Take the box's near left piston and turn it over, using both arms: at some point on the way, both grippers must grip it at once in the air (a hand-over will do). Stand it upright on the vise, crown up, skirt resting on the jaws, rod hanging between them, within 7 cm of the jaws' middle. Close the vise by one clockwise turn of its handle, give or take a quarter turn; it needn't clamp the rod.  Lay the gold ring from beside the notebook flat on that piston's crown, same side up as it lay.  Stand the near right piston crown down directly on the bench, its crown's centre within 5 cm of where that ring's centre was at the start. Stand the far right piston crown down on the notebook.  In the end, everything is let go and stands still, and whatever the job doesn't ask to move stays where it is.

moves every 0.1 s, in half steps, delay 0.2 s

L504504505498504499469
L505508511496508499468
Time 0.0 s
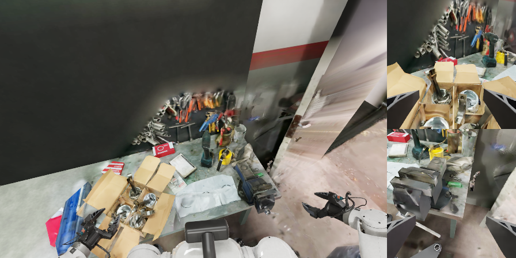C546 R636736357459560568585499553089e621688247 L403732342531527591595501468090e440747240

L512518522489516498481e443466481
L518524534483524496500e417450480
L527540542472536495500
L530542549467544495500
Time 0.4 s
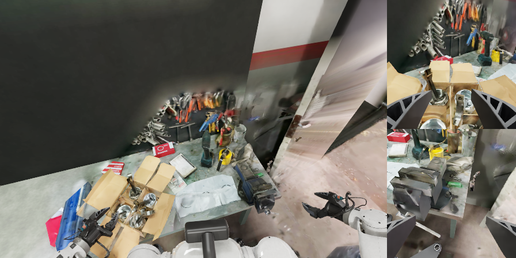C546 R636736357459560568585499553089e621688247 L405734346540531586591497458060e430742241

L530540552460550495500e350404558
L529538551456552494500e346380582
L525540541448552499500
L523534537445552499500
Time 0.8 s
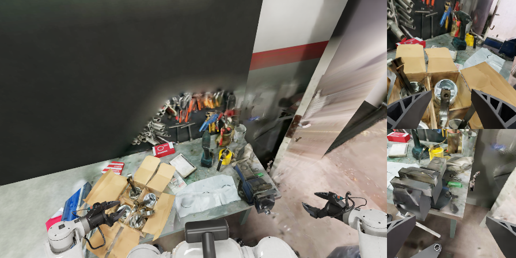C546 R636736357459560568585499553089e621688247 L412743356567547557572478434060e405724251

L517522528443550505500
L507518519438548514500e483198744
L486522500442526543500e517260675
L495534497448516563500e536332621
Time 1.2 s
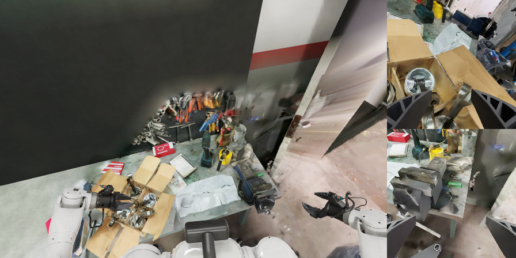C546 R636736357459560568585499553089e621688247 L418746360581556520549456425060e388697273

L503524492487498566500
L497504493520488549500
L508490506530488530500e492510405
L510488514533488530500e506482420
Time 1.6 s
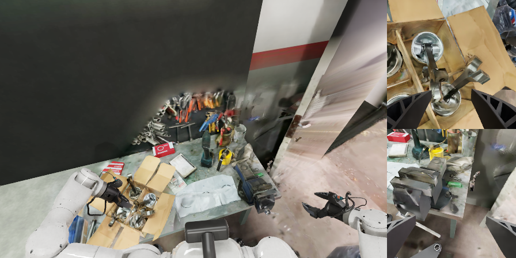C546 R636736357459560568585499553089e621688247 L414753358552585503565462434060e390668284

L509488511533486530500
L504486505524490521500
L502490501515496513500
L500496500506498506500
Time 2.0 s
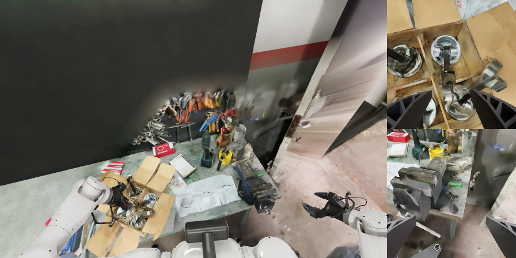C546 R636736357459560568585499553089e621688247 L415752361534591524575489435060e390666271

hold
hold
hold
hold
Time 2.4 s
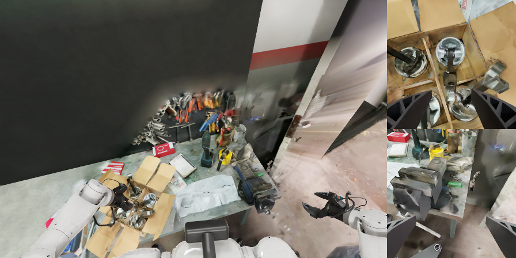C546 R636736357459560568585499553089e621688247 L415752361531591527576493436060e391664269

L503506502
L505514503
L510536509
L514552515
L520562516501500498485
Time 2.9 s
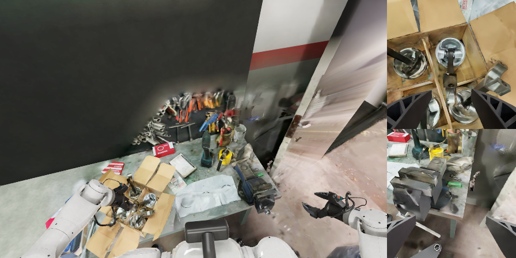C546 R636736357459560568585499553089e621688247 L416754362531591527576494436060e390667270

L522564517501500498485
L520556513498500499492
L518546512
L512532511
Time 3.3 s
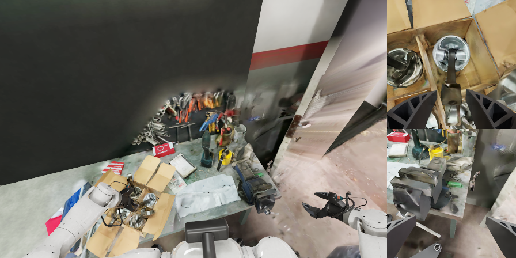C546 R636736357459560568585499553089e621688247 L420766365531591527576493436046e388676274

L510524507
L502514504500500500460
L501506503500500500460
L497502501500500500470
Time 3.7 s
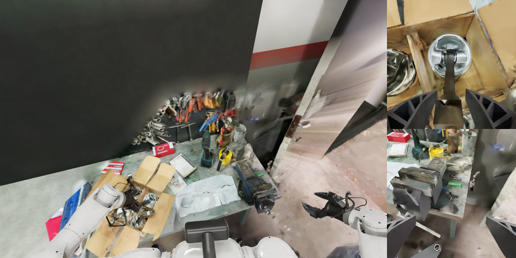C546 R636736357459560568585499553089e621688247 L422771366531591527576493436039e387683275

L500502500500500500483
L500502500500500500483
L500500500500500500483
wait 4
L498492496
L496482492
L494468491
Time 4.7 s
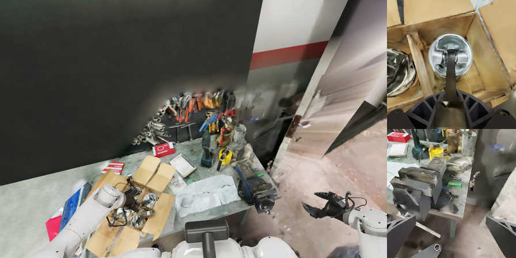C546 R636736357459560568585499553089e621688247 L422771366531591527576493436019e387682275

L496456495
L499436502
L499420504
L500408510
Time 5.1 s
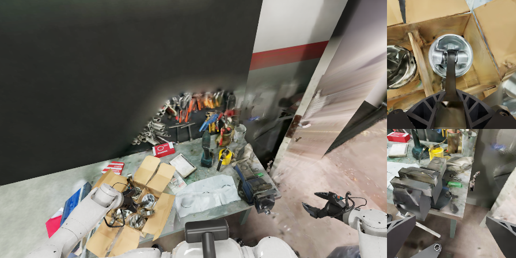C546 R636736357459560568585499553089e621688247 L421765363531592526576492436019e388675273

L498404511
L499394509e522436486
L499384509e527428485
L516384530502496504490
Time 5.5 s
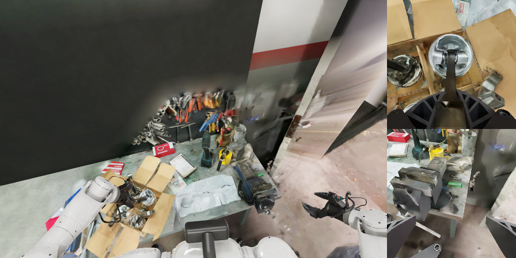C546 R636736357459560568585499553089e621688247 L421747363532591526576491436019e390667272

L533388551501490506490
L567430584502486504490e512466578
L583476602499484504490e531444615
L588514598490482508490
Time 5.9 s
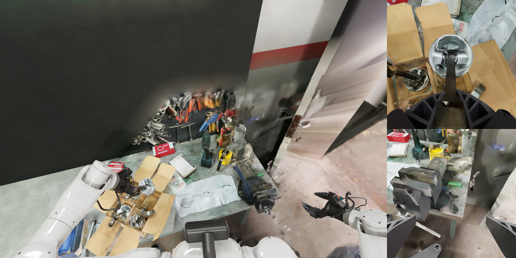C546 R636736357459560568585499553089e621688247 L426728371528592528580494440019e394658276

L590522599490482508490
L590520602492482509490
L590516606493482510490e630438629
L590516609496482509490e645456622
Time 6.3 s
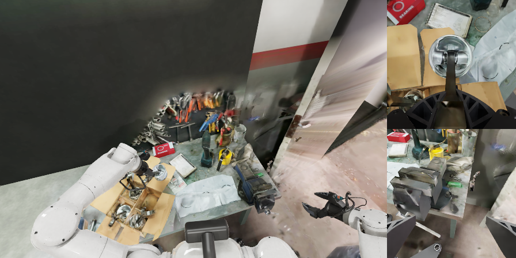C546 R636736357459560568585499553089e621688247 L445729393520594527589494455019e408646303

L586516609497482512490
L580530610498484511490
L583542609497486508490
L565572592497490505490
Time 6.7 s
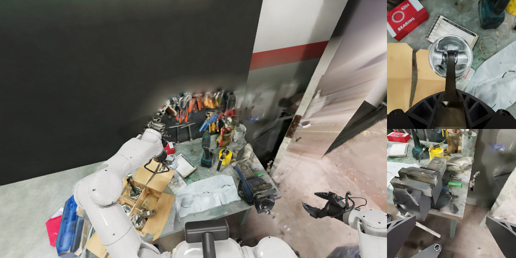C546 R636736357459560568585499553089e621688247 L462733414511596525595498468019e432643326

L547596580501494503490e581586576
L526600554e555578554
L513590538
L506574523
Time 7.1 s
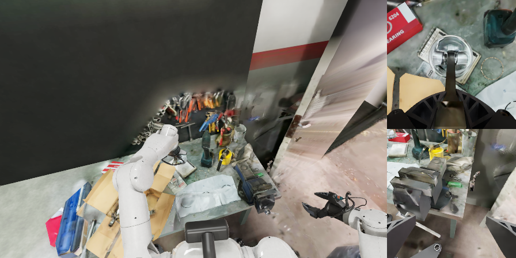C546 R636736357459560568585499553089e621688247 L472751429507597524596500473019e448656341

L502564516
L502540508
L500522507
L500508510
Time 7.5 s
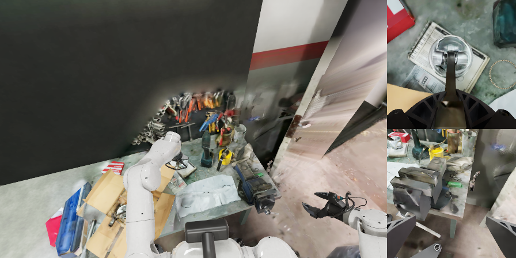C546 R636736357459560568585499553089e621688247 L473765431507597523596499473019e451666346

L499506512e515504503
L499502509e516502501
L498500506
L499498504
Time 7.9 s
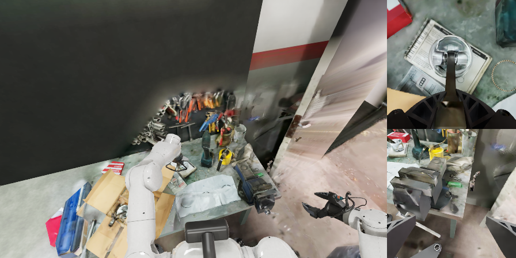C546 R636736357459560568585499553089e621688247 L473767432507597524596499474019e452667346

L499498504
L499498504
L499498504
L499498504
L499498504
L499498504502502501540
L499498504502502501540
L498498503500500500533
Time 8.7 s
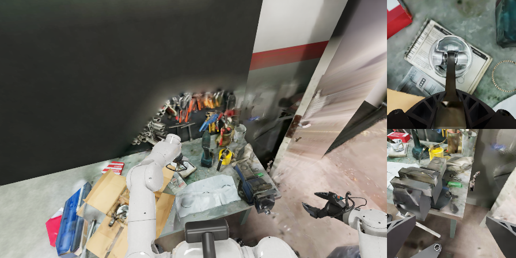C546 R636736357459560568585499553089e621688247 L473767432507597524596499473022e453667346

L499498502500500500513
hold
hold
hold
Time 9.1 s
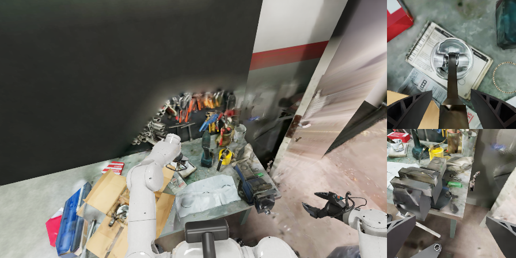C546 R636736357459560568585499553089e621688247 L473767433507597525596500473058e453667346

hold
L499492497
L499482494
L497456491
L495434487
L493404481
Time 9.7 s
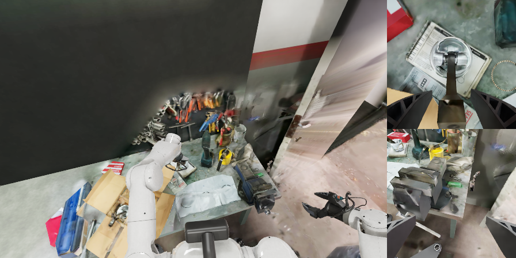C546 R636736357459560568585499553089e621688247 L472764431507597524596500472058e452663345

L492386476
L469398457
L445420439
L419456419501500498500
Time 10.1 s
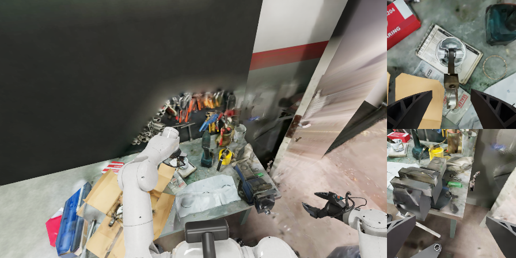C546 R636736357459560568585499553089e621688247 L470745425507597524596500472058e448650337

L413476415503502499500
L408490407e434450419
L411488406501502498500e436458416
L410486408
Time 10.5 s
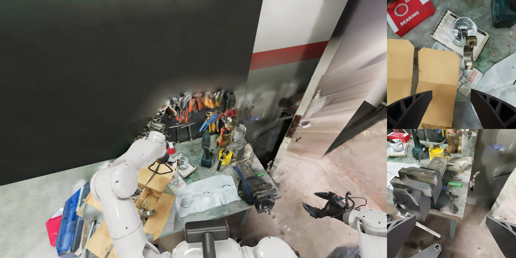C546 R636736357459560568585499553089e621688247 L453740407507597525596500471058e435638323

L412488409502500497500
L413490410
L413490410501500496500
L415490411502502497500
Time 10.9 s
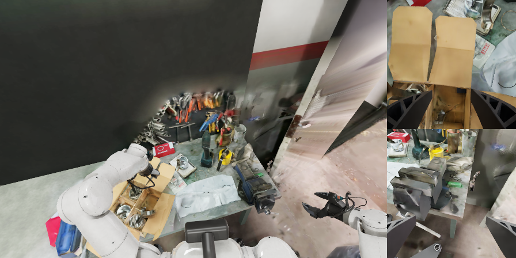C546 R636736357459560568585499553089e621688247 L434739388507597524595501469058e422633305

L413490410
L415490411502500497500
L414490413
L417496415504502498500
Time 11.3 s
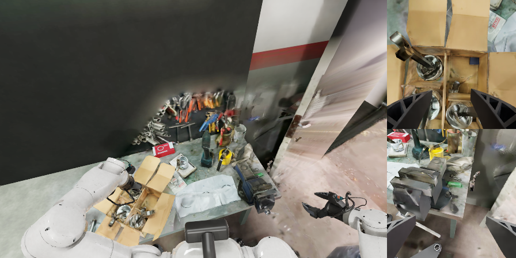C546 R636736357459560568585499553089e621688247 L416739369508597524595500467058e412634285

L419502419
L430514429
L436522438501500498500
L453538451
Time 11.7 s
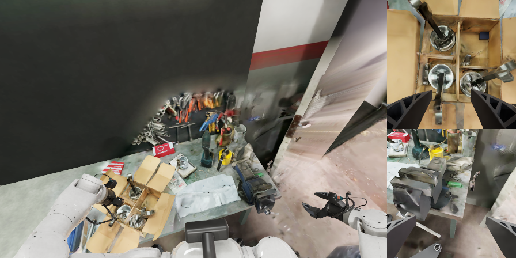C546 R636736357459560568585499553089e621688247 L402740354510596525594499466058e410636271

L460548463
L477540477
L486526485
L492512497
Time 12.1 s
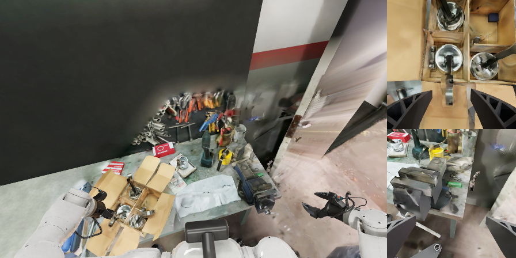C546 R636736357459560568585499553089e621688247 L393747345510596525594499465058e409637267

L496506499
hold
hold
hold
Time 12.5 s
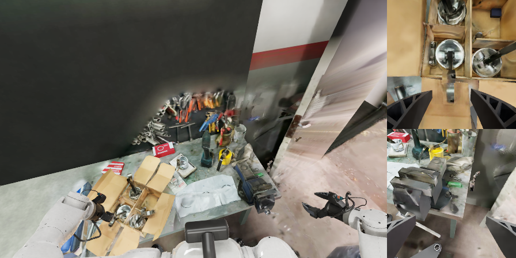C546 R636736357459560568585499553089e621688247 L392750344511596525594499466058e407639268

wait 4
L501508503
L502514504
L504534508
L508550513
L512564515499502497486
L513566516499502497486
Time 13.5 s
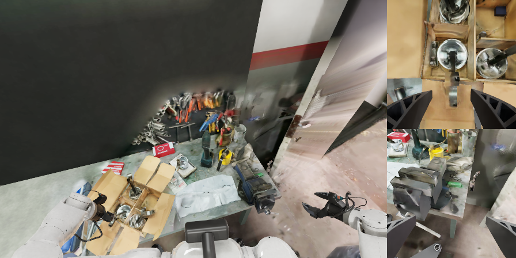C546 R636736357459560568585499553089e621688247 L391756345510596525594500466058e404642270

L511558512498500499492
L510548509
L507534507e478532504
L504526505e483528500
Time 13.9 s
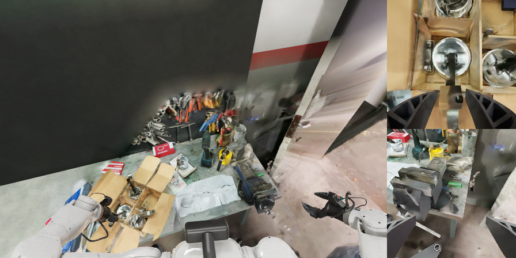C546 R636736357459560568585499553089e621688247 L393767348510596525594499465046e399649274

L504510508501500498460
L502502504500500500460
L500500500500500500470
L501500498500500500483
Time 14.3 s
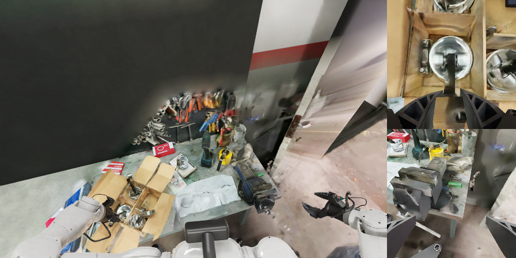C546 R636736357459560568585499553089e621688247 L394770349511596525594499465019e396652275

L503500499500500500483
L503500499500500500483
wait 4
L502488501
L503478502
R493492503506498499500 L504458505
R488482504509496497500 L503442509
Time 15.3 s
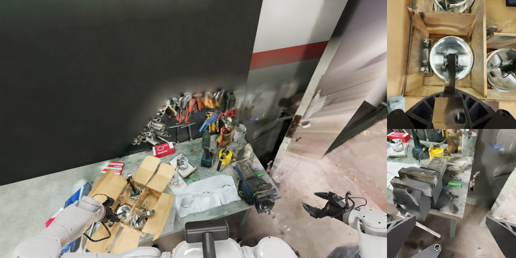C546 R636736357459560568585499553089e621688247 L394769348510597524594499466019e397651274

R473460511521490495500 L499414512
R462442518530486491500 L499394512
R444426522545480487500 L498378513
R427416526553476485500 L498372511
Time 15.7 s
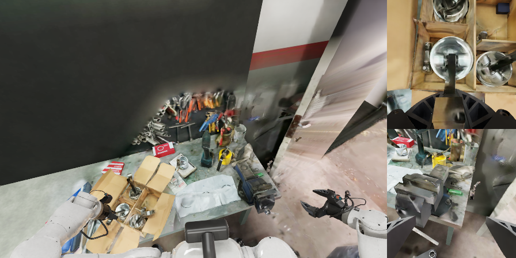C546 R630729359456553573581489557089e619691244 L394756348511597523594497466019e403644271

R407430524556476485500 L508372513505500496490
R395446523557474483500 L519374518504500493490
R381466519556472485500 L551386525502502479490
R377476518556472485500 L575396529501502469490e510492500
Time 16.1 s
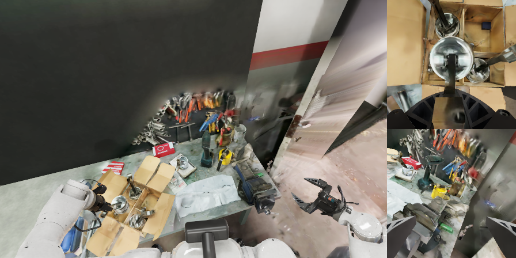C546 R613714365447527580567455559089e616699241 L397732349515596523594494465019e410636267

R368486517555472486500 L602422535499504458490e491504513
R365488518557472488500 L620442540499504451490
R362490515557472488500 L634460537496504445490
R362490515556472485500 L635466536496506445490
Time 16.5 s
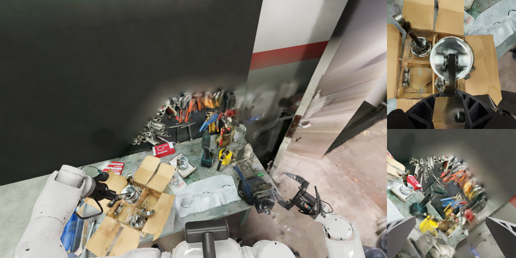C546 R588710369434502575549425545089e614710243 L416717355541589521588468464019e411635269

R362488515556470485500 L635468536498506443490
R362488515558470486500 L636466534496506442490e481516553
R362488515558470486500 L637466532493506442490e486516560
R365488518557470488500 L639468531493506442490
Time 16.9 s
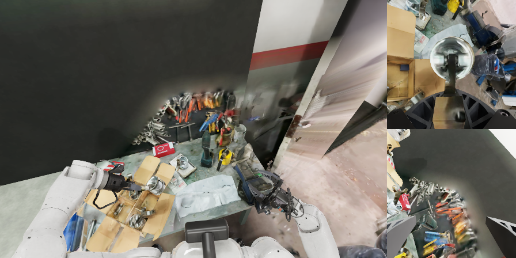C546 R560709372419484557531406517089e614726256 L443711362573567517567436463019e405640277

R370488518555472486500 L635470528495506443490
R373488516554474488500 L631468528495506443490
R395486513544476491500 L612472523494504452490
R415486512536480493500e476522593 L591476518494504459490
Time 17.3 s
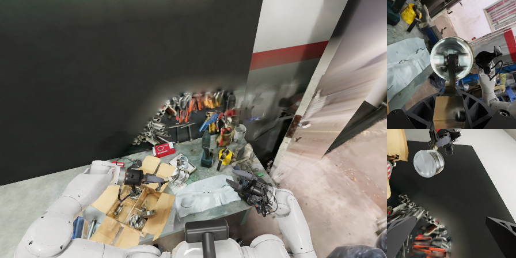C546 R534708375408477531518403483089e609742277 L469705368593535512537415464019e402645289

R443492510525488495500e502496562 L563482511496504473490
R463500504515492496500 L542484506498502482490
R483500503506496499500 L522486503500502490490
R494498501e506496506 L512484501500502493490
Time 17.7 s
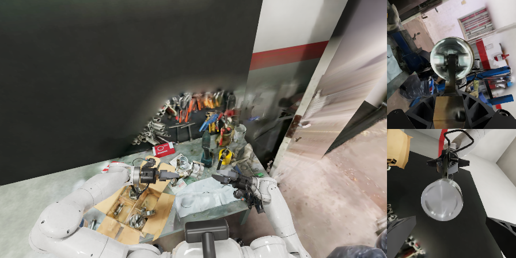C546 R521706377404476517517407466089e604747292 L482703371598518510521408466019e401650298

Re507494500 L506484499e495506497
L504484501
L503484502
L504484501
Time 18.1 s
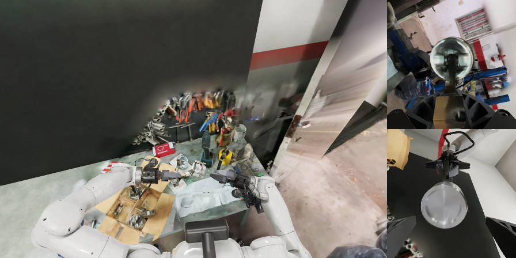C546 R520706377404475516518408466089e604747293 L483703371598517510519408467019e401650300

L503488502
L502492501
L500494500
hold
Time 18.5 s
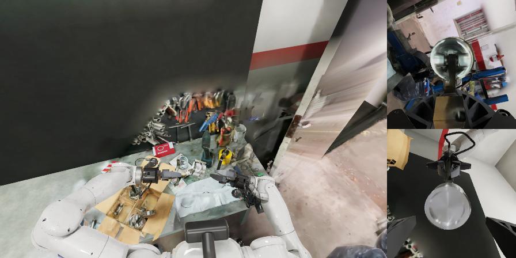C546 R520706377404475516518408466089e604747293 L483702371598516509518408466019e401651300

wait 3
R490498500
R480496501
R463490501e518482520
R452486504e521478529
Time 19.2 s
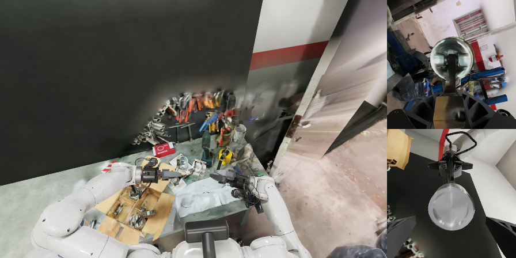C546 R519706378404476517517407466089e604746295 L483701371598515509518408466019e401651299

R448490501
R450488502
R453484505e501490534
R454482503e504486537
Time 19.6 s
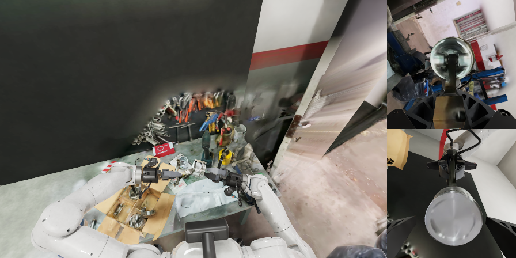C546 R509704379404476517517407466089e606744300 L483701371598515509518408466019e401651299

R463488501
R468490500
R483492500502500501460
R494494498502500501460e504494505
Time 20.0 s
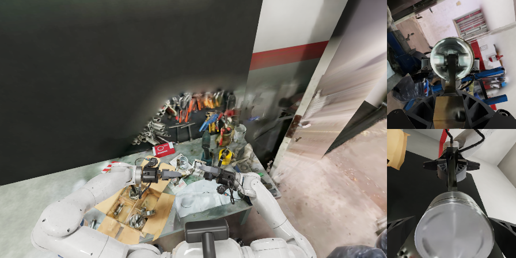C546 R502702380404476517517408466089e605743305 L483701371598515509518408466019e401651299

R500498500500500500460e508492503
R500498500500500500460
R500498500500500500460
hold
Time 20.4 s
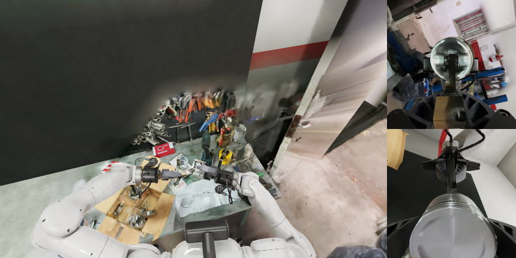C546 R501702380404476517518408466076e605743306 L483701371598515509518408466019e401651299

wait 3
L500500500500500500540
L500502500500500500540
L500504500501500503532
R502492497 L498512499499500504512
R502492497 L498510499
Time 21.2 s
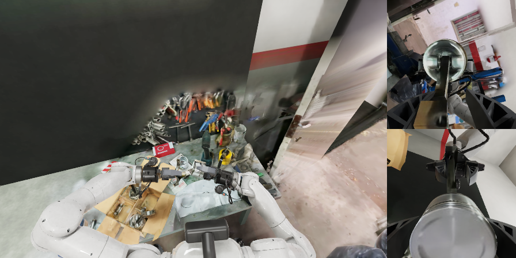C546 R501703380404477517516407466076e605743306 L484700371599514510516408465057e401651299

R501492498 L498508499
R500492500 L500506500
R500494500 L500504500
L491502499
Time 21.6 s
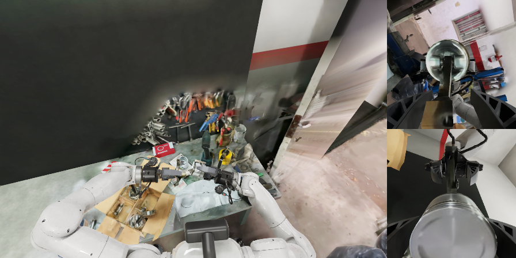C546 R501702380404477517517407466076e605743306 L483700371598515510517408465058e401651299

L481498497
L456490497
Re514488505 L436486498
R506502499497502498490e523480501 L416500496506504509500
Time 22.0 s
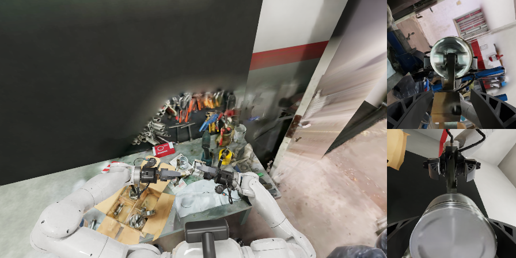C546 R501702380404476517517408466076e606742306 L481701370598516509518408466058e400651298

R510510500493504493490 L407514491508510520500
R523514501486510485490 L432542493513520535500
R535516502479514481490 L464564493516528544500e514492529
R552520499472520474490 L481574489515532549500e521486536
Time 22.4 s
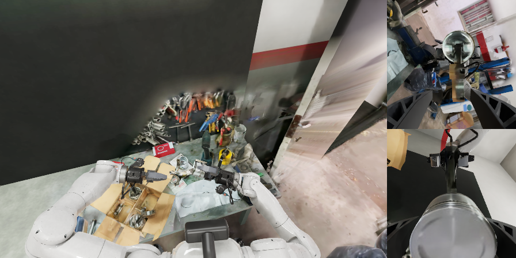C546 R503703380404481521512405471076e612736304 L463705368595530502528413459058e399652296

R560526500465524467490 L481574489515532549500
R569528498461526462490 L481572489516532552500
R572530498461526462490 L479572488516532552500
R572530498462526460490 L477568484515534549500e529474517
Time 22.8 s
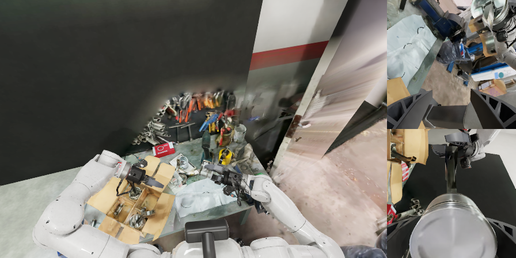C546 R515707381408508539491401497076e624721297 L458721365577563487545432442058e404649302

R572526498460526459490 L475564480514534551500e527476513
R573522499461528462490 L473558479515534549500
R573520499462528463490 L470552477515534549500
R574520497461528464490 L462544474517534550500
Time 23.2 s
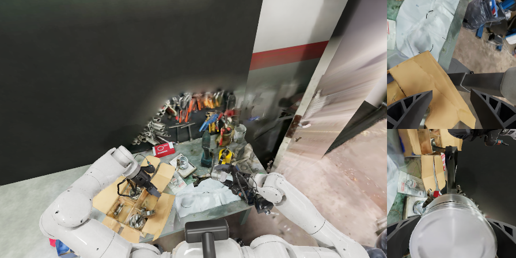C546 R530713380424545547466411531076e630704293 L452735362545587480550458424058e410643305

R576520498461528462490 L458538469516534552500
R579520500461528462490 L455530467515532549500
R580520499461528462490 L452526468514530548500
R580520499461530462490 L460518473510524538500
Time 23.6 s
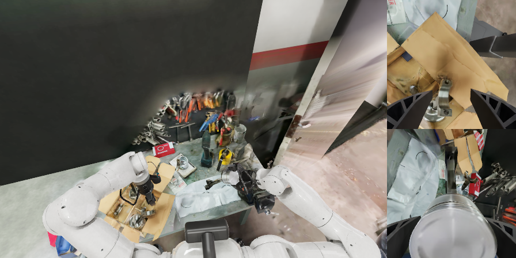C546 R544719377448575540456436563076e631689297 L443744357506599486541485410058e417636304

R582520497459530460490 L470514477508522532500
R583524495459528460490 L480510484505514521500
R583524495459528460490 L489506488504508512500
R577532497465526467490 L495502497503504507500
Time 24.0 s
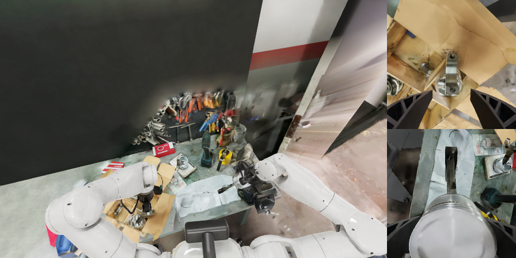C546 R559723375476595522458470586076e627667302 L436748352482598493529499404058e422632303

R572536500470522470490
R565544503478516478490 Le519488501
R558548508486510485490 Le522488500
R549554509493506493490e491490510
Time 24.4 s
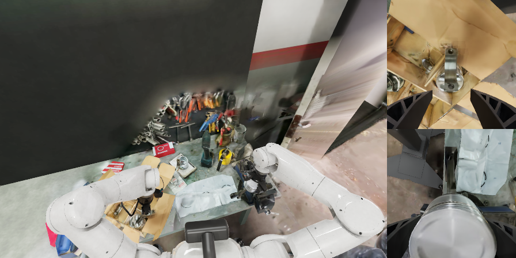C546 R572730374497600503468496595076e620656308 L435748352479598495527501404058e423631303

R544556513498504496490e494494506
R536540507
R527526506
R517512504
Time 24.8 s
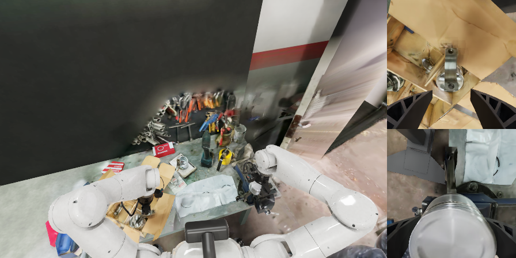C546 R579740376499600501470499595076e619655310 L435748352478597495527501404058e425630303

R513504502 Le514492500
R511500502 Le513494499
R511500502e493490503
R511500502
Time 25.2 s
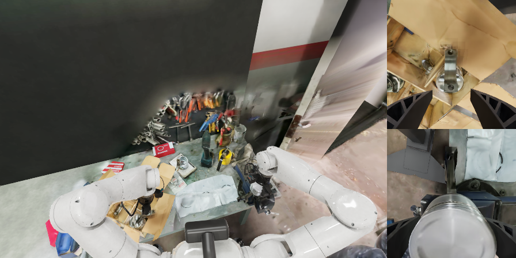C546 R580742376498600500470499595076e619656311 L435748352478598495527501404058e426629303

R511498502
R506500502
hold
hold
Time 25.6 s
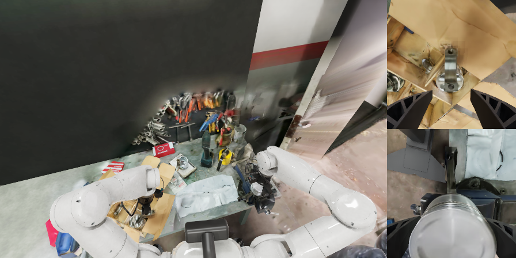C546 R581742376499600500470499596076e619655311 L435748352478597495527501404058e426629303

hold
hold
hold
hold
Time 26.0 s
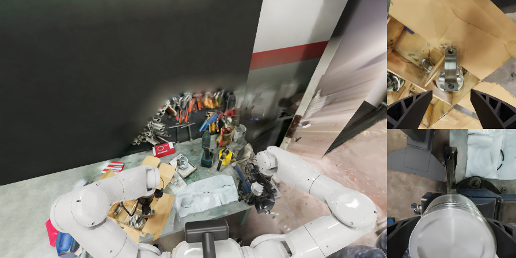C546 R581742376500600500471500596076e619655311 L435748352478597495527501404058e426629303

R502502501
R506504502
R507506500
R506504499
R504506501e492488502
R504508501e491486503
R507508500
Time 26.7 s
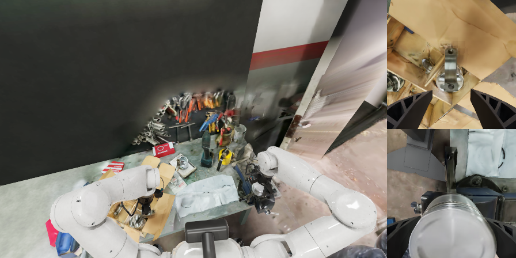C546 R582743376499600500471499596076e619655311 L435748352478597495527501404058e426629303

R506506502
R505508503
R506510502
R507510500
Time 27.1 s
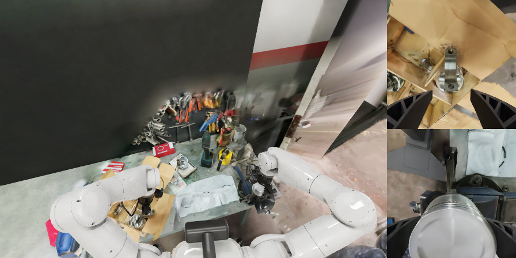C546 R583744376500600500471500596076e618654311 L435748352478597495527501404058e426629303

R506510502
R504510501e495496504
R504510501e495494504
R507508500
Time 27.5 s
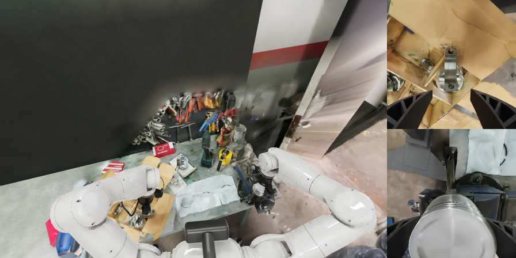C546 R584746377499600500471499596076e618654311 L435748352478597495527501404058e426629303

R506506502
R504510501
R503512499
R503510499
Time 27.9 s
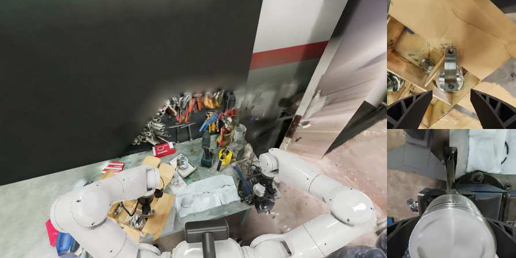C546 R585747377500600500471499596076e617654311 L435748352478597495527501404058e426629303

R501510498
R500510500
R501508498
R501508498
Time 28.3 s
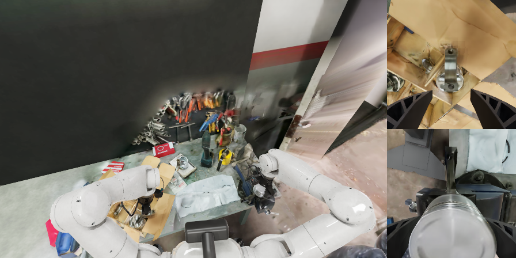C546 R585749377500600500471500596076e617654312 L435748352478597495527501404058e426629303

R500510500
R500510500
R500500500
R500500500
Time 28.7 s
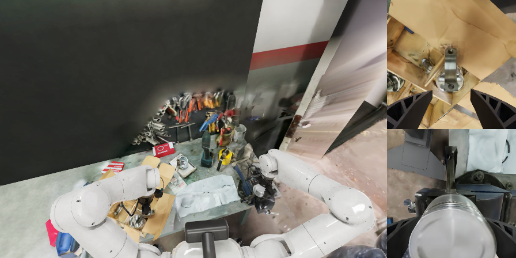C546 R585749378500600501471499596076e617654312 L435748352478597495527501404058e426629303

hold
hold
hold
hold
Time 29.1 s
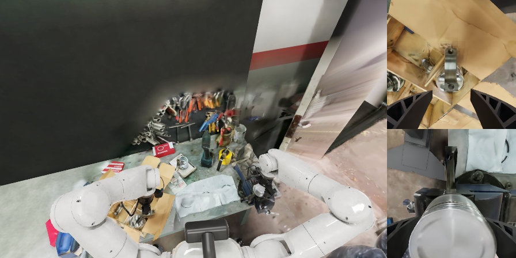C546 R585749378500600501471499596076e617654312 L435748352478597495527501404058e426629303

R499502497500500500514
R501502498500500500514
R501502498500500500512
hold
hold
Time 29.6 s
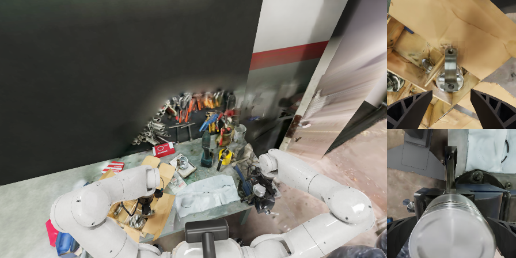C546 R585749378500600501471499596088e617654312 L435748352478597495527501404058e426629303

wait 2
R500490500
R500478500
R498452499
R499430502
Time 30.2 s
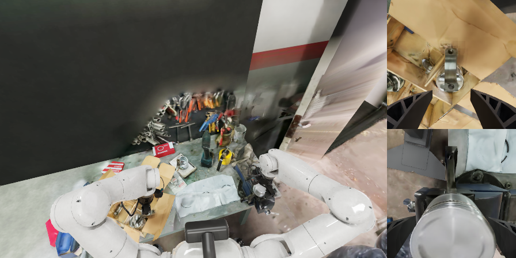C546 R585748378500600501471499596089e618654311 L435748352478597495527501404058e426629303

R519426508504508508460
R539432510506514516460
R577470511508530532460
R604502514511542541460e552572434
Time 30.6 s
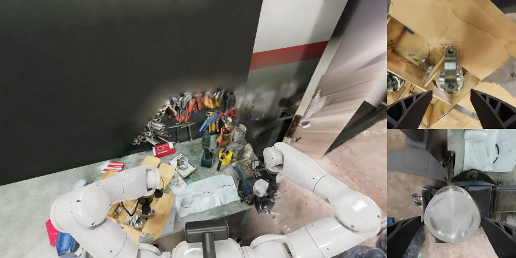C546 R588736378496600502473497596067e619654306 L435748352478597495527501404058e426629303

R616524511509546547460e544576438
R616522511509546547471
R600532505511548548489
R587540496509548547500
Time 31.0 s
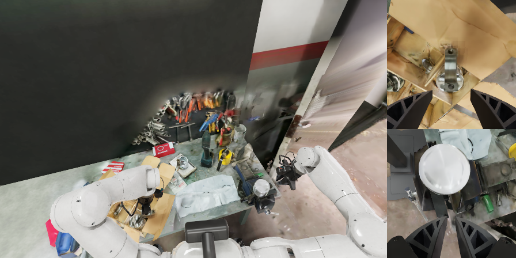C546 R610735381466593515507486599000e628666293 L435748352478597495527501404058e426629303

R570554482508548546500
R556564475509548544500
R537578460507546543500
R524586451507546543500
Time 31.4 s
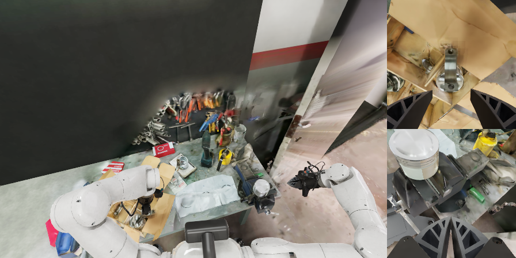C546 R623745380445574538544487589000e630671286 L435748352478597495527501404058e426629303

R501596441506546545500
R487602433505544547500e503510517
R477606431505542547500e506528533
R476614428503542543500
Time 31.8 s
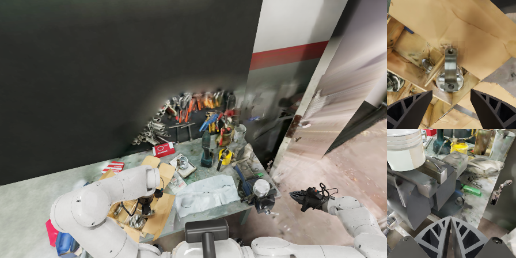C546 R624761371440550563572500569000e631674285 L435748352478597495527501404058e426629303

R471602447503536538500
R469590467502530533500
R471562507501516520500
R471542536499506509500
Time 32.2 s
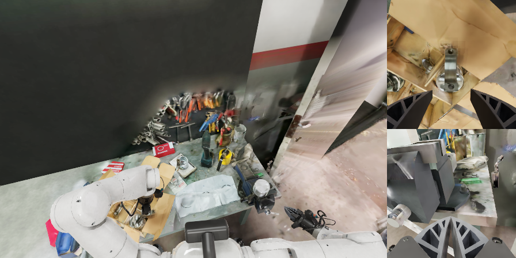C546 R619780362448530580585520548000e632683291 L435748352478597495527501404058e426629303

R484518545
R486508532
R496502517
R500498507
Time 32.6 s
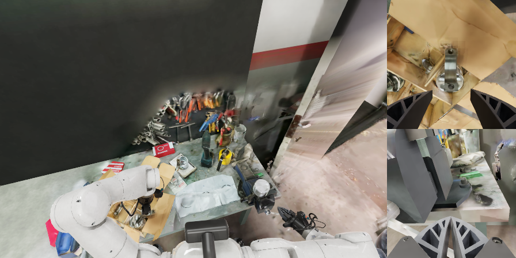C546 R614786368449529581586523546000e632691293 L435748352478597495527501404058e426629303

hold
hold
R497510501
R491518499
R482530495
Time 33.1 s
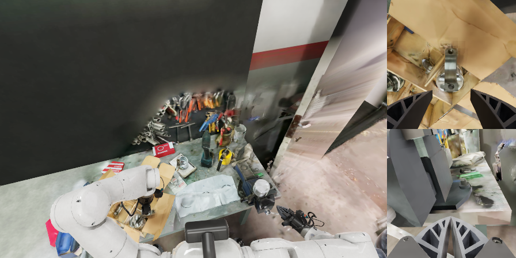C546 R614786369449529581586523546000e632693293 L435748352478597495527501404058e426629303

R478538490
R470540487
R466538486
R445538482
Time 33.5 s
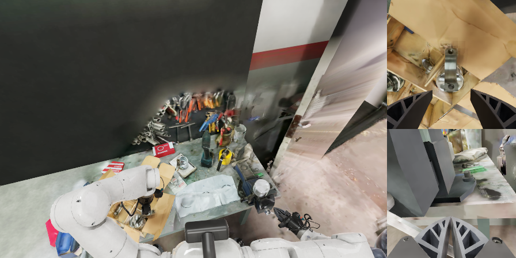C546 R610792368449529581586523546000e632697294 L435748352478597495527501404058e426629303

R426538474
R409520470e498514484
R406504468e502502482
R407474473
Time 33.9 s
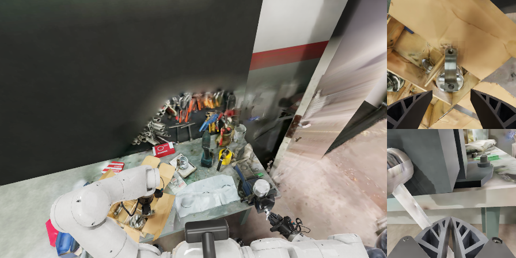C546 R597800364450530581586522546000e631701294 L435748352478597495527501404058e426629303

R410456473
R425434479
R437422482
R460410488
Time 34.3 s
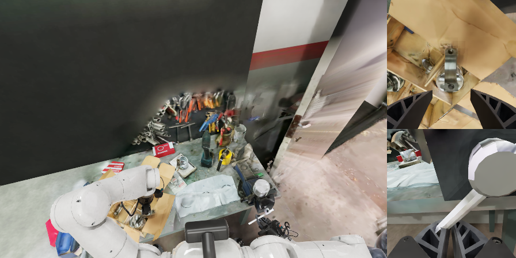C546 R581793359450529581586523545000e632695293 L435748352478597495527501404058e426629303

R474402492
R502400501
R519404508e480394508
R544414517
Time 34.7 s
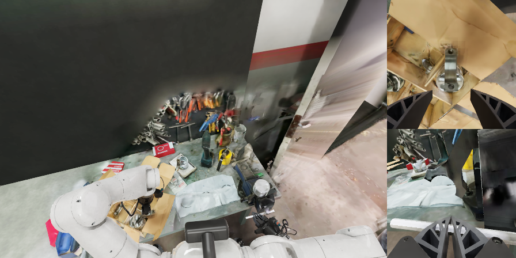C546 R576775357449530581586524545000e631679295 L435748352478597495527501404058e426629303

R559422523
R579442529
R588460530
R597486532
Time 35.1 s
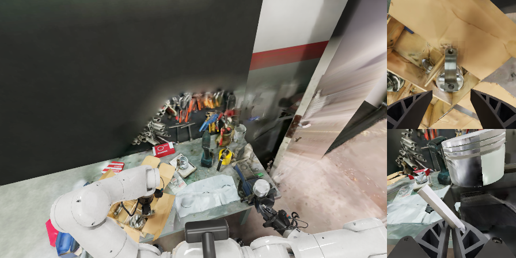C546 R586760360448529580585525546000e628665294 L435748352478597495527501404058e426629303

R599504533
R592530531
R582548529
R565568522
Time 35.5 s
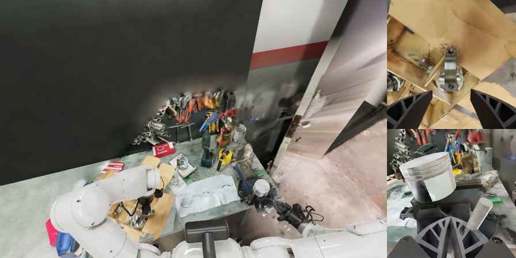C546 R604760367448529581585523546000e628666292 L435748352478597495527501404058e426629303

R551580517e517584521
R528590509e513590521
R512596503
R489588498
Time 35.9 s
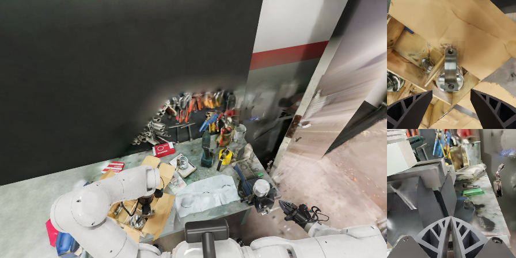C546 R615775370449529581586523546000e631681294 L435748352478597495527501404058e426629303

R477578494
R477552494
R484534494
R494514498
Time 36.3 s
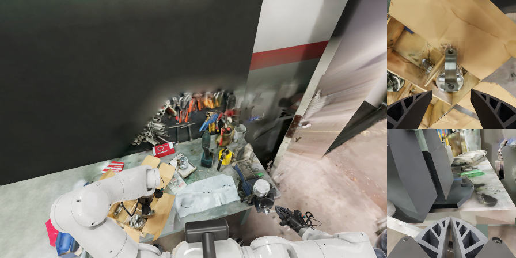C546 R612789369449529581586523546000e632694294 L435748352478597495527501404058e426629303

R497504498
hold
hold
R509494494
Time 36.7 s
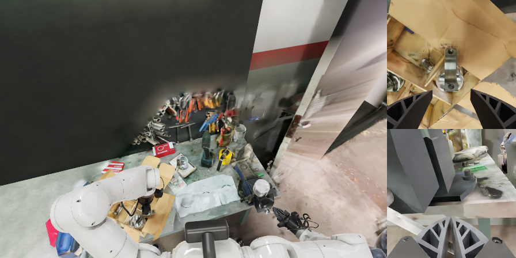C546 R610792369449529581586523546000e632697294 L435748352478597495527501404058e426629303

R517488490
R535474477
R550462466
R549436463494498494500
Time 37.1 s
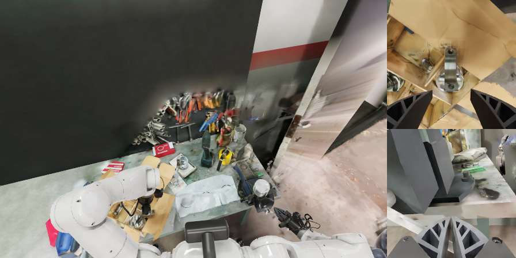C546 R612790368449528581586524546000e632695294 L435748352478597495527501404058e426629303

R540416466491496492500
R518386473488496489500
R502374475485496487500e454340539
R496364481485496487500e432338536
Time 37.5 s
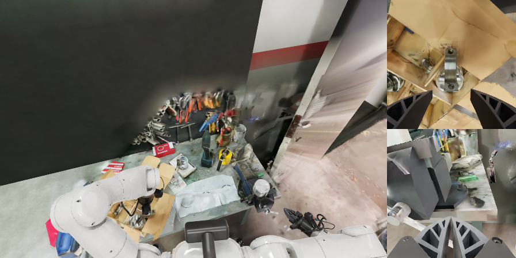C546 R620776361449533579586523546000e630679296 L435748352478597495527501404058e426629303

R490366483483494486500
R476370493483496486500
R458372505484496484500
R428392524484496484540
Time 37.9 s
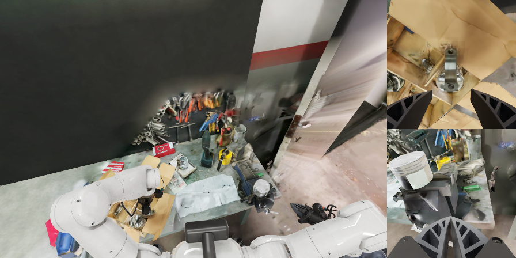C546 R619747358451548573587520545000e614646300 L435748352478597495527501404058e426629303

R409410542485496483540e364404490
R391440554486496485540e372430493
R384456561488496485540
R377478564489496488540
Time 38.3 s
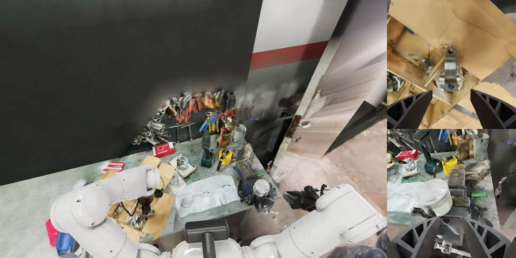C546 R602729365456561566588516544042e590626301 L435748352478597495527501404058e426629303

R376490566491496489533
R376500566491496489516
R377504564489496488506
R375514563489496488500e442500514
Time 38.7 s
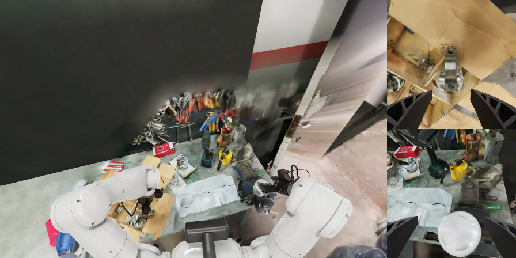C546 R579726379461569561590512543088e570621302 L435748352478597495527501404058e426629303

R375520563489496488500e454504522
R377530561491496489500
R379540561491496489500
R385558553489496488500e476526564
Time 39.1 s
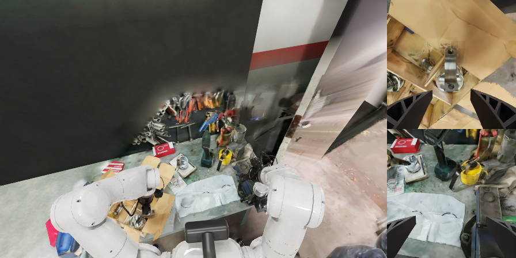C546 R555730392467576556591508541089e559621308 L435748352478597495527501404058e426629303

R388566552491496489500e492532572
R390580544490498493500
R398590540490498491500
R407600534490498491500e489568591
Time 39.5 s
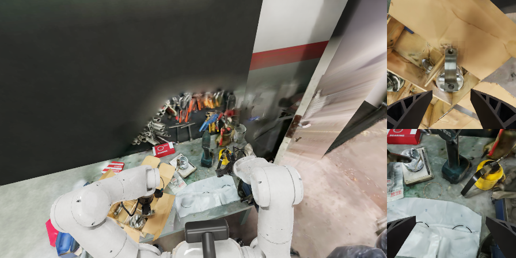C546 R534743403474582550591504541089e553628321 L435748352478597495527501404058e426629303

R409600535491498492500e505578593
R420594536492498497500
R434588537495498497500
R455588537e506588567
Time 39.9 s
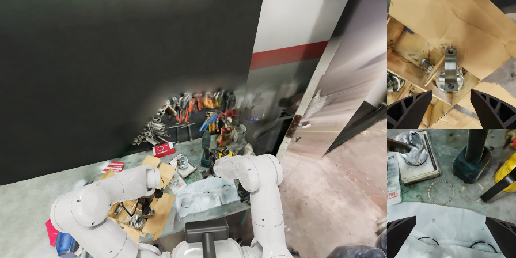C546 R517763410479587545591501542089e550642338 L435748352478597495527501404058e426629303

R463586538497500498500e526594566
R473580537
R477572538
R488552525e514562526
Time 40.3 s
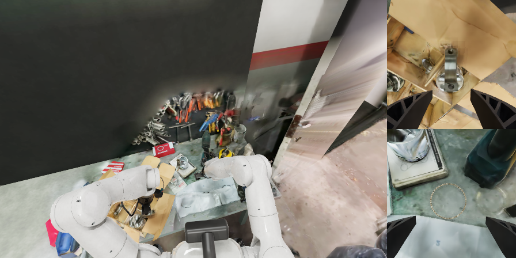C546 R511778417481588543591499541089e550657349 L435748352478597495527501404058e426629303

R492534516e524546518
R494512508
R496504502
hold
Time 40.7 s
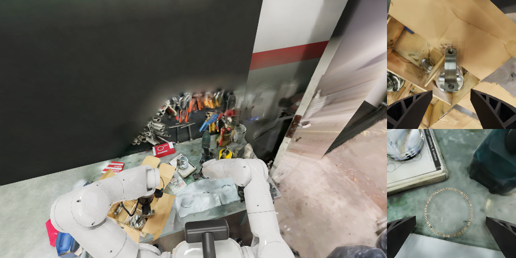C546 R509787422481588543591500541089e551669354 L435748352478597495527501404058e426629303

hold
R498502503
R497506505
R495508504
R496506502e516512506
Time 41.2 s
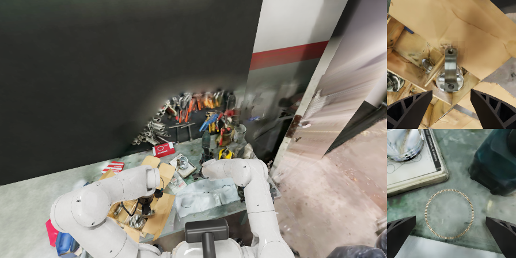C546 R509788422481588543591500541089e552670354 L435748352478597495527501404058e426629303

R496506502e518514505
R495506504
R495506504
R497506505
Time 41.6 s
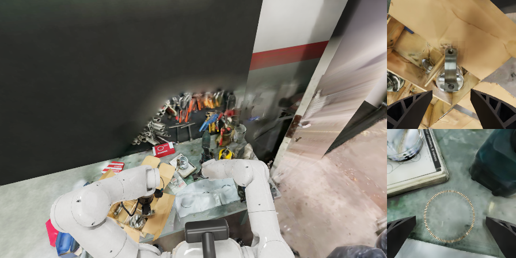C546 R508789423481588543591500541089e553672355 L435748352478597495527501404058e426629303

R495508504
R493508503
R493508503
R493508503e509514504
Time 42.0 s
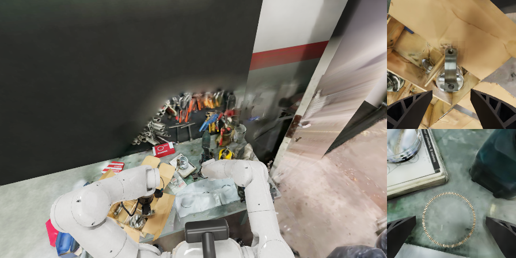C546 R508790424481588543591500541089e553674356 L435748352478597495527501404058e426629303

R493508503e509514504
R496508502
R498508503
R498508503
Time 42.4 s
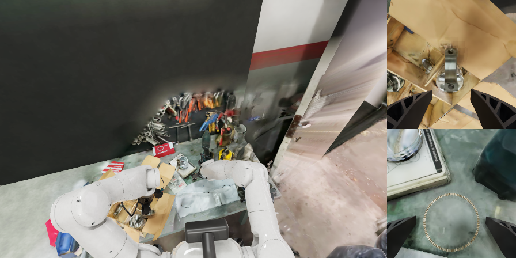C546 R507792424481588543591500541089e554677356 L435748352478597495527501404058e426629303

R496508502
R496508499
R497508498
R498508499
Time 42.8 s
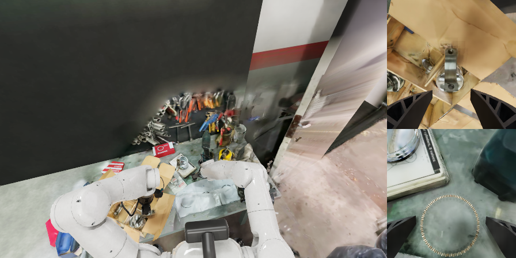C546 R507793425481588543591500541089e553678356 L435748352478597495527501404058e426629303

R497510501
R497508501
R497508501
R498510499
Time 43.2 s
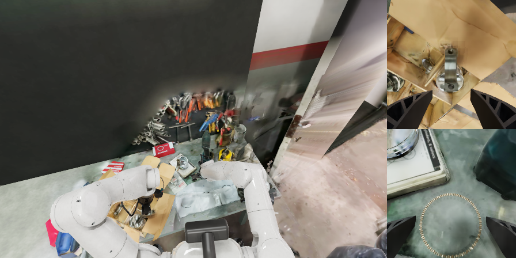C546 R507795425481588543591500541089e553679357 L435748352478597495527501404058e426629303

R499512497
R500514493
R500500500500500500500
R500500500
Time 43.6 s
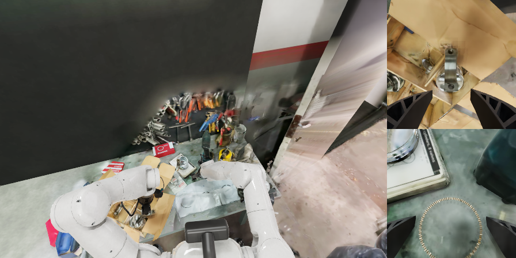C546 R506795426480588544591500541089e553680357 L435748352478597495527501404058e426629303

hold
hold
R499502497500500500477
R499502497500500500477
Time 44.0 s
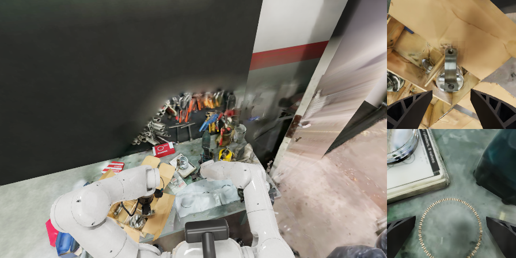C546 R506795426480588544591500541089e553680357 L435748352478597495527501404058e426629303

R501502498500500500486
R501502498500500500492
R501502498500500500492
R501502498500500500492
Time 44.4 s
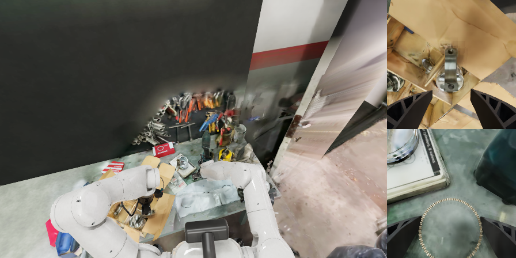C546 R506795426480588544591500541074e553680357 L435748352478597495527501404058e426629303

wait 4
R505494503
R509486508
R509462511
R509440516
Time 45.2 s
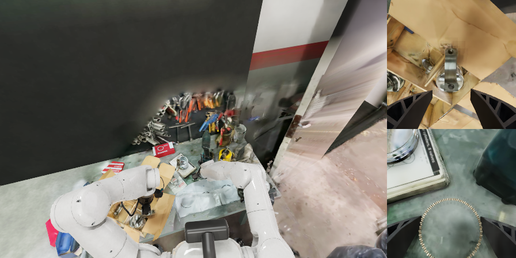C546 R507794426481588543591500541074e553678356 L435748352478597495527501404058e426629303

R509412508502498501490
R511398498
R524382485501492503490e560414473
R537378477501488503490e573412463
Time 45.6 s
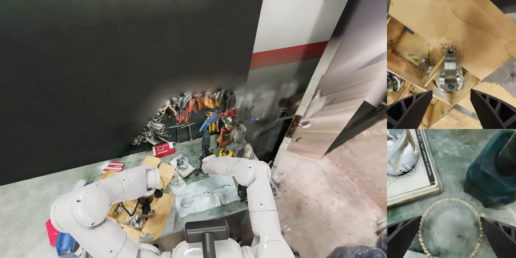C546 R509780427481588543591499542074e558668354 L435748352478597495527501404058e426629303

R546374475501490503490
R545374473501488503490
R551378471502488501490
R556382468502488501490
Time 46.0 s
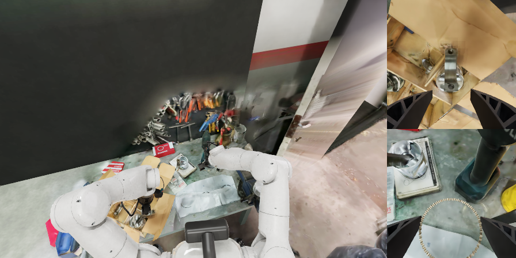C546 R517759422477588541587500549074e569653347 L435748352478597495527501404058e426629303

R566394460502486501490e590454428
R576402455502486501490e600468423
R586422444499486504490
R595438441501486503490
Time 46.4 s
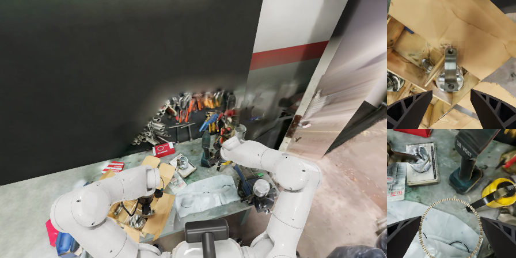C546 R530737414474589539582499558074e584641333 L435748352478597495527501404058e426629303

R605466433501488503490
R606480432501488503490
R607498427498488503490
R605506431499490504490
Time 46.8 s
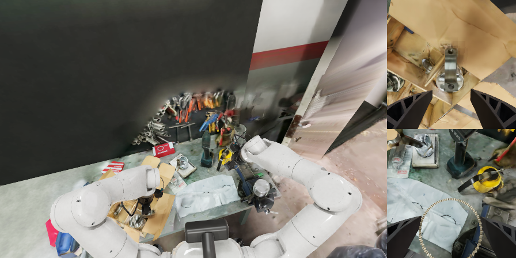C546 R550727402470589536575499566074e603640315 L435748352478597495527501404058e426629303

R604512432501490503490
R600512435501490503490
R582508447501492503490
R568508457501494503490
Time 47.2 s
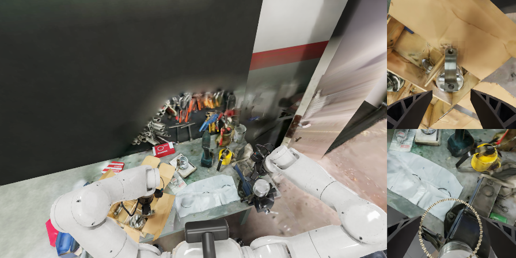C546 R574729386467589532568499573074e618647296 L435748352478597495527501404058e426629303

R543504471
R530502481
R512498493
R504498498
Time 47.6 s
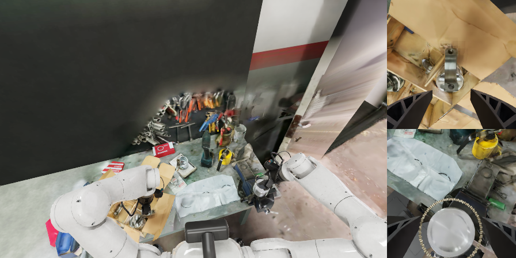C546 R584730379465588531566500575074e620649286 L435748352478597495527501404058e426629303

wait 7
R499506502
R499512502
R499526502
R497538501
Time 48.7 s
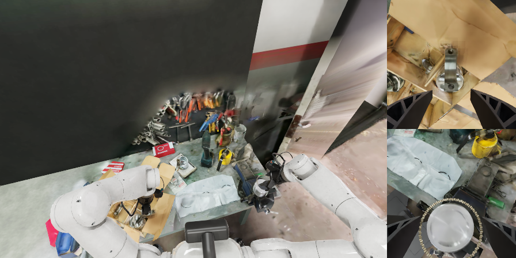C546 R585731379465588531566500575074e620649286 L435748352478597495527501404058e426629303

R497538498
R498532499
R500524500
R499520497
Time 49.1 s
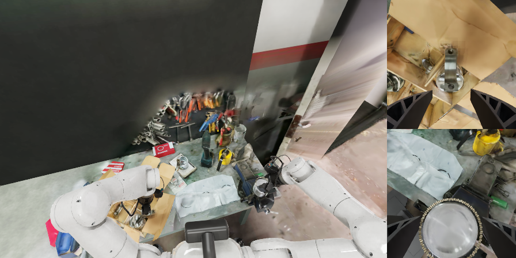C546 R585737379465588531566499575074e621651287 L435748352478597495527501404058e426629303

R498512499500498500516
R500506500498498499516
R500502500499500502512
hold
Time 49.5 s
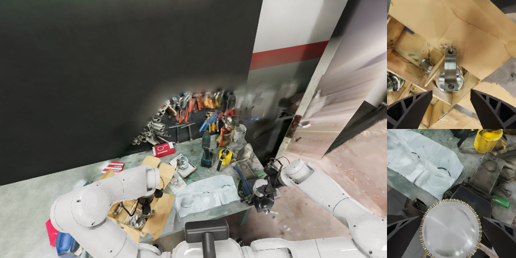C546 R584740379465589531565500576087e622652288 L435748352478597495527501404058e426629303

hold
hold
hold
hold
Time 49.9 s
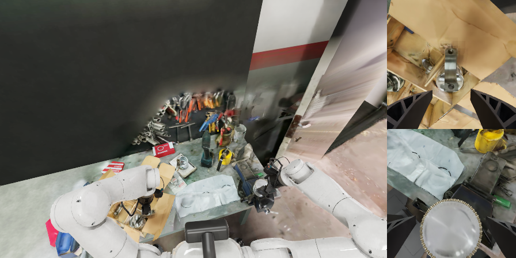C546 R585740379464588531565500576089e621651288 L435748352478597495527501404058e426629303

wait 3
R504492498 L498508499
R506482494 L496516499
R518458488 L491536496
R525440481 L487552494
R532432481 L488564489497500498487
R532434481 L488568489497500498487
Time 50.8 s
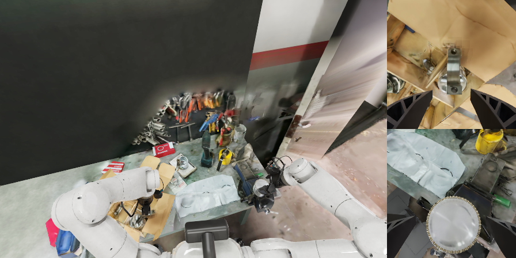C546 R587733376463588530565501576089e619648284 L433754353478597496527502404058e425632306

R523452487 L490560491498500499492
R517468492 L490550493
R508486496 L492536494
R504494501 L493526496
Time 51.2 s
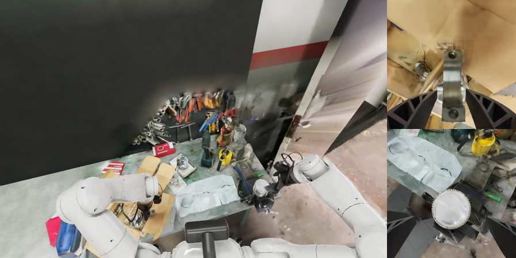C546 R591723373464588530565501576089e616644279 L431765351479598495527501404046e422637312

L498514499500500500460
L500506500500500500460
L500502500500498500469
L500500500498498499483
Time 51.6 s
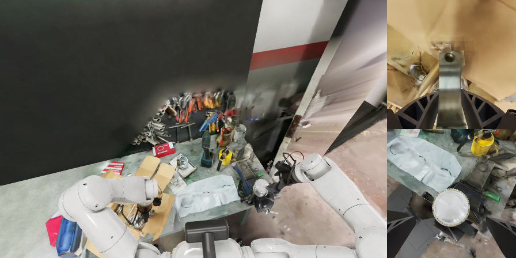C546 R591722373464588530565501576089e615644278 L431768351479598495527501404025e421639315

L500500500498500499483
L500500500500500500483
hold
hold
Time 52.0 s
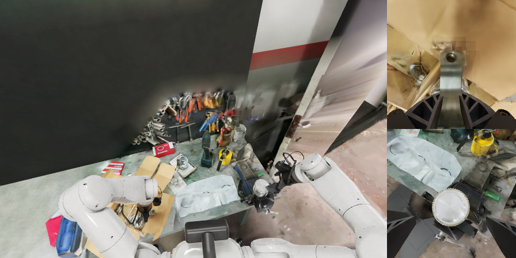C546 R592722373464588531565500576089e615643278 L431769351479598494527500404019e421639315

hold
hold
L503490499
L503482499
L504468501
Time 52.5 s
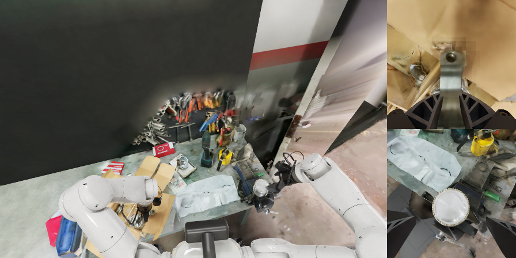C546 R592722373464588531565500576089e615643278 L431768351479598494527500404019e421639314

L504460501
L501442503
L498428503
L496418507
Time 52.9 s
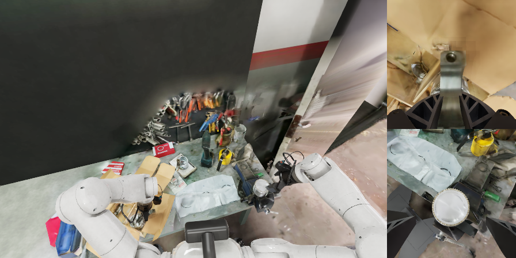C546 R592722373464588531565500576089e615643278 L432761350480598493527499404019e422635309

L496414509
L495404511
L495394511
L505382521505508503490e518474435
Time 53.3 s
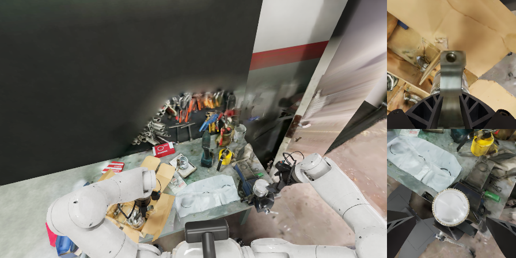C546 R592722373464588531565500576089e615643278 L432748349480598492527498404019e425629300

L518374531507516504490e518480442
L556408557509538504490
L585444574508556506490
L601482575506564506490
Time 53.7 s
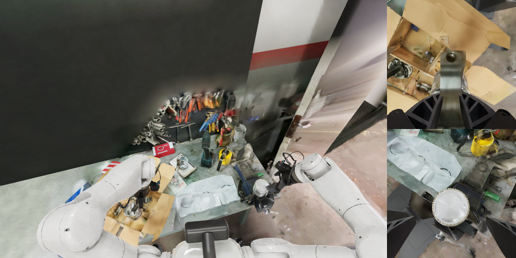C546 R592722373464588531565500576089e615643278 L436726352478598495518499402019e429624291

L602500574506564506490
L602508574506564506490e530510566
L602508574506564506490e531516569
L605508573504564505490
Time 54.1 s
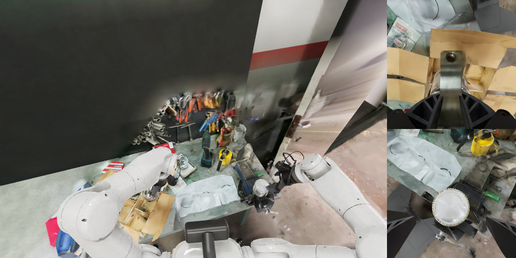C546 R592722373464588531565500576089e615643278 L458723368476596511468503405019e438623300

L605508573504562505490
L606508576506562506490
L606508576506564506490
L606508576506564506490e540534563
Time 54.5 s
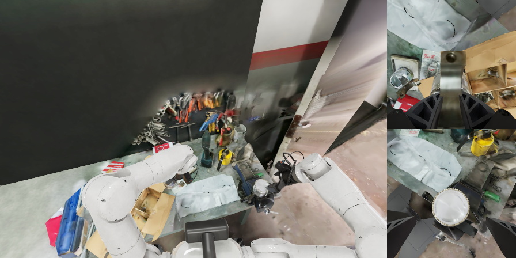C546 R592722373464588531565500576089e615643278 L479725383481595523429503429019e446627312

L606510576506562506490e537540563
L604526578503560502490
L603540579503558502490
L578568574505544503490
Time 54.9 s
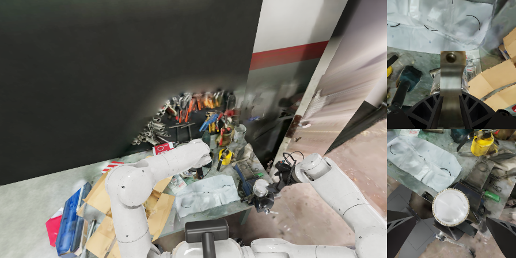C546 R592722373464588531565500576089e615643278 L497728396489594532407501464019e454633323

L558590568503532502490
L525610553501516503490
L508616546
L498604532e509576544
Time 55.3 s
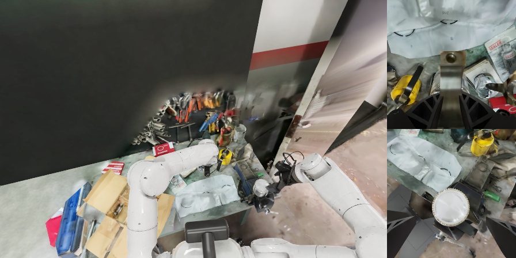C546 R592722373464588531565500576089e615643278 L512745410498594535400501494019e463647336

L499588523e501568537
L503568514
L503558509
L502538508
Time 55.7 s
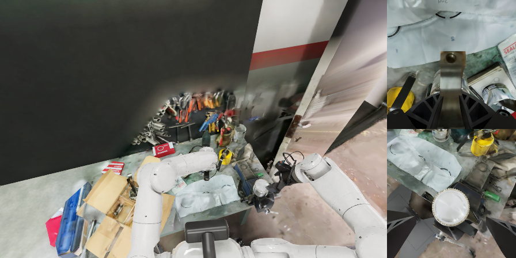C546 R592722373464588531565500576089e615643278 L512762414498594535400500494019e466658343

L500522507
L500510510
L501508513
L502502511
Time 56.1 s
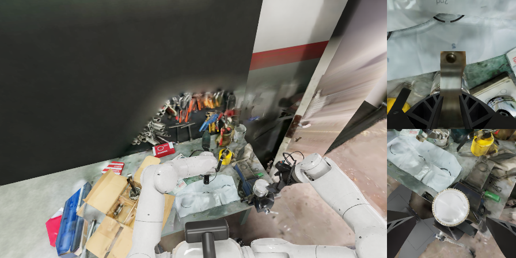C546 R592722373464588531565500576089e615643278 L512771414498594534400500493019e467664345

L500498507
L499498504
L499498504
L499498504
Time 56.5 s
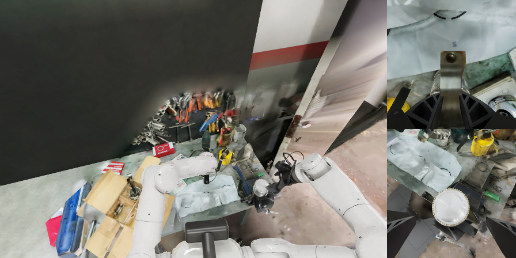C546 R592722373464588531565500576089e615643278 L512772415498593535400500493019e467664345

L499498504
L499498504
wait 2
L501498503500500500540
L500498500500500500540
L499500497500500500533
L501502496498500499513
L501502496
L501502496
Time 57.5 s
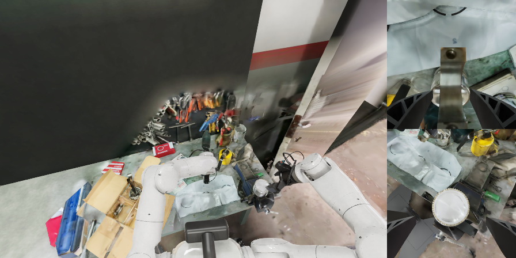C546 R592722373464588531565500576089e615643278 L512771416498593536400500493058e467664345

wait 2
L502494497
L502486494
L501466488
L500450483
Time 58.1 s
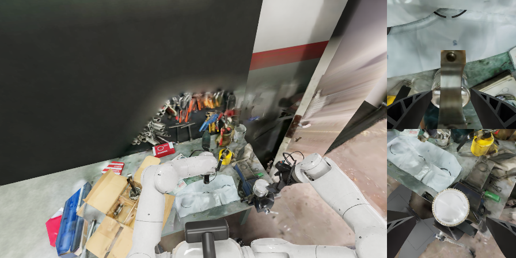C546 R592722373464588531565500576089e615643278 L512771415498593536400501493058e467663345

L502432479
L501422477
L500426478
L501436481
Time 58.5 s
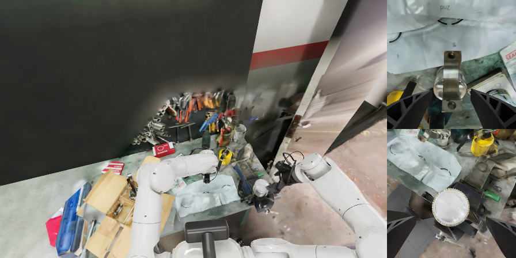C546 R592722373464588531565500576089e615643278 L512759410498594535400501493058e464656342

L499456487e483480489
L500472493e486490495
L499488497
L498496499
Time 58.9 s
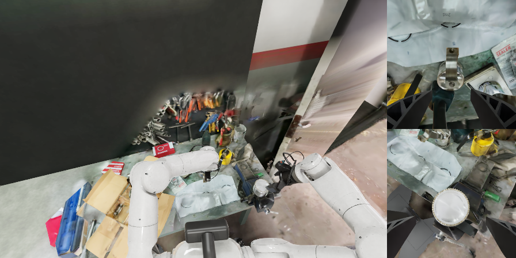C546 R592722373464588531565500576089e615643278 L512750407498593536400501493058e461650338

hold
hold
hold
hold
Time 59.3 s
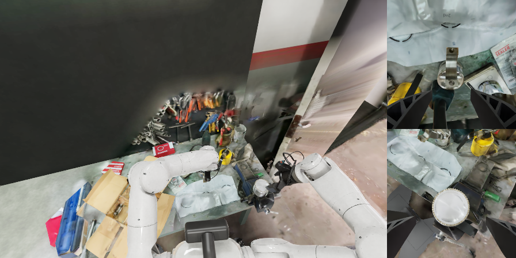C546 R592722373464588531565500576089e615643278 L513749407498593536400501493058e461649338

hold
hold
hold
hold
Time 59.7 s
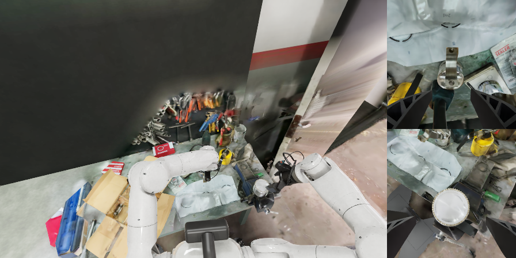C546 R592722373464588531565500576089e615643278 L512749407498593536400501493058e461649338

hold
hold
hold
hold
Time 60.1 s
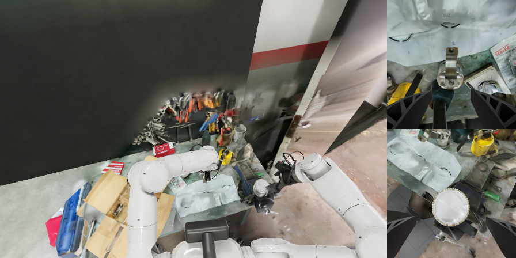C546 R592722373464588531565500576089e615643278 L512749407498593536400501493058e461649338

hold
hold
hold
hold
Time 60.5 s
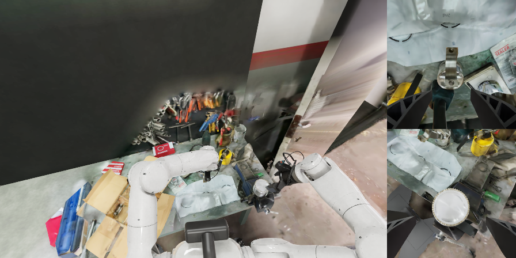C546 R592722373464588531565500576089e615643278 L512749407498593536400501493058e460649338

done
